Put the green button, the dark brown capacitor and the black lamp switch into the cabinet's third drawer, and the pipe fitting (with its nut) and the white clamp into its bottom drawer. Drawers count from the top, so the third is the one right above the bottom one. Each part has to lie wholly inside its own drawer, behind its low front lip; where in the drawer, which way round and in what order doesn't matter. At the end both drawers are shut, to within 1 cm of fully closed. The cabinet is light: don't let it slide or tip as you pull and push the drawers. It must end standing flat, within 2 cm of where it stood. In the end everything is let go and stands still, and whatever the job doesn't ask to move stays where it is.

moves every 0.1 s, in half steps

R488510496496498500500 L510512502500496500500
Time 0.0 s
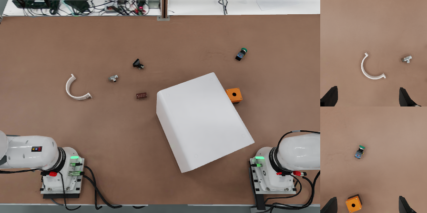C569 R646632412502600506598499480089e640589292 L384637407496600497600504506090e378589292

R476520490494496500500 L520526504500494500500
R454536480488494502493 L538546508500488500500
R438548472484492502493 L554564512502484500500
R428554466480492502489 L564574512502480500500
R424558464480494502500 L566578512502478498500
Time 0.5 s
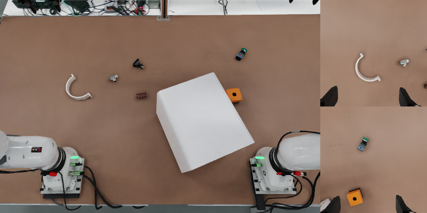C569 R638639409502600499599498485080e639589294 L391646409496600497599505513090e379589293

R422558464480494504491 L566576510502478498500
R422558462480494504495 L564574510502478498500
R422556462478494504491 L564574510502478498500
R422556460478496504500 L566574512502478498500
R422556462478496504492 L566574512502478498500
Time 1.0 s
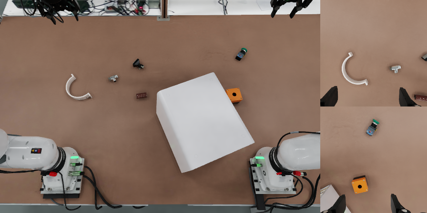C569 R624650404502599486600497492069e636590296 L402661411496600497597504526090e380590295

R422556462480496504495 L566574512502478498500
R424556462480494504491 L564574512502478498500
R424556462478494504495 L564572512502478498500
R424554460478496504491 L562572512502478498500
R422554462478496504495 L562572514502478498500
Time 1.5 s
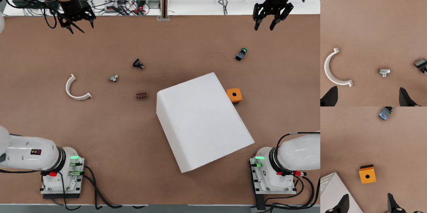C569 R610661398501597474600498498058e634592301 L413676412498600497592503538090e382591300

R422554462478496504491 L562572514504478498495
R422554462478494504495 L562574514504478500495
R424552462478494504491 L562574514502478500495
R424552462478496504495 L562574514502480502500
R424552462478496504491 L560572516502480502500
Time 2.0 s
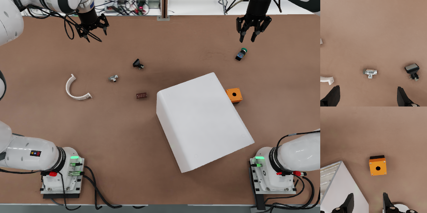C569 R597672392501593462600500504046e631595307 L425690414500600497586502550085e385594307

R424550464478496502495 L558572518504480502500
R422550464478496502491 L558572520504478502500
R422548466478494502500 L556572520504478502500
R420546468478494502491 L558572520504480504500
R420544472478494504495 L558572520504480504500
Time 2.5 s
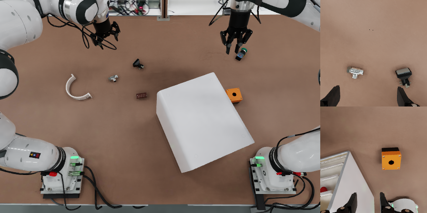C569 R583683386503587451599502510035e626599314 L436705416500600497579502561085e388599314

R420542474478496504491 L560572522504480502500
R420542474478496502500 L562570526504480502500
R420544474476496502492 L562570530504480502500
R418544474476494502500 L562570532504478502500
R418544474476494502491 L562570532504478502500
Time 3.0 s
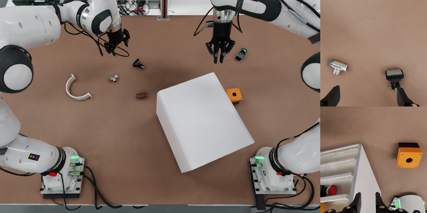C569 R570694380505581441599505516024e621606322 L448719417501600498571501571085e393605322

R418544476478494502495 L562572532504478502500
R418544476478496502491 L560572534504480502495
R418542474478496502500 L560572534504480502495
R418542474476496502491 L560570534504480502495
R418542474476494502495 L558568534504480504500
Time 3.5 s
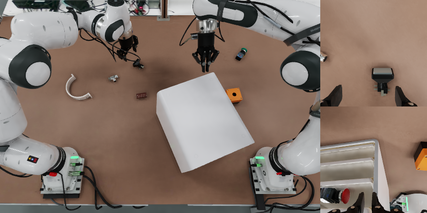C569 R556704374508573432598509520012e614617330 L459733418501600498561501579080e399613330

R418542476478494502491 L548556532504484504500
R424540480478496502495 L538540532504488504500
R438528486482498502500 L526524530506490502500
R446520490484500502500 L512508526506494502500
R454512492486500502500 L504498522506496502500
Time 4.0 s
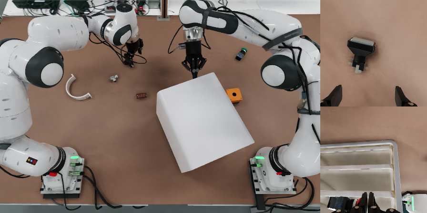C569 R546713370511565425596512524005e607630336 L465741420501600498556501583080e404620334

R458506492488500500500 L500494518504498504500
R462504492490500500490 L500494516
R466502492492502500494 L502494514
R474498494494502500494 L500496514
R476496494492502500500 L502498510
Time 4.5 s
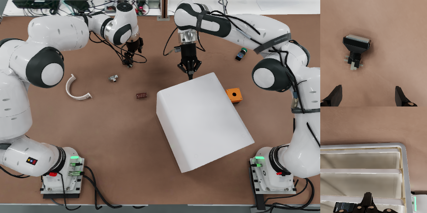C569 R541716369512563423596513525000e603637338 L465740422501600499556500583080e404620334

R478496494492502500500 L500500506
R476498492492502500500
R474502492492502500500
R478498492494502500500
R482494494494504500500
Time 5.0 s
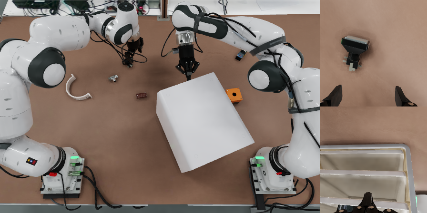C569 R539718368512561422595514526000e602641339 L465740423500600499555501583080e404621334

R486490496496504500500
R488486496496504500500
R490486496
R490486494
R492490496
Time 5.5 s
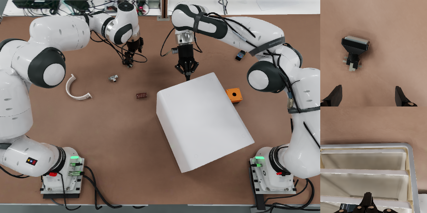C569 R538717368511561421596514525000e601642339 L465740423499600499555501583080e404621334

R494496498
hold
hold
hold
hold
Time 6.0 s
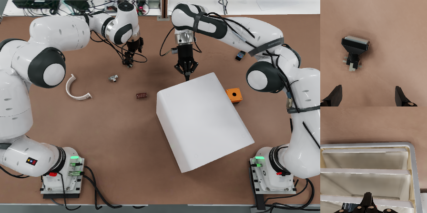C569 R537717368511560421596515524000e601643340 L465740423499600499555501583080e404621334

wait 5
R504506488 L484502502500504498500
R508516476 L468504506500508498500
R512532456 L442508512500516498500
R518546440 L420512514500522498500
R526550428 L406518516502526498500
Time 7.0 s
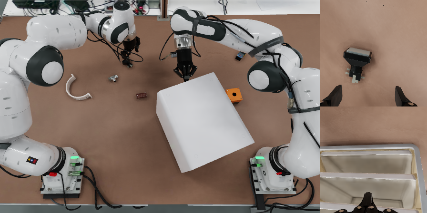C569 R536722364511559420596514523000e602641339 L458742425499600499560502580080e402621335

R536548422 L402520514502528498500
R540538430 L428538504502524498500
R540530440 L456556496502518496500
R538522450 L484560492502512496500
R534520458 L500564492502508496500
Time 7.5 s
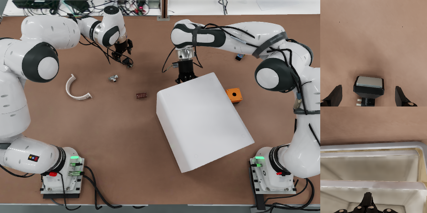C569 R539729354512558420596513523000e604633336 L446750426499600499567502574080e397622337

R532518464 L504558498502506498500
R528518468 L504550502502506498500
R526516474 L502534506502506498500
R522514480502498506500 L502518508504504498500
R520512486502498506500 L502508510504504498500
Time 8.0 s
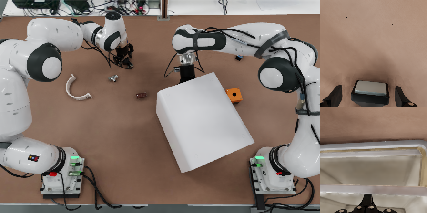C569 R541733349512558420597512523000e605630335 L446756425499600498567502574080e398625339

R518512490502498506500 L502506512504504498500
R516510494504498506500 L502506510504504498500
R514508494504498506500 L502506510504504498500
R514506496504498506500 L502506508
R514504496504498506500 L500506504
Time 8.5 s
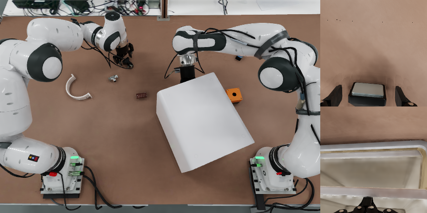C569 R541733349512558419596513523000e605630335 L446756426500600500568501573080e398625339

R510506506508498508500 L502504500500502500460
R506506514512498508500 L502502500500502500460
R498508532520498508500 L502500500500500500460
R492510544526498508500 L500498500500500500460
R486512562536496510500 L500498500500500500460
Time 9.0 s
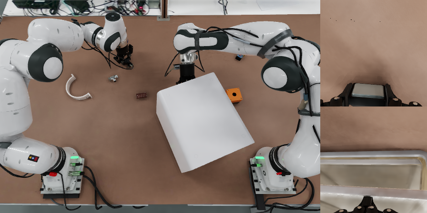C569 R538734354507566425596517523000e606627334 L446757426500600500569500572052e398625339

R486516574542494510500 L500498500500500500460
R484516582546492510500 L500482500500500500460
R484516584546492508500 L500466500
R484518584546492508500 L500438500
R484520584546492506500 L498414496
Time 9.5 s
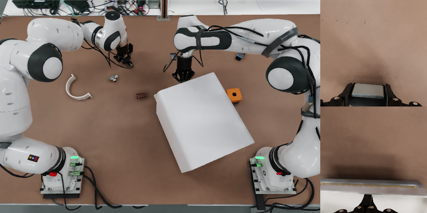C569 R532735368499582442595519526000e606623331 L447756428500600501569500572052e398625339

R484520586544492506500 L498410490
R484520586544492504500 L498414486
R482518586542492504500 L500440480
R484516584540492504500 L500464478494498498490
R492514562530492500500 L500480476494498498490
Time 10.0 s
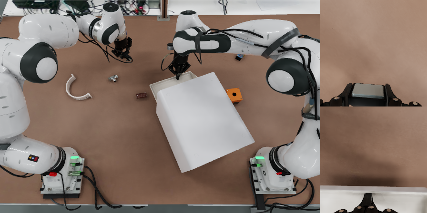C569 R525737385492594466593519530000e605621329 L446744430499600503569499572052e397620336

R496512554528492500500 L500488476494498496490
R498512550526494498500 L502488476494498496490
R498512550524494498500 L502488476494498496490
R502510536520494496500 L500488478494500498490
R502510532518494496500 L498486482
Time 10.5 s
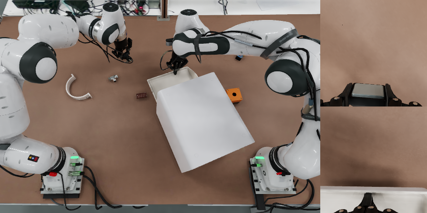C569 R522737393489597477593518532000e604621329 L447744427499600500569500572052e397619335

R504512530516494496500 L496488490
R504512528516494496500 L496492496
R506512520512494494500
R510506510510494492500
R512502504508494492500 L502504502
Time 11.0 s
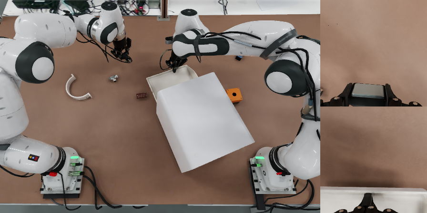C569 R521737396488598482593518533000e604621329 L446742426500600500569501572052e396618334

R512500502506494492500 L504504502
R514496500506494492500 L504504502
R514492498506494492500 L502504504
R516494498506494492500 L502504504
R516498496506494492500 L502504504
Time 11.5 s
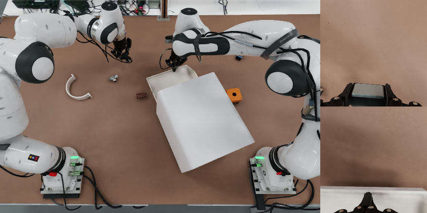C569 R521736397487598483593518534000e604621328 L446742426500600499569501572052e396618334

R516502496504494492500 L502504504
R516504496504494492500 L502504504
R516506496504494492500 L502504504
R516506496504494492500 L502504504
R514504496504496492500 L502504504
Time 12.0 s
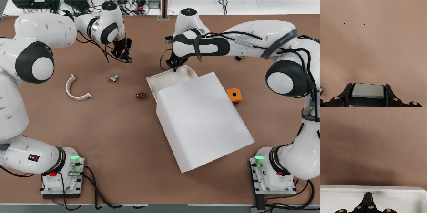C569 R522736396489598484592516535000e604620328 L446742426500600499569501572052e396618334

R510500498502498494500 L502504504
R506498498 L502504504
L502502504
L502502504
L502500506
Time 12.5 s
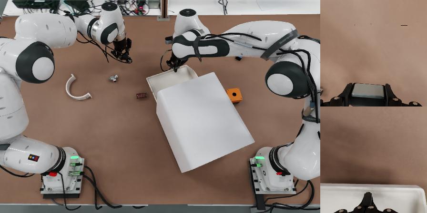C569 R523736396491598484592514536000e604620327 L446743426500600499569501572052e396618335

L502500506
L502500506
L502500504
hold
hold
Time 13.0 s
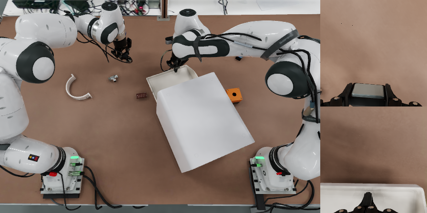C569 R523736396492598484592514536000e604620327 L446743426500600499569501572052e397618335

hold
hold
R498484502 L510494490
R498468502 L522490482500502500490
R518452510502504500514 L540482466500504500490
R538442518502510500500 L554472452500506502490
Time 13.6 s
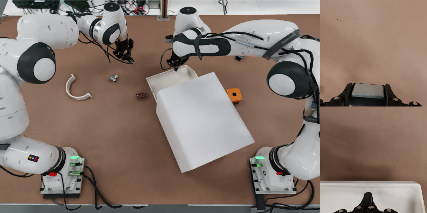C569 R524732397492599485593513535006e605618326 L450743425500600500571500571052e398618334

R564454526502518498507 L562464440500506502490
R586470528502522498495 L562456432500506502490
R596490526500524498500 L556452426498506504490
R596502522500526500500 L548452420498506506490
R592508524502528500509 L542452418498504506490
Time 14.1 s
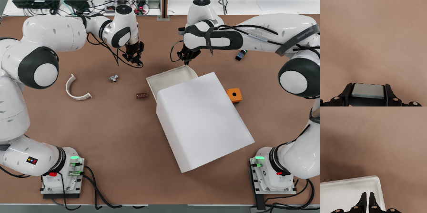C569 R540728403494599487597508522007e610612324 L466738416501600500576499565052e402616331

R586510524502528502509 L540454418498504506490
R582512522502528502513 L540454418498504506490
R580512524502528504500 L540454418498506508490
R578512524502528504508 L540456420498506508490
R580510524504528504500 L540456422500506508490
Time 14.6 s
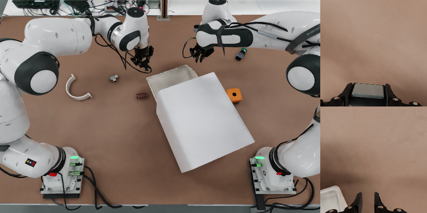C569 R558730409496599490600505506023e615609323 L479732404501600498580500561052e406613326

R578510526504528504509 L538458424500506508490
R578510526504528504505 L538460426500506508490
R578510526502528504509 L538464426500506508490
R578510526502528504500 L540466428502506508490
R578510528504528504508 L540476430502506508490
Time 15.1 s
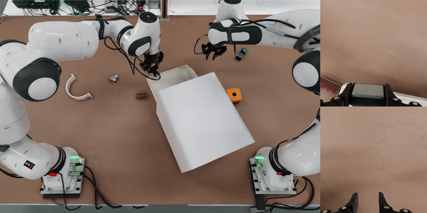C569 R576733415497600492599502489034e620608324 L492728392500600497583501555052e410611322

R576510528504528504505 L542486434502506510490
R576510528504528506509 L532510446502504510490
R576510528504528506505 L524530458504502510490
R578512530504528504509 L508542478504500508490
R578512532506528504500 L496548492502498506490
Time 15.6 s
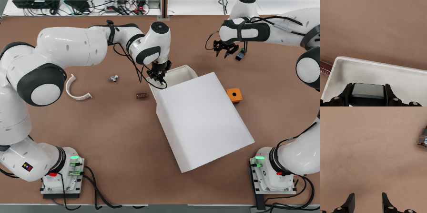C569 R593735420498600494596500473045e624608325 L500731382498600497586504552052e414612320

R576512532506528504508 L492544504
R574514534506528504500 L488536510504498504490
R576516534504528504508 L488520510506498504490
R576518536504528504505 L490508510506498504490
R574520538506526502509 L490500510506498504490
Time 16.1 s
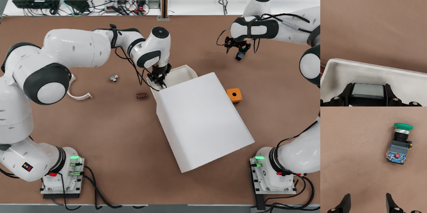C569 R610736425500600496590499457056e627608326 L500737381498600496586504551052e415615322

R568524540506524502505 L490496508506496504490
R548522534504520504505 L490496508506496504490
R538522532504518504500 L490498508506496504518
R528518534504516504500 L492498506504498502518
R524516534504514504500 L494498502502498502518
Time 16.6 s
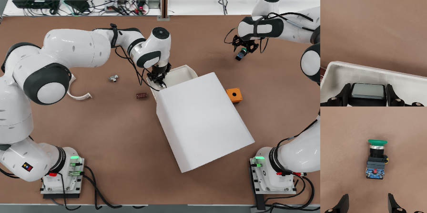C569 R622738427502600497585497447061e630609327 L499737383496600498585504553063e415615322

R520516534504512506500 L496498500500500500512
R516516534504510506500 L496498498
R508514534504506506500 L496498498
R506514534504506504506 L496498498
R506514532504506504506 L496498498
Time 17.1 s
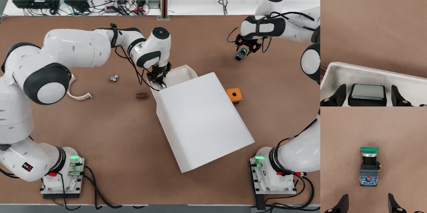C569 R626738429502600498583497444064e630609328 L499737383496600498585504553070e415615322

R508514532504508504505 L496498498
R510514532504508504500 L498498496
R506514532504506506500 L498498496
R502514530504504506500 L498498494
R496512528504502506500 L498500496
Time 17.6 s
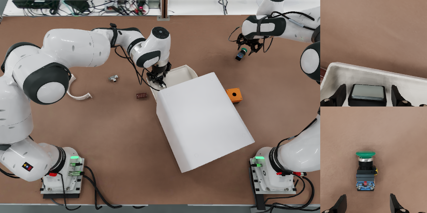C569 R628739429502600498581497441066e631610329 L499737383497600498585504553070e415615322

R494512528504502506500 L496500496
R492512526504502506500 L496500498
R492512526504502506500
R494512522
R498508516
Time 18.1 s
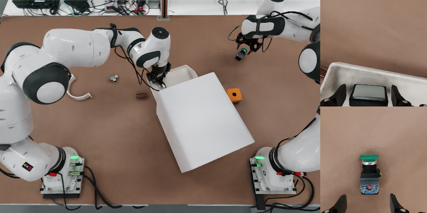C569 R627740432500600499580499440066e631611330 L499737383496600498585504553070e415615322

R498504510
hold
hold
R498496496
R498496494
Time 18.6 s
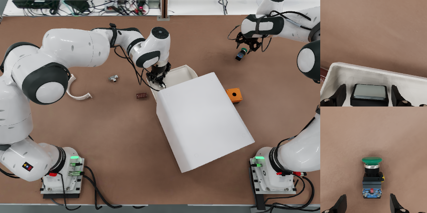C569 R627741434500600500580500440066e631613331 L498737383496600498585504552070e414614322

R498498494
R498498494
R500496494
R500496494
R502496494
R500496494
R504512496 L502486500
R506528496 L502470500
R508552498 L494444494500490498500
R508576500 L488424488498482498500
R506582504 L472420476496468494500
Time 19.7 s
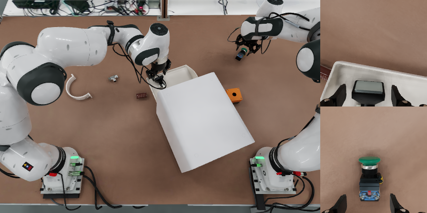C569 R628746433499600499580500441066e631614333 L499730384498600499584502555070e413611319

R502580506 L460424468494454492500
R500564506 L452440460494446492500
R500550508 L450452458494444490500
R500530510 L454468458494442488500
R500518512 L456478460494442488500
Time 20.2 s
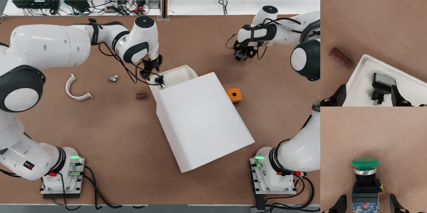C569 R628755432500600499580500441066e631618336 L491720379505600497564499577070e405602312

R500512512 L458492462494442488494
R500510514 L458502464494440486494
R500510512 L458514464494440486494
R500510512 L458522466496440486500
R500510512 L456532468496440488500
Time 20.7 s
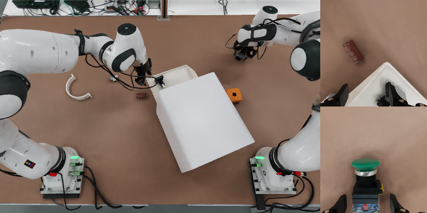C569 R628755432499600499580500441066e631619337 L484722374513599497538497592063e400597306

R500510510 L458538468496440488500
R500506508500500500460 L458548470494440488500
R500502504500500500460 L458554472494442486500
R500498502500500500460 L460558474496442488500
R500496498500500500460 L460556476496444488500
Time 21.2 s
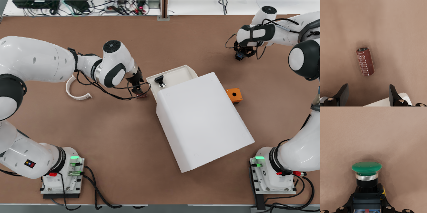C569 R628757434499600500580500441039e631620338 L475735368522598502502498600063e398595304

R500496498500500500461 L470544480496452490495
R500496496500500500461 L480534486496460492495
R500480496500500500461 L496518494496474494495
R500462496 L508506498496482496500
R500448496 L516500502496488496500
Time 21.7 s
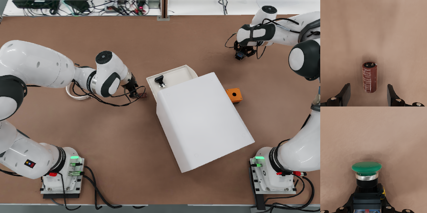C569 R628755434499600500580501441038e631620337 L469740365524597505486498599058e398595304

R500438494 L518498502496490496500
R502440488 L518498502496490496500
R504446486 L518498502496490496500
R506456484 L516498504498492498500
R506470482 L514498506
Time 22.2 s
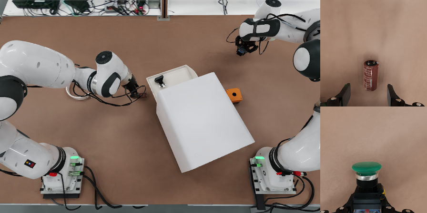C569 R627747436498600501580502441038e631616335 L470740365525597505482500598058e398595303

R508476482 L512500506
R508476482 L508502502
R508472482 L506504500
R508468482 L504506498
R508470482 L502506500
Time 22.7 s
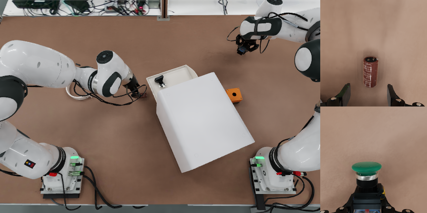C569 R627745436498600501580502441038e631615334 L472739365526597505481500598058e398596304

R510476482 L500506500
R510482482 L498504502
R510488480 L496502504
R510490480 L496500502
R510490482 L496498502
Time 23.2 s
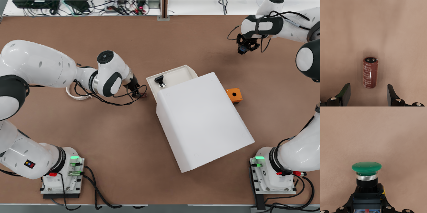C569 R628743435498600500580502440038e631614333 L472740366525597505481500598058e399596304

R508492486
R504494488
R502498492
hold
hold
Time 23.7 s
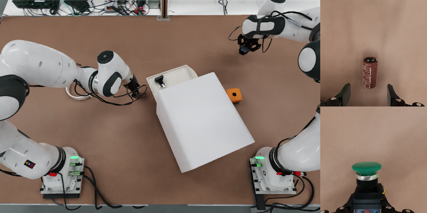C569 R629742433499600499581501441038e632613332 L472740366525597505481500598058e399596304

hold
R500502504
R500502506
R500502506
R500502506
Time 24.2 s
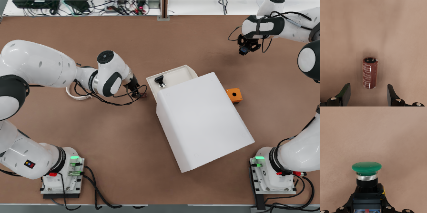C569 R628742433499600499581500441038e631613331 L472740366525597505481500598058e399596304

R500502506
R500502506
R500502506
R486498500 L500514498500504500500
R472494492 L500528498500506500500
R448488482 L502554498500510500500
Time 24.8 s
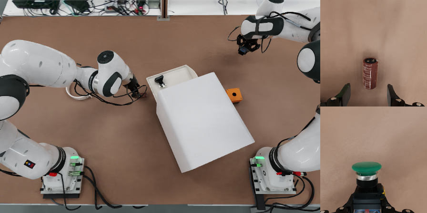C569 R627742433500600499580500440038e630612331 L472741365525597504482500598058e399597305

R432482470 L504578498500512498500
R422476460 L508584504500510498500
R418472452 L514580508500506498500
R418470450 L520566510
R420470448 L520552512
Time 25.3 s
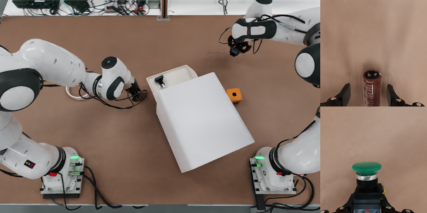C569 R611739428500600500580500440038e626609327 L472752364524597502486501599058e403601312

R420470450500500504490 L518536512
R422472450 L514524510
R422472450 L510514508504502496500
R422472450 L508510506504504496500
R422472450 L506510504
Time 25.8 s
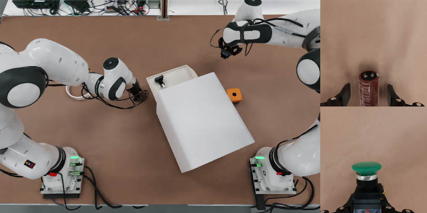C569 R596734421499600500580501440038e622606322 L473755366525597503487501599058e404604315

R422472450498502502490 L506512502
R422472448 L504510500
R422472448 L504506500
R424472446 L502500502500498498460
R424470446 L500496502500498500460
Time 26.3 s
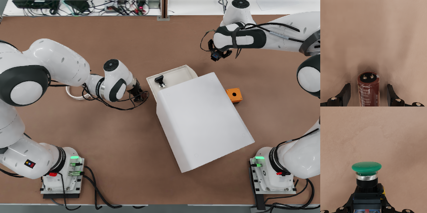C569 R580730414498600500579502439038e619604318 L473756366526597503488500599049e405605316

R426470448 L500494502500498500460
R426470448 L500496500500498500460
R426472448 L498496498500498500470
R424472450496500502490 L498496498500500500470
R424472452 L500482498500500500470
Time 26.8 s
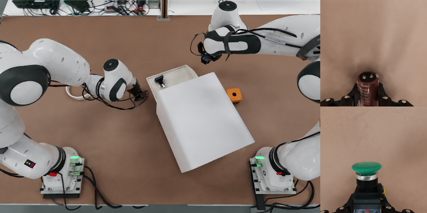C569 R564726406498600500579502439038e616602314 L473756366526597503487500599030e404605316

R424470454 L500468498
R424468456 L498442496
R420468458 L496418494
R418468460 L494400492
R418470462496500500490 L492388490
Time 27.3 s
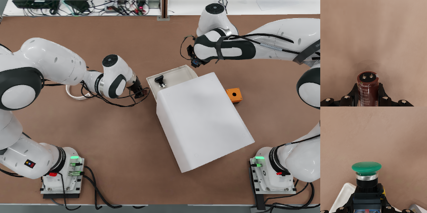C569 R549722398497600500579502439038e613601311 L475748367527596504488500599030e402601312

R418476462 L488390486
R418482464 L484396484
R416496466496500500490 L480418482
R414510466 L478436482498494504490
R420534472 L476460482498494504490
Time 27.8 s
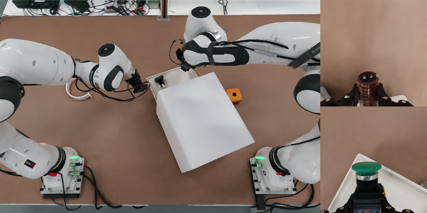C569 R534720390496600500579503439038e609602309 L476733368528596503490499599030e397595302

R428550478496500500490 L478476484498494504490
R448546490 L478488486498494504490
R460550502 L478490486498494504490
R472548506 L480490488498494504490
R476546508 L480490488498494504490
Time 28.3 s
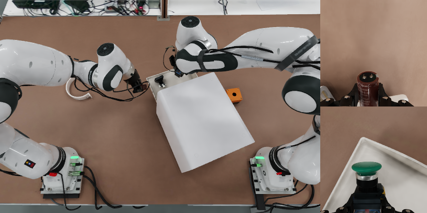C569 R527728387497600499579501438038e604606311 L475732367527596503489500599030e396594300

R478538506 L482488490498494504490
R480532506 L486490494
R480528506 L492492496
R482524506 L498496498
R484522506
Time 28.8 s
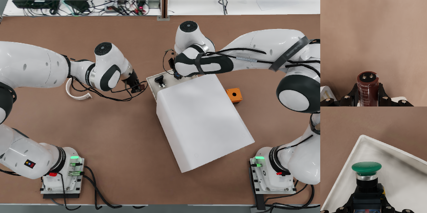C569 R527733387497600499579501438038e602608313 L473730366526597503486501599030e395593298

R484522506 L502504500
R484522506 L502506502
R484520506 L502504504
R484516506 L502504504
R484510506 L502504502
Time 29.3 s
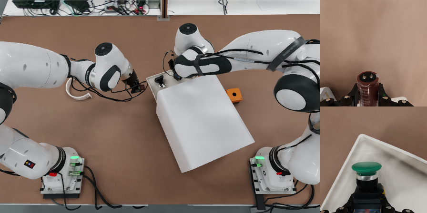C569 R527736387497600499579501438038e601609314 L473730365525597503487500599030e395593298

R484506506 L504504502
R484504506 L504504502
R488506504500500502518 L504504502
R492508504500500502518 L504504502
R498506504500500502518 L504504502
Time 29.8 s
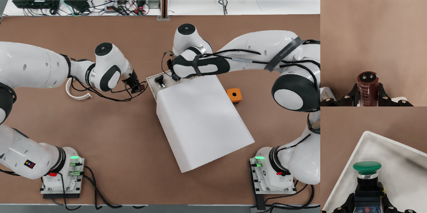C569 R525737387496600499579502439049e601610315 L473730365525597503487500599030e395593298

R502502502500500500513 L504504502
L504504502
L504504502
L504504502
L504502504
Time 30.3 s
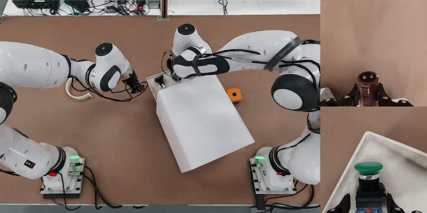C569 R524737387496600499579502439056e600611315 L473731365525597503487501599030e395593298

L504500504
L504498504
L504498504
hold
hold
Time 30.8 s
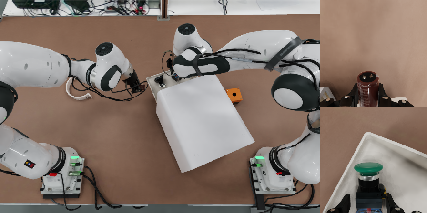C569 R525737388496600499579502439056e601610315 L473730366525597503487501599030e395593298

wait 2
R502484498 L500484500
R502468498 L500468500
R510442504498496500500 L512444496500512500490
R518418510500492500500 L520424490500522500490
R536412524500484500494 L534410482500536500490
R552416534500474500494 L544406476500548500490
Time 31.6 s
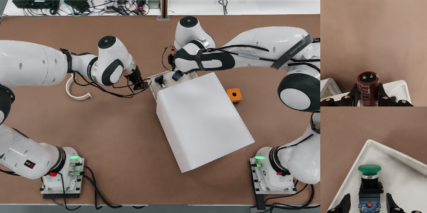C569 R527728390497600499581502441053e604608314 L479723366526597500496501600030e395592297

R566436542500466500489 L548414474500554502490
R572452548500462500494 L552424474500558502490
R574470550500460500490 L554442476498560502490
R574480550500460500494 L556456476498560500490
R572486550500458500489 L560478478498560500490
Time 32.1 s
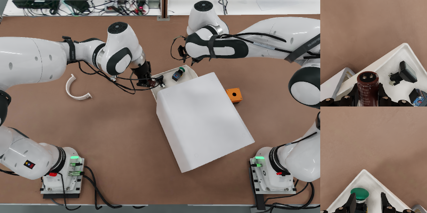C569 R540721399498600499591502458040e610605314 L488711363523597493527501596030e395592295

R572486550500458500494 L564496482496560500490
R572486550500456500489 L568518482496560500490
R570486550500456500495 L570532484494562500490
R570488552500456500489 L572548486494562500490
R568490552500458500495 L572558486494562500490
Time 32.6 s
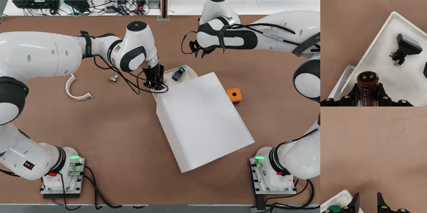C569 R557720410499600499599501484026e615605317 L500714359517597484561502579030e402597304

R568492554500458500489 L572566486494558500490
R568494556500458500495 L570570484494556500490
R566496558500456500489 L560572486494548500490
R564498560500456502494 L550574488494542500490
R562500562500458502489 L532560492494530498490
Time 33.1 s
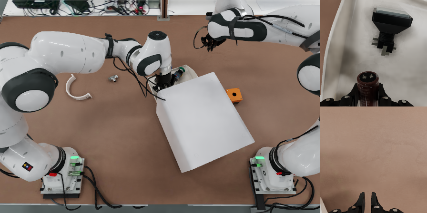C569 R572718420500600500600500509012e620605320 L510729357511597479581504559030e412608315

R556502558500460500494 L520544496494520498490
R540502546500468500495 L510524498496512498490
R530502540498472500495 L506510500498510498490
R522502534498476502495 L504502500500508498490
R520502532498478502495 L504500498500508496490
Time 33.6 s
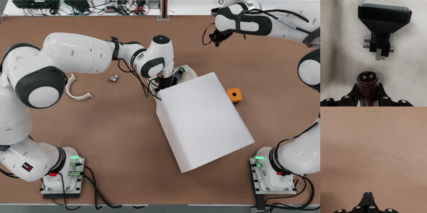C569 R582718427500600500597500525002e623607323 L511735357509597477583505555030e415612318

R518502530500480502500 L504502498500508496490
R514502526500482502500 L504502498500508496490
R506502518500486500500 L504502498500506498490
R502500516498486500490 L504500498500506498490
R502500516498486502498 L504498498500506498490
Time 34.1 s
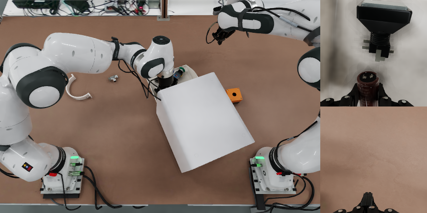C569 R586718430501600500595499531001e624608325 L511736357509597477583505555030e415612319

R506500518498486502498 L504496498500506496490
R508502520500486502500 L504496498500506496490
R506502518500490502500 L504496498500506498490
R500502514500492502500 L502496496
R494502510500492502500 L502496496
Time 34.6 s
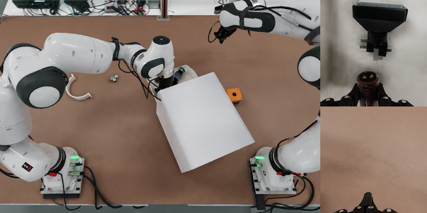C569 R588718432501600500594499534000e624608326 L512736357510597477585504553030e415612319

R492502510500492502500 L502498498498500498518
R492502508500492502500 L500500498498500500518
R494502508 L500500498498500500518
R496502506 L500500498498500500512
R498502504
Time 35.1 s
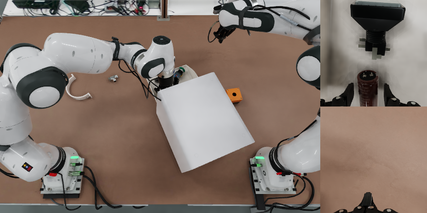C569 R587719433500600500593500538000e624609326 L512736357510597477585504552048e415612319

hold
hold
R500498496
R498498496
R498498496
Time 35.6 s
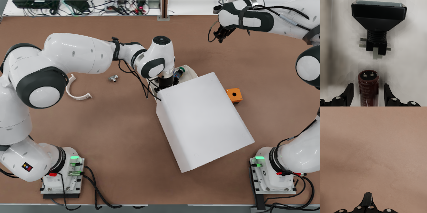C569 R587719433500600500592500538000e624609327 L512736356510597477585504552049e415612319

R498498496
hold
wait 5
R484502492 L498484500
R470504488498502502500 L498468500
R446510482 L494440502
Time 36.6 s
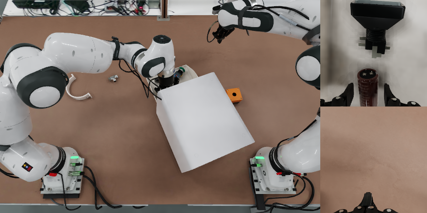C569 R585719432499600499592501538000e624610327 L512735356510597476585505553049e415612318

R428516476496502502500 L488416500
R414522474 L468402500
R408526476496504502500 L452396498504498500500
R404528478 L428410498506496502500
R406528482498504502500 L406430494506496502500
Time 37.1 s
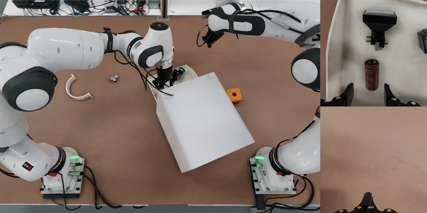C569 R569721426497600497592504539000e620611327 L509720359510597476585504553049e411607314

R406530484 L390456491506496504500
R406530486498506502500 L380474489508496504500
R406530486498506502500 L376490487508496504500
R406528486498506504500 L376498489510494504500
R404528486 L380506493510494504500
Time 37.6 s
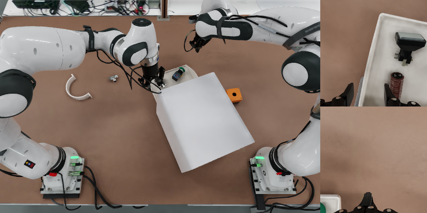C569 R553725421494600495592507539000e614615328 L492717360509597477584506555049e402599308

R404528484498504502500 L380510495512494502500
R404530484498504502500 L382512497512494502500
R404532482 L382512497512494502500
R404534482498504502500 L382510497512494502500
R404534482496506502500 L382508497512494502500
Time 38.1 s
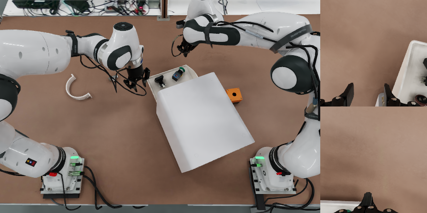C569 R536728416492599493591510539000e608620330 L474721361507598480582506557049e396594302

R410536482496506502500 L382508497512494502495
R414536482 L382508497512494502495
R424538484498504502500 L382508497512494502495
R430540484 L384508497512494502500
R446546482 L384508497512494502500
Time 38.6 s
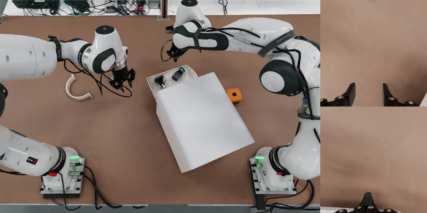C569 R522733411490599491591513539000e603626331 L455724362506598482581505559044e391591296

R456552482 L386508497512494502500
R474554478 L386508495514494502500
R486554476 L386508495514494502500
R500542468502506500500 L386508495514494502500
R512530456500506498500 L386508495512496504500
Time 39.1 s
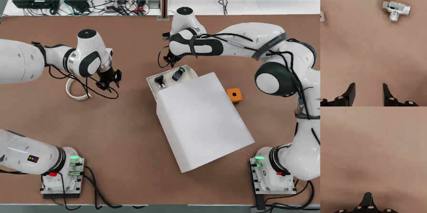C569 R519741407489599489591514538000e601628332 L438728364506599486579504561044e387589292

R522514440492504496500 L386508495512496504500
R530500426484504494500 L386508497512496504500
R538490412476504490500 L386508497514496504500
R548486402470502488500 L384508497514496506500
R551486396464502486500 L384508495514498506500
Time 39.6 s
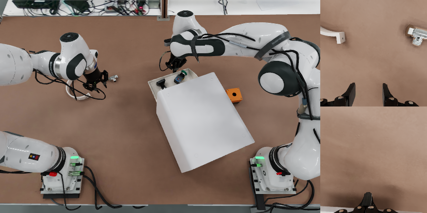C569 R522741396492597479592515536000e602626331 L422731365506599488577503564044e383588289

R551488394462502486500 L384508495514498508500
R551490394462500486500 L384506495514498508495
R549492396462500486500 L384506495514498508495
R549492396460500484500 L386506495512498508495
R549492396460500484500 L386506493512500508500
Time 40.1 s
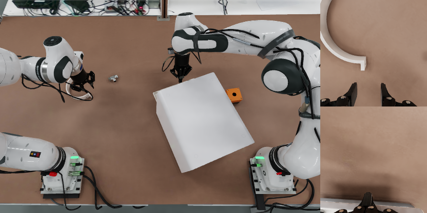C569 R531738377501588452593517532000e604625331 L401735367505600491575502567039e380588288

R546496402462502486500 L388508493512500508500
R542502410462502486500 L390508493512500506500
R536506422466504486500 L392508493512498506500
R530512432470504486500 L394510493512498506500
R524514444474504488500 L398510493512498508500
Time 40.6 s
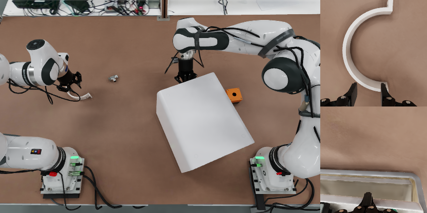C569 R537736362506575434594518529000e605626333 L382738368503600495573501569039e377588289

R518514454480504488500 L410510490510500508500
R514512466484504490500 L432510490508502506500
R510512472486504490500 L446508490506502506500
R510514472486504490500 L454510492506502506500
R508514480490504490500 L466510492506502504500
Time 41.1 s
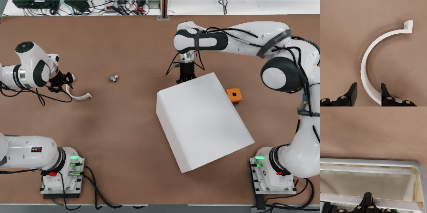C569 R540735357509568427594518528000e605628334 L371739368502600498572500570039e375588289

R504514486494504492500 L478510492506502504500
R502514494496506492500 L486508490504502504500
R502514494496506492500 L490506490504504504500
R500514494496504492500 L492506490504504504500
R500514492498504492500 L492506490504504504500
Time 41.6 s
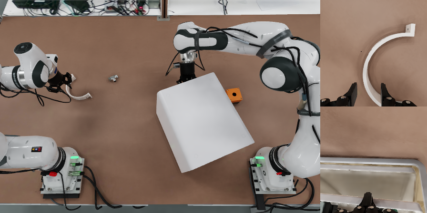C569 R540736356508567426595517526000e605629335 L370740368501600499572500569039e375588289

R500514492498504494500 L492504490
R498512502496502494500 L494502492
R496508510492500494500 L496498496
R494504516492500494500 L498496498
R492504520492500496500 L500494500
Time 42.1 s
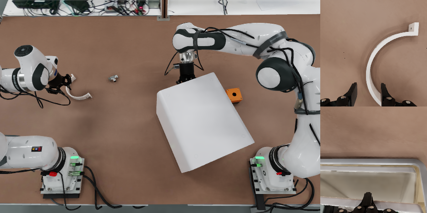C569 R540737356510563423596515524000e604633337 L369741367500600500573500568039e375588289

R488506524 L500494500
R486504528496500498500 L500494500
R486502528496500498500 L500494500
R486502526 L502494500
R486504522 L502494500
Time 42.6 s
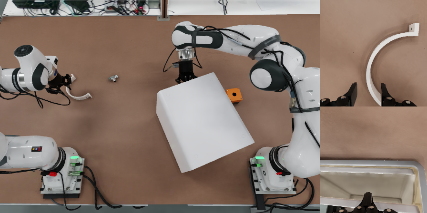C569 R539737359510559420596516523000e603640339 L369741367500600500573500568039e375588289

R488504516 L502494500
R490502510 L502496500
R492502508
R494500508
R494502506 L502500496
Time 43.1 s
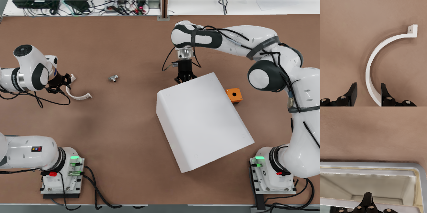C569 R538737360509559420596516523000e602642340 L369740368500600500573500569039e375588289

R498504504 L502500496
R502506504
R506506504
R506506506
R506504504
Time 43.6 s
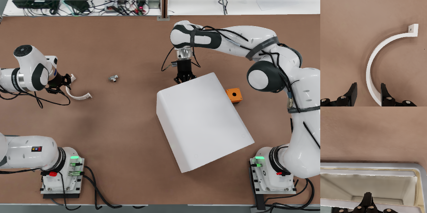C569 R537737360510559420596515523000e602642340 L369740367500600500573500569039e375588289

R504504504
hold
hold
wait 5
R504510490 L498516502
R508518478 L494530502500498500500
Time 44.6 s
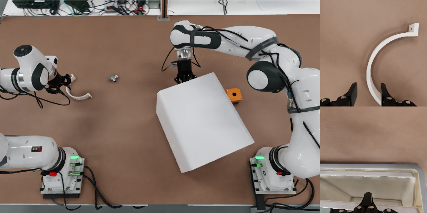C569 R538738361510560421596514523000e602642340 L369740367500600500573500569039e375588289

R514534458 L488556504
R522544440 L484580506500496500500
R526540434 L484590508
R528528436 L484592508
R526514444 L486582510
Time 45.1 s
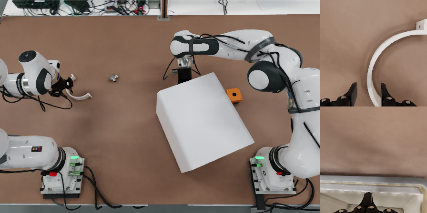C569 R539748354511560420596514524000e602641339 L369749366500600500572500569039e374590297

R524504450 L486570512
R522500456 L486550516
R522500458 L486536518
R522502460 L486528518
R522506458 L486522518
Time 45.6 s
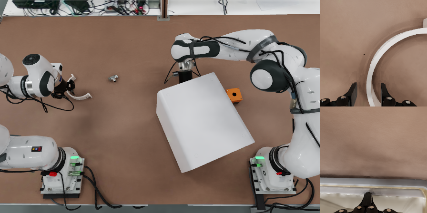C569 R540749352511562422596514524000e602638338 L368753366500600500572500569039e374592303

R522510458 L488522516
R522514458494500500500 L488524512
R522514458492500500500 L492522506
R522514458492500500500 L496516502
R522514458492500500500 L500506500500500500462
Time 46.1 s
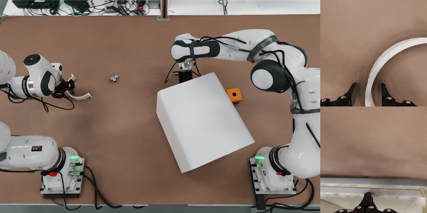C569 R540749352510562422596514524000e602637338 L367757368500600500571501570038e373594307

R522514458492500500500 L502496500500502500462
R518514468494500500500 L502492498500502500463
R512514478494500500500 L502490498500502500479
R504516500506498504500 L502490496500502500491
R494518522518498508500 L502492494500502500491
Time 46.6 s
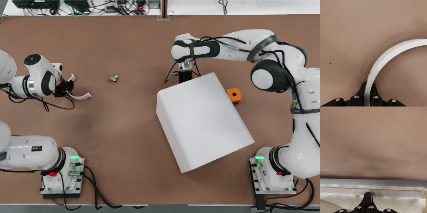C569 R540750353510564423596514524000e602637338 L367757369500600500571500571010e373594308

R484516548532498512500 L502476494500502500491
R478508564540498514500 L502458494
R476496572544498514500 L502432492
R480488574544496514500 L502408494
R482486574542496512500 L504404494
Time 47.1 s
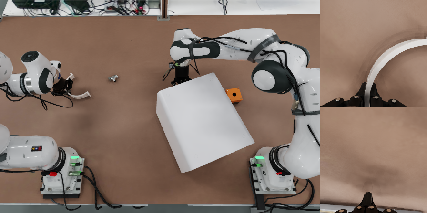C569 R532754368503582442594516528000e601634336 L366751369500600499571501571009e373592303

R484488572542496512500 L504412492
R484492572540498510500 L504438490
R484496572540498510500 L504462484
R484496572538498510500 L504480482
R484494574538500510500 L504488482
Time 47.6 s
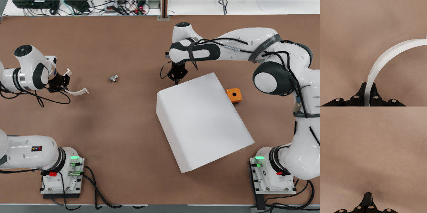C569 R526754384497593464593516533000e600631333 L367743370500600500571500571009e374589294

R484494574536500510500 L504488484
R486492572534500508500 L502488488
R496492546524500506500 L502486490
R496492540522500504500 L500488492
R496492538520502504500 L498490494
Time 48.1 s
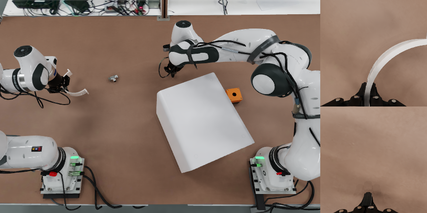C569 R520754399490598485592515537000e599631332 L367742368500600500571500570009e374589292

R496494538520502504500 L498494496
R500496526514502502500
R502498520512502502500
R504500518510504502500 L500504502
R504500516510504502500 L500504504
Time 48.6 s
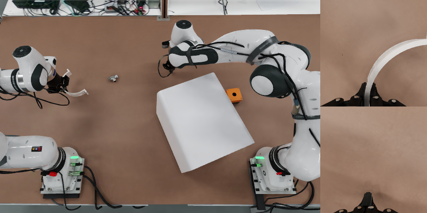C569 R517753405488599494591514539000e598631332 L367741367500600500572500570009e374588290

R506502510508504500500 L500504504
R508504502 L500504504
R510504496 L500504504
R512498494 L500504504
R514492492 L500504504
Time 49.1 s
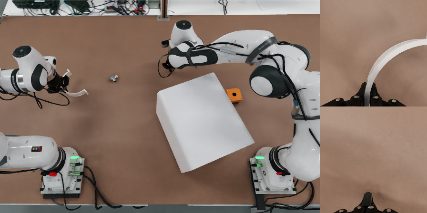C569 R517753407487599497591513539000e598631332 L367741367500600500572500570009e374588290

R514490490 L500504504
R514486488 L500504504
R514480486 L500504504
R516482486 L500504504
R516482486 L500504504
R516486486 L500504504
R516488486 L500504504
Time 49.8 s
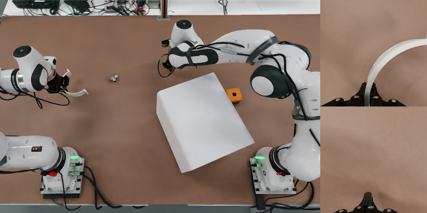C569 R517752407487599497591513539000e598630331 L367741367500600500572500570009e374588290

R514490488 L500504504
R514490488
R514490490
R510492492
R508496496
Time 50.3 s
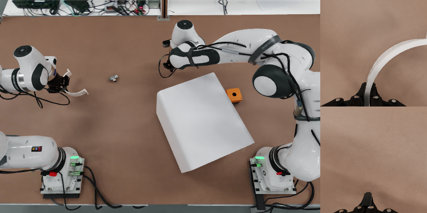C569 R518750405488599497592512538000e599628330 L367742368500600500571501570009e374589291

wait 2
R498504504
R498502504
R496502504
R496502504
R496502504
R496502504
R496502504
R496502504
R502498488490500498500
R508494474482500496500
R518488448468500492500
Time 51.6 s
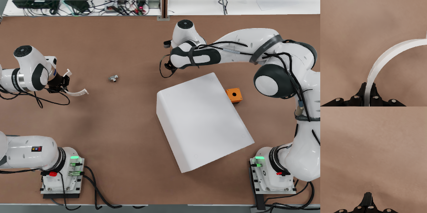C569 R521750403491599494592511537000e599627330 L367742368500600500572500570009e374589291

R522480430458500490500
R522474418450502490500
R518470412446502492500
R516472410444502492500
R514474410444502492500
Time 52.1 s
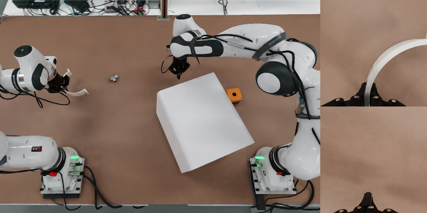C569 R529745388501594466594511533000e601628332 L367742368500600500572500570009e374589291

R512476410444500492500
R510476410444502494500
R508474408444502494500
R510472408442504492500
R510474408444504492500
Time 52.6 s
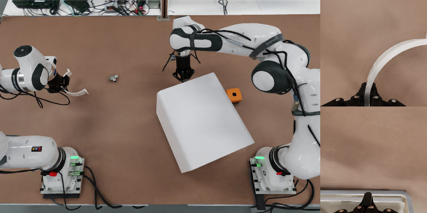C569 R537741372510578438595511529000e601635336 L367742368500600500572500570009e374589291

R508476408446504492500
R506492410454504496500
R506506410464506500500
R504520416476506502500
R506524420482504504500
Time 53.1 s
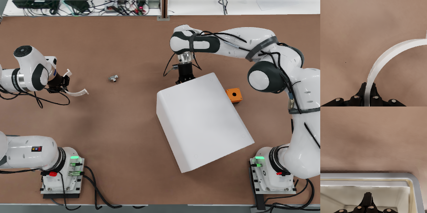C569 R541744359514563423596511526000e601640338 L367742368500600500572500570009e374589291

R500514436488504506500
R498508444492504506500
R498500450494504508500
R500498452494504508500
R502496452494504508500
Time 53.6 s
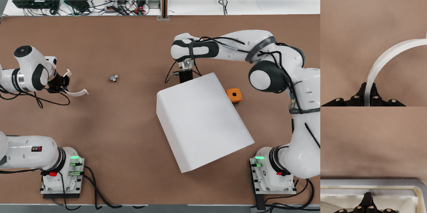C569 R542750353514562422596510526000e602639338 L367742368500600500572500570009e374589291

R500494458494504508500
R502494456492502508500
R502498452490502508500
R504500450490500508500
R504504450490500506500
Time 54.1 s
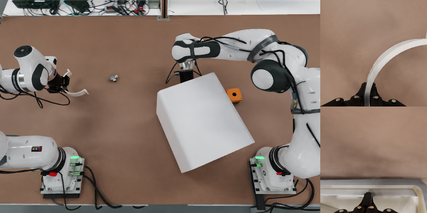C569 R542750352513563424596511525000e602637338 L367742368500600500572500570009e374589291

R504508448488500506500
R504512448488500506500
R504518448488500506500
R504518448488500506500
R504518448488500506500
R504518448488500506500
R504518448488500506500
R504518448488498506500
R504518448488498506500
R504518448488498506500
R504518448488498506500
R504518448488498506500
R504518448488498506500
R504518448488498506500
R504518448488498506500
R504518448488498506500
R504518448488498506500
R504518448488498506500
R500500500500500500500
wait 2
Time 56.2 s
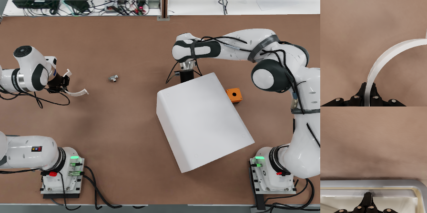C569 R543750353512563423597511524000e603637338 L367742368500600500572500570009e374589291

hold
R496498496
R496498494
R496498494
R496498494
R496498494
R496498494
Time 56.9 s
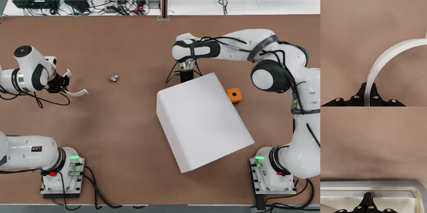C569 R543750353512564424596510524000e602637337 L367742368500600500571500570009e374589291

R498498496
R498498496
R498498496
R498498496
R500498496
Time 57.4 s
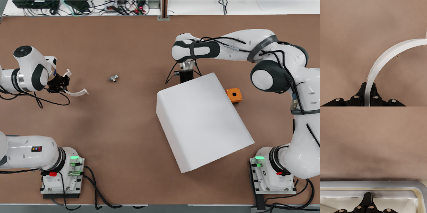C569 R542750353512564424597510524000e602637337 L367742368500600500571500570009e374589291

hold
hold
hold
R500488496496500502500e504498502
R496468490490498504500e510498504
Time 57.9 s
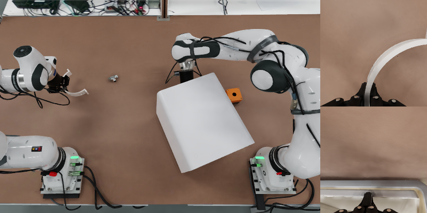C569 R542749352512563423596511524000e602637337 L367742368500600500571500570009e374589291

R492458488488498504500e512498506
R492464492490500504500e512498506
R492474502496502504500
R494482510
R496486512
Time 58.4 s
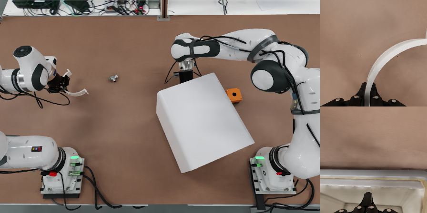C569 R542746350513560421596513525000e602636337 L367742368500600500571500570009e374589291

R496486512
R496486510
R496488510
R498492508
R500496504
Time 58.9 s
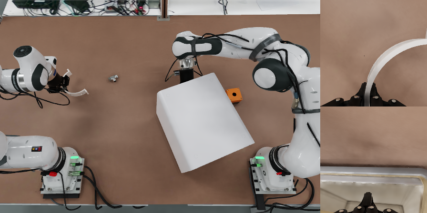C569 R541744351510559420596515523000e603636338 L367742368500600500571500570009e374589291

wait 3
R502504500
R502504500
R502504500
R502504500
R502504500
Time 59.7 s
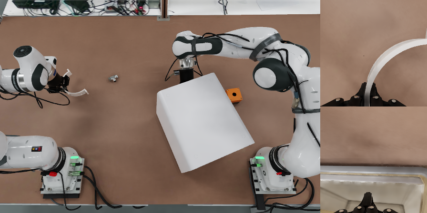C569 R541744351510559420596515523000e604636338 L367742368500600500571500570009e374589291

R502504500
R502504500
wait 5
R502508496
R504512490
R506516484
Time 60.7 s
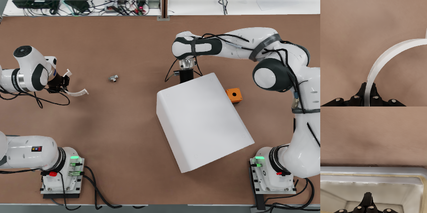C569 R541745350511559420596514524000e603636338 L367742368500600500571500570009e374589291

R508520480
R508524480
R508524480
R506522482
R506518484
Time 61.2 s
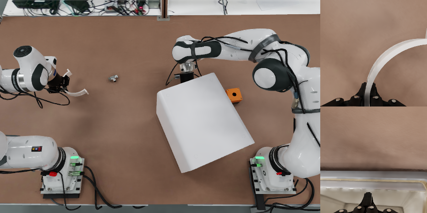C569 R543748347512558420596513523000e603636338 L367742368500600500571500570009e374589291

R504516488
R504516492
R502516494
R502516496
R502514498
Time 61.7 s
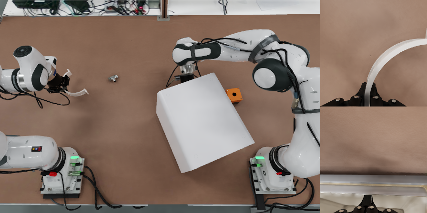C569 R543750346512559420596513523000e603636338 L367742368500600500571500570009e374589291

R502512500
R502510500
R502510500
R498508508
R494506518
R486506534510498508500
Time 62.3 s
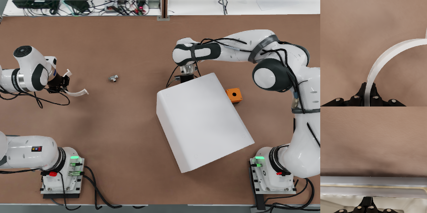C569 R543751346511559420596513523000e603636338 L367742368500600500571500570009e374589291

R480506550518498510500
R470506570530496514500
R464506584540496516500
R462504592546496518500
R462504594548496518500
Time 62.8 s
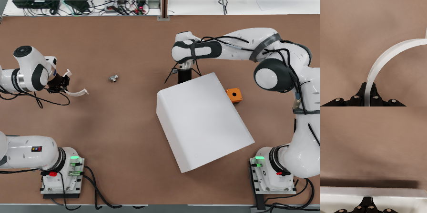C569 R537752359507574433595515526000e603634336 L367742368500600500571500570009e374589291

R464506592546496518500
R470506588544496516500
R472506586542496514500
R472506586540496514500
R472506586540496514500
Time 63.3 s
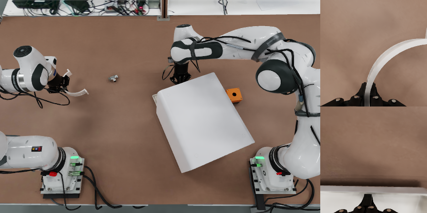C569 R530752375500589454594515531000e602630334 L367742368500600500571500570009e374589291

R472506586540498512500
R474506586538498512500
R474506584538498512500
R474506586538498510500
R474506582536498510500
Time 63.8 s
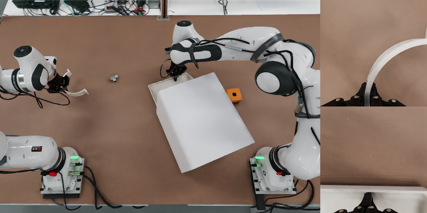C569 R523752392493597476593515534000e601629332 L367742368500600500571500570009e374589291

R484506558526498506500
R486504554524500506500
R488504552522500506500
R488504552522502506500
R492504540516502504500
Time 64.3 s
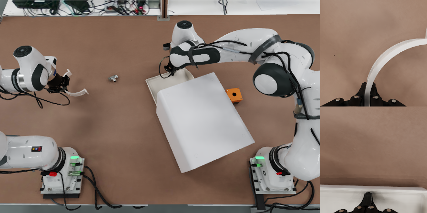C569 R519753401489599490592514537000e600629332 L367742368500600500571500570009e374589291

R494504536514502502500
R494504534512502502500
R494504534512502502500
R496504528510502502500
R498504522508502502500
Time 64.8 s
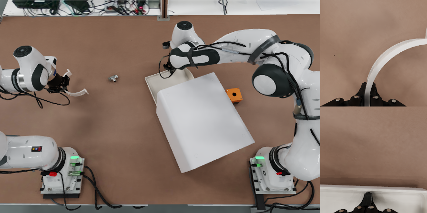C569 R518753404488599495591513538000e599630331 L367742368500600500571500570009e374589291

R502498516506504500500
R504492512
R504488508
R506482506
R506484506
R506484506
R508486504
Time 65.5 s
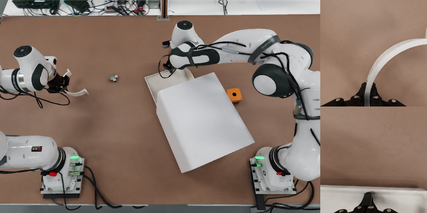C569 R518752405487599496591514538000e599629331 L367742368500600500571500570009e374589291

R508488504
R508490504
R510490504
R508490502
R508494500
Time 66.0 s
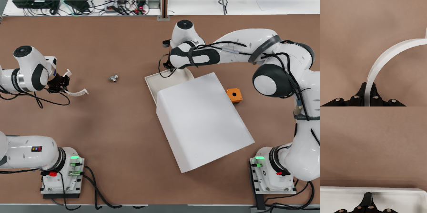C569 R518751405487599497592513537000e599629331 L367742368500600500571500570009e374589291

R506496496
R504500496
hold
hold
hold
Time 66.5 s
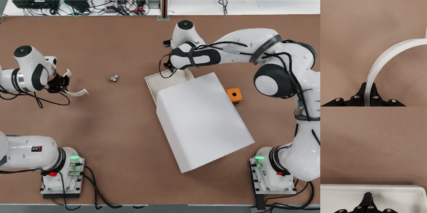C569 R519750405488599497592512537000e599627330 L367742368500600500572500570009e374589291

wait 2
R498484502 L516494502500502500491
R498470502 L530490504500504500491
R512448508500498500514 L556482506500508500491
R528434510498498500505 L576474508500510500491
R552434514496498500511 L592470510500510500491
R572438518 L600466509500510500491
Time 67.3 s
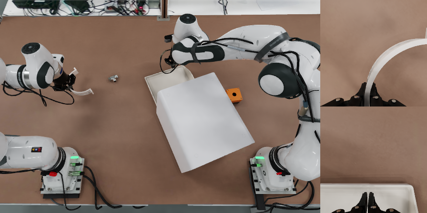C569 R522741408488599499592512536008e602623329 L377739369499600499577501564009e376588289

R584450520494498500514 L602468509500510500491
R588458520494496502509 L602468507500510498491
R586464518494496502516 L602472507500510498491
R582468516494494504509 L600474507500510498491
R580468514492494504517 L600476509500510500491
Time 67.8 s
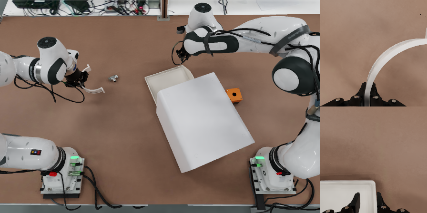C569 R538734415490599501593509536028e609617328 L395734371499600499582502557009e379588287

R578470514492496504509 L602476509500510500491
R576470514492496506517 L602478509500510500491
R574470516492496506508 L602482509500510498491
R576470516492496506516 L602486509500510498491
R574470518492496506508 L604490511498510498491
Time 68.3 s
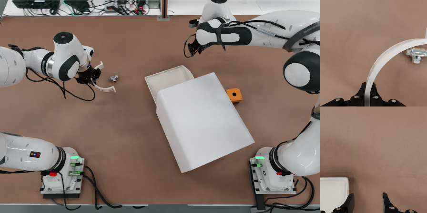C569 R555729421491600500593509536049e616613327 L412729373498600500587502548009e382588287

R574470518494494506516 L606496511498510498491
R572470518494494508509 L608502513496510498491
R572470518494496508516 L610508515496510500491
R572468518492496508509 L610512517496510500491
R572468520492496508517 L610514519496510500491
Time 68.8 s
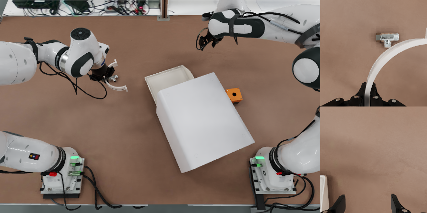C569 R571725427491600500593509535070e622610327 L431725374499600500591501541009e385589289

R570468520494494508509 L606516521496510502491
R566470522494494508516 L604518521496512502491
R562470524494494508507 L604520523496512502491
R548474518494496508511 L606522523498512502491
R532476518494496510500 L606524523498512504491
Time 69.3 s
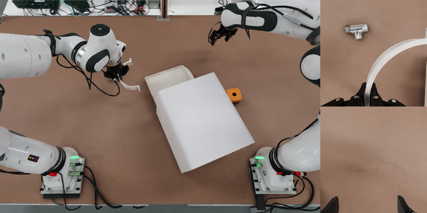C569 R586721431492600499593508535087e627609326 L449724376499600499595501532009e390591297

R510482510494494510500 L606528521498512504491
R494488506494494510500 L608530521498512504491
R486490504496494510500 L608532521498512504491
R484492502496494510500 L608534523498512502491
R484492502496494510500 L608536523498512502491
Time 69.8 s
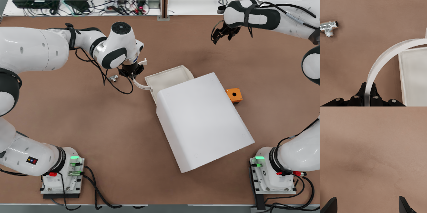C569 R588720432491600499593509536089e628608326 L467724378499600499597502523009e396596306

R484492502496494510500 L608538523498512504491
R488492504496496508500 L608542523498512504491
R492496506496498504500 L610544521500512504491
R496500506 L610550521500512504491
R494504504 L608552521500512504491
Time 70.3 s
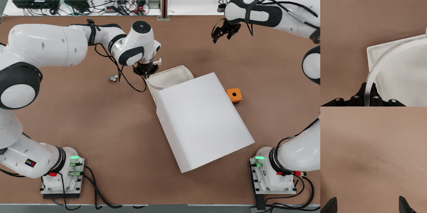C569 R587718432488599497592512537089e628608327 L485726380498600498599502514009e404603314

R494508504 L606558521500512504491
R496510504 L604564521500512504491
R498506504 L600576521500510504491
L592584520500508504491
L570576518500506504491
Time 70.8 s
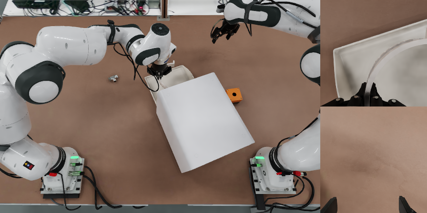C569 R586719433487599496592513537089e628610328 L501732382498600498600502505009e413613322

L552580516
L536580516
R502498496 L528578514502502504491
R502498496 L524570512504502504491
R502500496 L520566508504502504491
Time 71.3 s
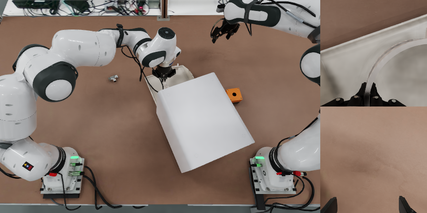C569 R586719433487599496592513537089e628610328 L506740383498600496600503504009e418621326

R502498496 L516560508506502504491
R502498496 L514558508506502504491
R502498496 L512556508506500502491
L514556508
L512558506
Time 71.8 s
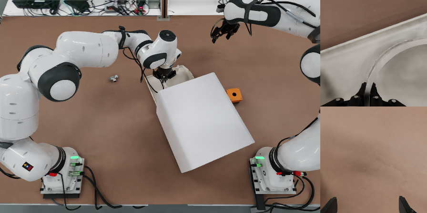C569 R586719433487599496592513537089e628610328 L506744383497600496600503503009e419623327

L512556506506500502491
L512550506506500502491
L512544506506500502491
L514540506506500502491
L512538506506500502491
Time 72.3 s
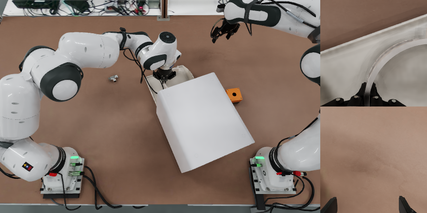C569 R586719433487599496592513537089e628610328 L506746384497600496600503503009e419624327

L512536502
L510526500
R502502498 L506514502502500500517
L500502504500500500517
L496496504500500500517
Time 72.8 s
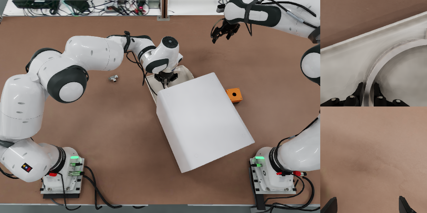C569 R586719432487599496592513537089e628609328 L509751384497600498600503503019e422628328

L494496500500500502508
L494498498
L494498496
L494498496
L494498496
L496498496
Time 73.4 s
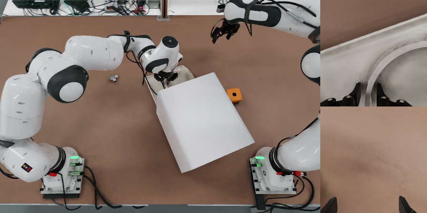C569 R586719432487599496592513537089e628609328 L508751384496600499600504503026e422628328

L496498496
L498496498
L500496498
L500496498
L500496498
L500496498
L500496498
L500496498
L500496498
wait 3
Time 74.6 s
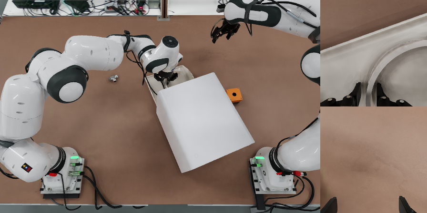C569 R586718433487599496592513537089e628609328 L508751384496600498600504503026e422627328

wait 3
L498486498
L498470498
L490446500500504498500
L482428500498506498500
L456428502498516498500
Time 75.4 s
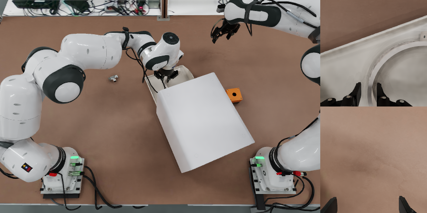C569 R586719433488599496592513537089e628609328 L508744385495600500600505502026e420624326

L434436502496526498500
L414456502496534496508
L402472500494538496508
L398486499496540496511
L402494498496542494500
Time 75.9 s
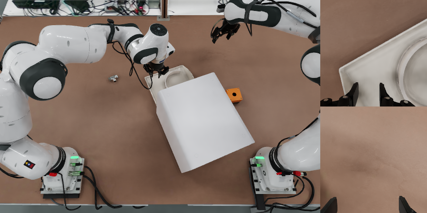C569 R586719433488599496592513537089e628609328 L493736388494600500598506482036e411615324

L406500498498542494507
L406504500498542492500
L408506500498542492507
L408506502498542492500
L408506504500542492507
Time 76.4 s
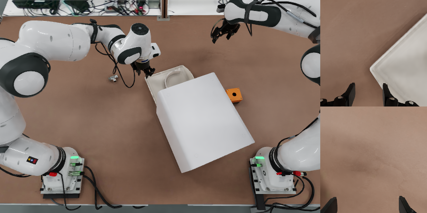C569 R586719433488599496592513537089e628609328 L475737389495600499591504458045e402608323

L410504504500542492500
L410504504500542494507
L410502504500542494500
L410502506502542494507
L410502508502542492500
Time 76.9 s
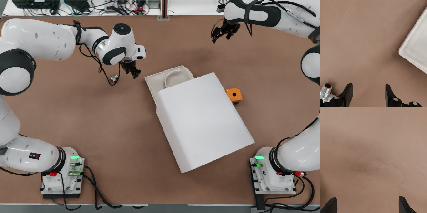C569 R586719433488599496592513537089e628609328 L458739391496600499578502437054e394604321

L410502508502542492507
L410502508502542494500
L414500508502540494507
L422500506502538494500
L440496506502530494500
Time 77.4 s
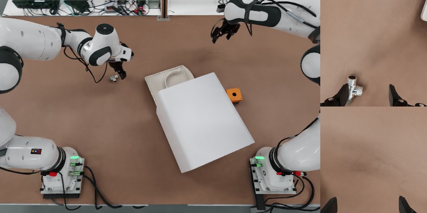C569 R586719433488599496592513537089e628609328 L441741393497600498560501420063e387602319

L452496504502526494500
L462494504504522494500
L468494504504520492500
L472494504504518494500
L474494504502516494500
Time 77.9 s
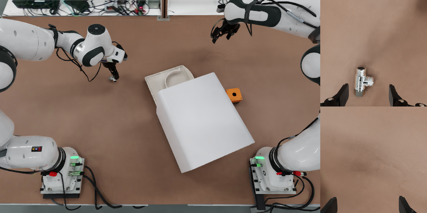C569 R586719433488599496592513537089e628609328 L434742393497600499550500414063e384600318

L482492504502512494500
L486492506502510494504
L486492506504510494505
L484494506504510494500
L484494506504510494500
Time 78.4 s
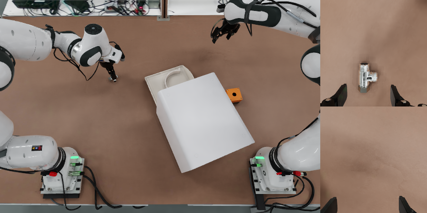C569 R586719433488599496592513537089e628609328 L431742394497600498546500411067e383600318

L488492504504508494500
L492492504504506494500
L496490504504504494500
L498490504504504494500
L500490504502504494500
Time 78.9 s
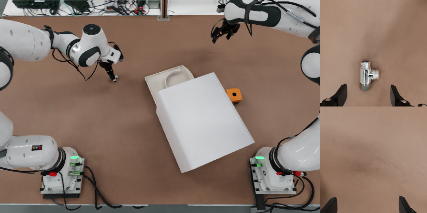C569 R586719433488599496592513537089e628609328 L429742394498600499544500410067e382600318

L500490504502504494500
L500492502
L500494500
hold
hold
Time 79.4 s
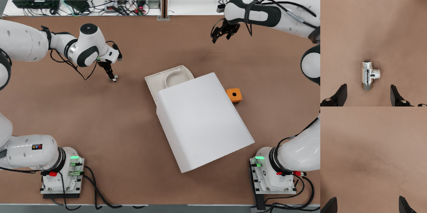C569 R586719433488599496592513537089e628609328 L429741395500600500543500410067e381599317

hold
hold
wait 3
L502516502500498500500
L504532502
L506558502500494500500
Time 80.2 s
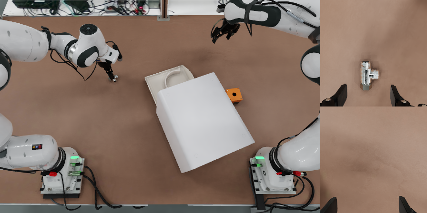C569 R586719433488599496592513537089e628609328 L429741394500600500543500410067e381600317

L506582506500492500500
L508590508500492502500
L510590510500494502500
L510576510
L510562514
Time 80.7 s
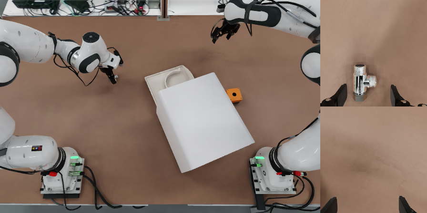C569 R586719433488599496592513537089e628609328 L429752392502600499545498411067e382604323

L508544518
L506532520
L506524520
L506522520
L506520516
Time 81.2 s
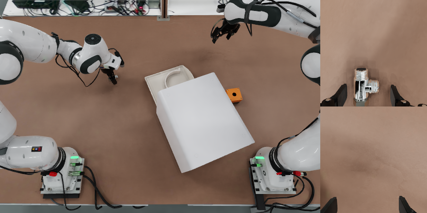C569 R586719433488599496592513537089e628609328 L430755394501600500545500411067e382606326

L506516510
L502512504
L500504502
L496496500500500500460
L496492498500500500460
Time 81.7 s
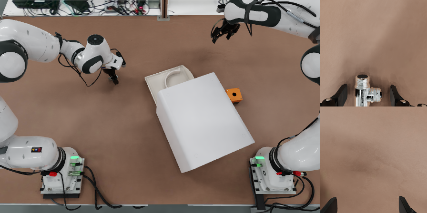C569 R586719433488599496592513537089e628609328 L430758395500600500546500411066e383608328

L496490498500500500460
L496492496500500502460
L496492496500500502460
L496492496500500502460
L496476496500500502460
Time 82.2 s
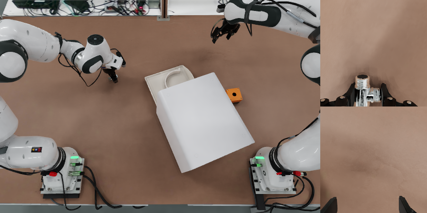C569 R586719433488599496592513537089e628609328 L431758395500600500546500411040e383608328

L496458496
L496432496
L498408494
L498408492
L494416488
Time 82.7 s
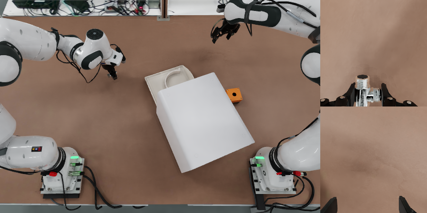C569 R586719433488599496592513537089e628609328 L431748397499600501547502412040e383604324

L492444484
L492468482
L492484478496504496490
L494490478496504496490
L496490478496504496490
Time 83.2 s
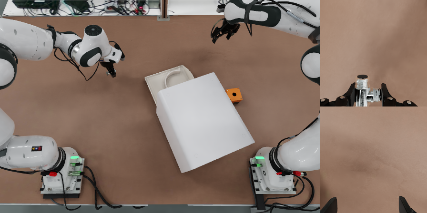C569 R586719433488599496592513537089e628609328 L431744397498600501547502412040e383602320

L496490480496504496490
L496488484
L494488490
L496490494
L498494498
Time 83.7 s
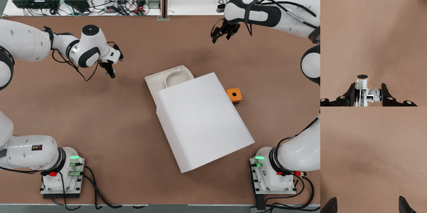C569 R586719433488599496592513537089e628609328 L430743395500600500546500411040e382600318

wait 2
L502504502
L502504502
L502504502
L502504502
L504504502
L504504502
L504504502
L518502502500498500490
L534502500500494500490
L562500498500492500490
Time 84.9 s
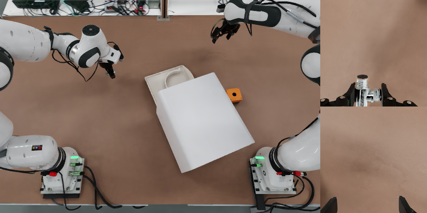C569 R586719433488599496592513537089e628609328 L431742394499600500546500411040e383600318

L586496498500486500490
L602496499500484500490
L608498501498484500490
L606502503498484500490
L604504505498482500490
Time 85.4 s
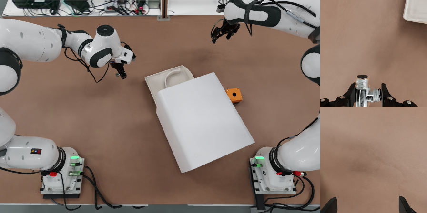C569 R586719433488599496592513537089e628609328 L448740391499600500551500414040e388601319

L602506507500482502490
L602508507500482502490
L602508509500482502490
L600508511500482504490
L598508514502482504490
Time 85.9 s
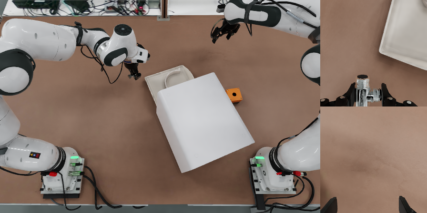C569 R586719433488599496592513537089e628609328 L466738389500600498559499419040e395605322

L596508516502482504490
L596510518502484504490
L594510518504484506490
L596510520504484506490
L596512520504482506490
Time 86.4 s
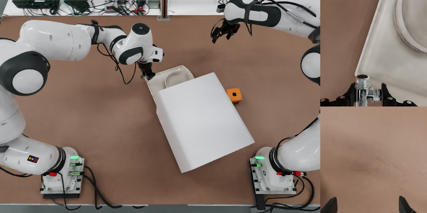C569 R586719433488599496592513537089e628609328 L484736387500600497565498424040e403610325

L596512520504482506490
L596512522506482506490
L596516522506482506490
L598518522506484506490
L598524522506484508490
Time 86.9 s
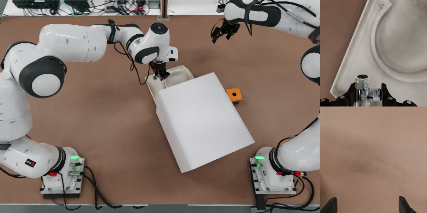C569 R586719433488599496592513537089e628609328 L502735385499600496571497430040e412618327

L598528524506482508490
L596540524506482506490
L590548526508484506490
L566546528508486506490
L548554528508488506490
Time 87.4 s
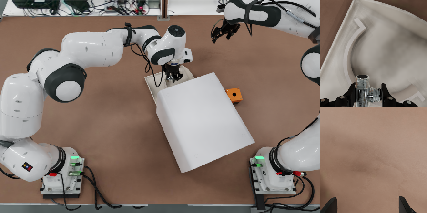C569 R586719433488599496592513537089e628609328 L517738384499600495575498434040e422628328

L534556530508490506490
L526556530508490506490
L520550528508492506490
L514546526510492506490
L508542524510494506490
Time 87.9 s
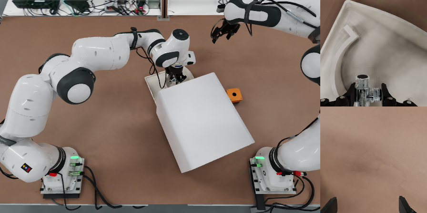C569 R586719433488599496592513537089e628609328 L522745384499600494577497437040e426636329

L506538522510494506490
L504536522510494506490
L504536522510494506490
L504536524510496506490
L504536522510496504490
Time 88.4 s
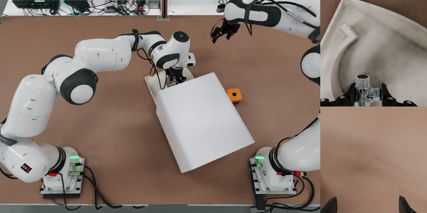C569 R586719433488599496592513537089e628609328 L522749384498600493578498437040e427638330

L504530522510496504490
L504526522512496504490
L506522524512496504490
L506520524512496504490
L506520524512496504517
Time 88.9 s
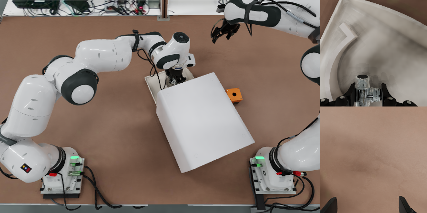C569 R586719433488599496592513537089e628609328 L521750385497600494577498437040e428639330

L506522524512496504517
L508520518508496502517
L508516510504496500512
L504510506
L500506504
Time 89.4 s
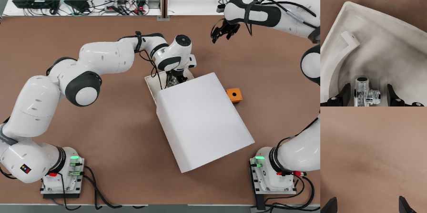C569 R586719433488599496592513537089e628609328 L522752387496600498579502438057e429641330

hold
L496498500
L498496498
L498496498
L498496498
L498496498
L496498498
L498498498
L498498498
L498498498
L496498498
L498482498
L498466498
L490438502500494500500
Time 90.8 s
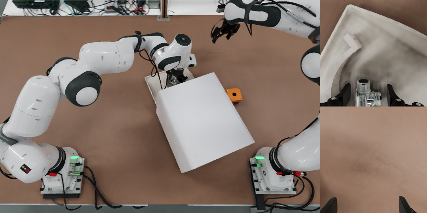C569 R586719433488599496592513537089e628609328 L523751388497600499579502439057e429641330

L480416506500486500500
L460420514502472500489
L444434518500460498489
L430460518500452498482
L424482520500448496492
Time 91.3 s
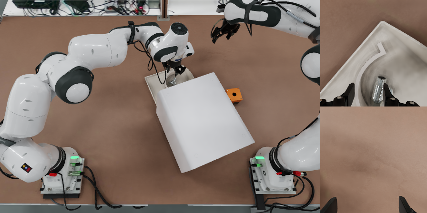C569 R586719433488599496592513537089e628609328 L519739394498600502588503453046e425634329

L426500522500446494486
L428508522502446494492
L430512522502446494486
L432512522502446494492
L434514520502446494485
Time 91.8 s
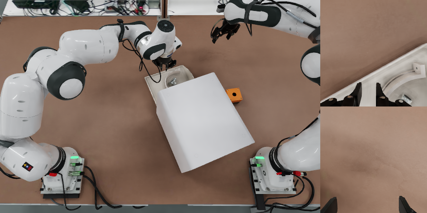C569 R586719433488599496592513537089e628609328 L506742403500600506599501489024e420628330

L434514522502446494492
L436516520502446494485
L438518520502446494492
L442522516502448494487
L448524512502452494494
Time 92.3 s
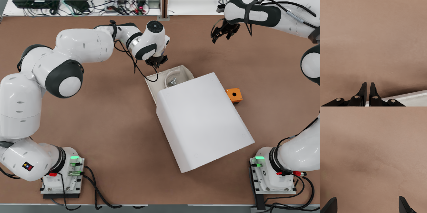C569 R586719433488599497592513537089e628609328 L496746410500600509598498519008e418627331

L462532498502462494492
L474536488500472496500
L490536470498482496500
L502534460498490498500
L514522452498494498500
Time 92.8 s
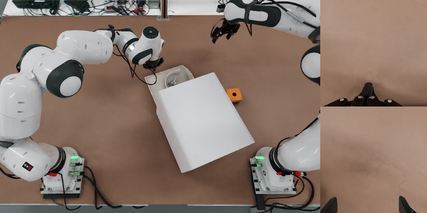C569 R586719433488599497592513537089e628609328 L492753408500599510594496535001e417627331

L518512446496496498500
L522504436488496494500
L524500426480496490500
L528494412472496486500
L529492398466498482500
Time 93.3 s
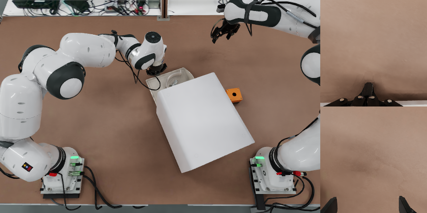C569 R586719433488599497592513537089e628609328 L498756398505600502592495538001e418627330

L524488404466500484500
L523486400464502484500
L523484398462502482500
L524482402464502482500
L525484398464502482500
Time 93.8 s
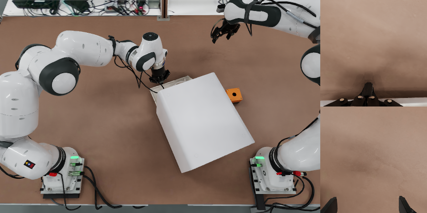C569 R586719433488599497592513537089e628609328 L504755383515597483591493541001e415626332

L527484394462500480500
L526484402464500482500
L529486400462500480500
L533488400458500478500
L530492412462502480500
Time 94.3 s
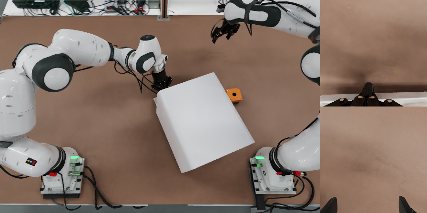C569 R586719433488599497592513537089e628609328 L509752367524590464590493544001e411626334

L532494412462500478500
L536492412462500476500
L534490414462498478500
L532486422466498480500
L530486430470500482500
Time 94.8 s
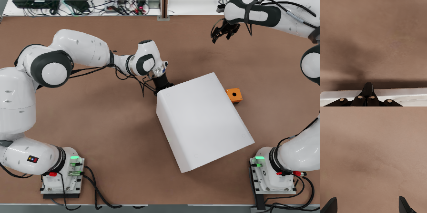C569 R586719433488599497592513537089e628609328 L513752355532580450588494547001e409629338

L528486436472500482500
L524488440474500482500
L522490444474498484500
L518492450476498484500
L516494456478500486500
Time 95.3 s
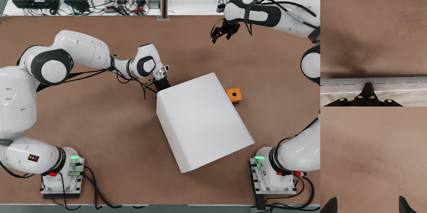C569 R586719433488599497592513537089e628609328 L517750347538571440587494549001e407632340

L512496466482500488500
L508496474486500490500
L508496480490500490500
L506496482492500490500
L506496482492500492500
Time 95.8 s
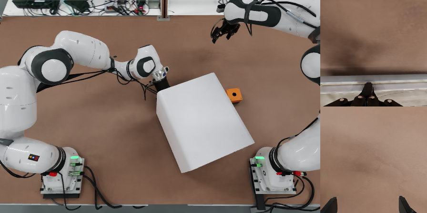C569 R586719433488599497592513537089e628609328 L518750345539568438587494549001e406633341

L506496484492500492500
L496488496494500494500
L488478510496502496500
L482452530498500498536
L480428548498500498536
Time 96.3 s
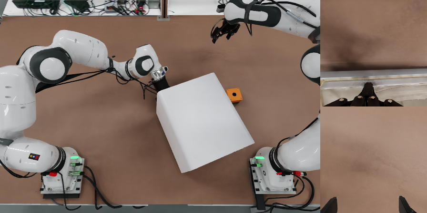C569 R586719433488599497592513537089e628609328 L517747345542564435587493549008e404633342

L482410558500500500540
L482400560504500500540
L488412550504500502540
L490428536504500504540
L494454522504498506539
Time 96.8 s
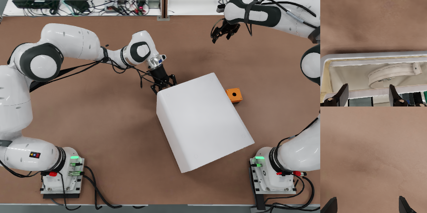C569 R586719433488599497592513537089e628609328 L515733354543563435587491548069e401629341

L496474512502498506527
L496484508502496508515
L496488506502496508500
L498488508502496508500
L498488508502496508500
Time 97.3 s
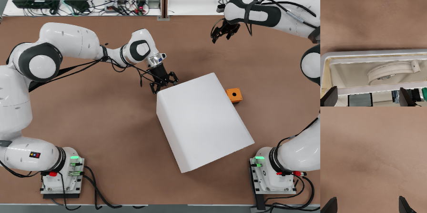C569 R586719433488599497592513537089e628609328 L515732354543563435587491548090e401628340

L498488506502498506500
L496492506
L498496504
hold
L498506500
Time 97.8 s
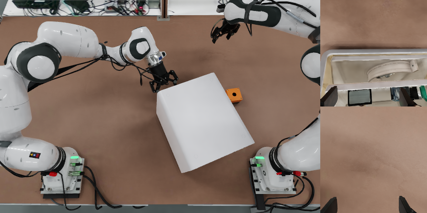C569 R586719433488599497592513537089e628609328 L515730355542565436587493549090e401626339

L500506500
hold
hold
hold
hold
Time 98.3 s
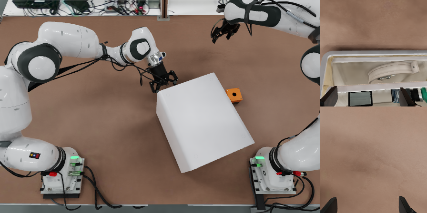C569 R586719433488599497592513537089e628609328 L514731355541565436587493549090e401626339

hold
hold
hold
hold
hold
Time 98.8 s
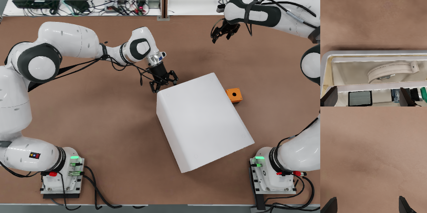C569 R586719433488599497592513537089e628609328 L514731355541565436587493549090e401626339

hold
hold
hold
hold
hold
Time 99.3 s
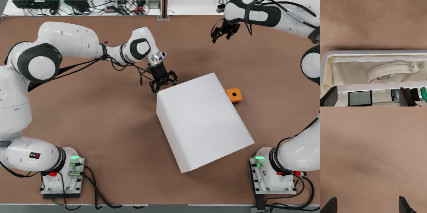C569 R586719433488599497592513537089e628609328 L514731355541565436587493549090e401626339

done
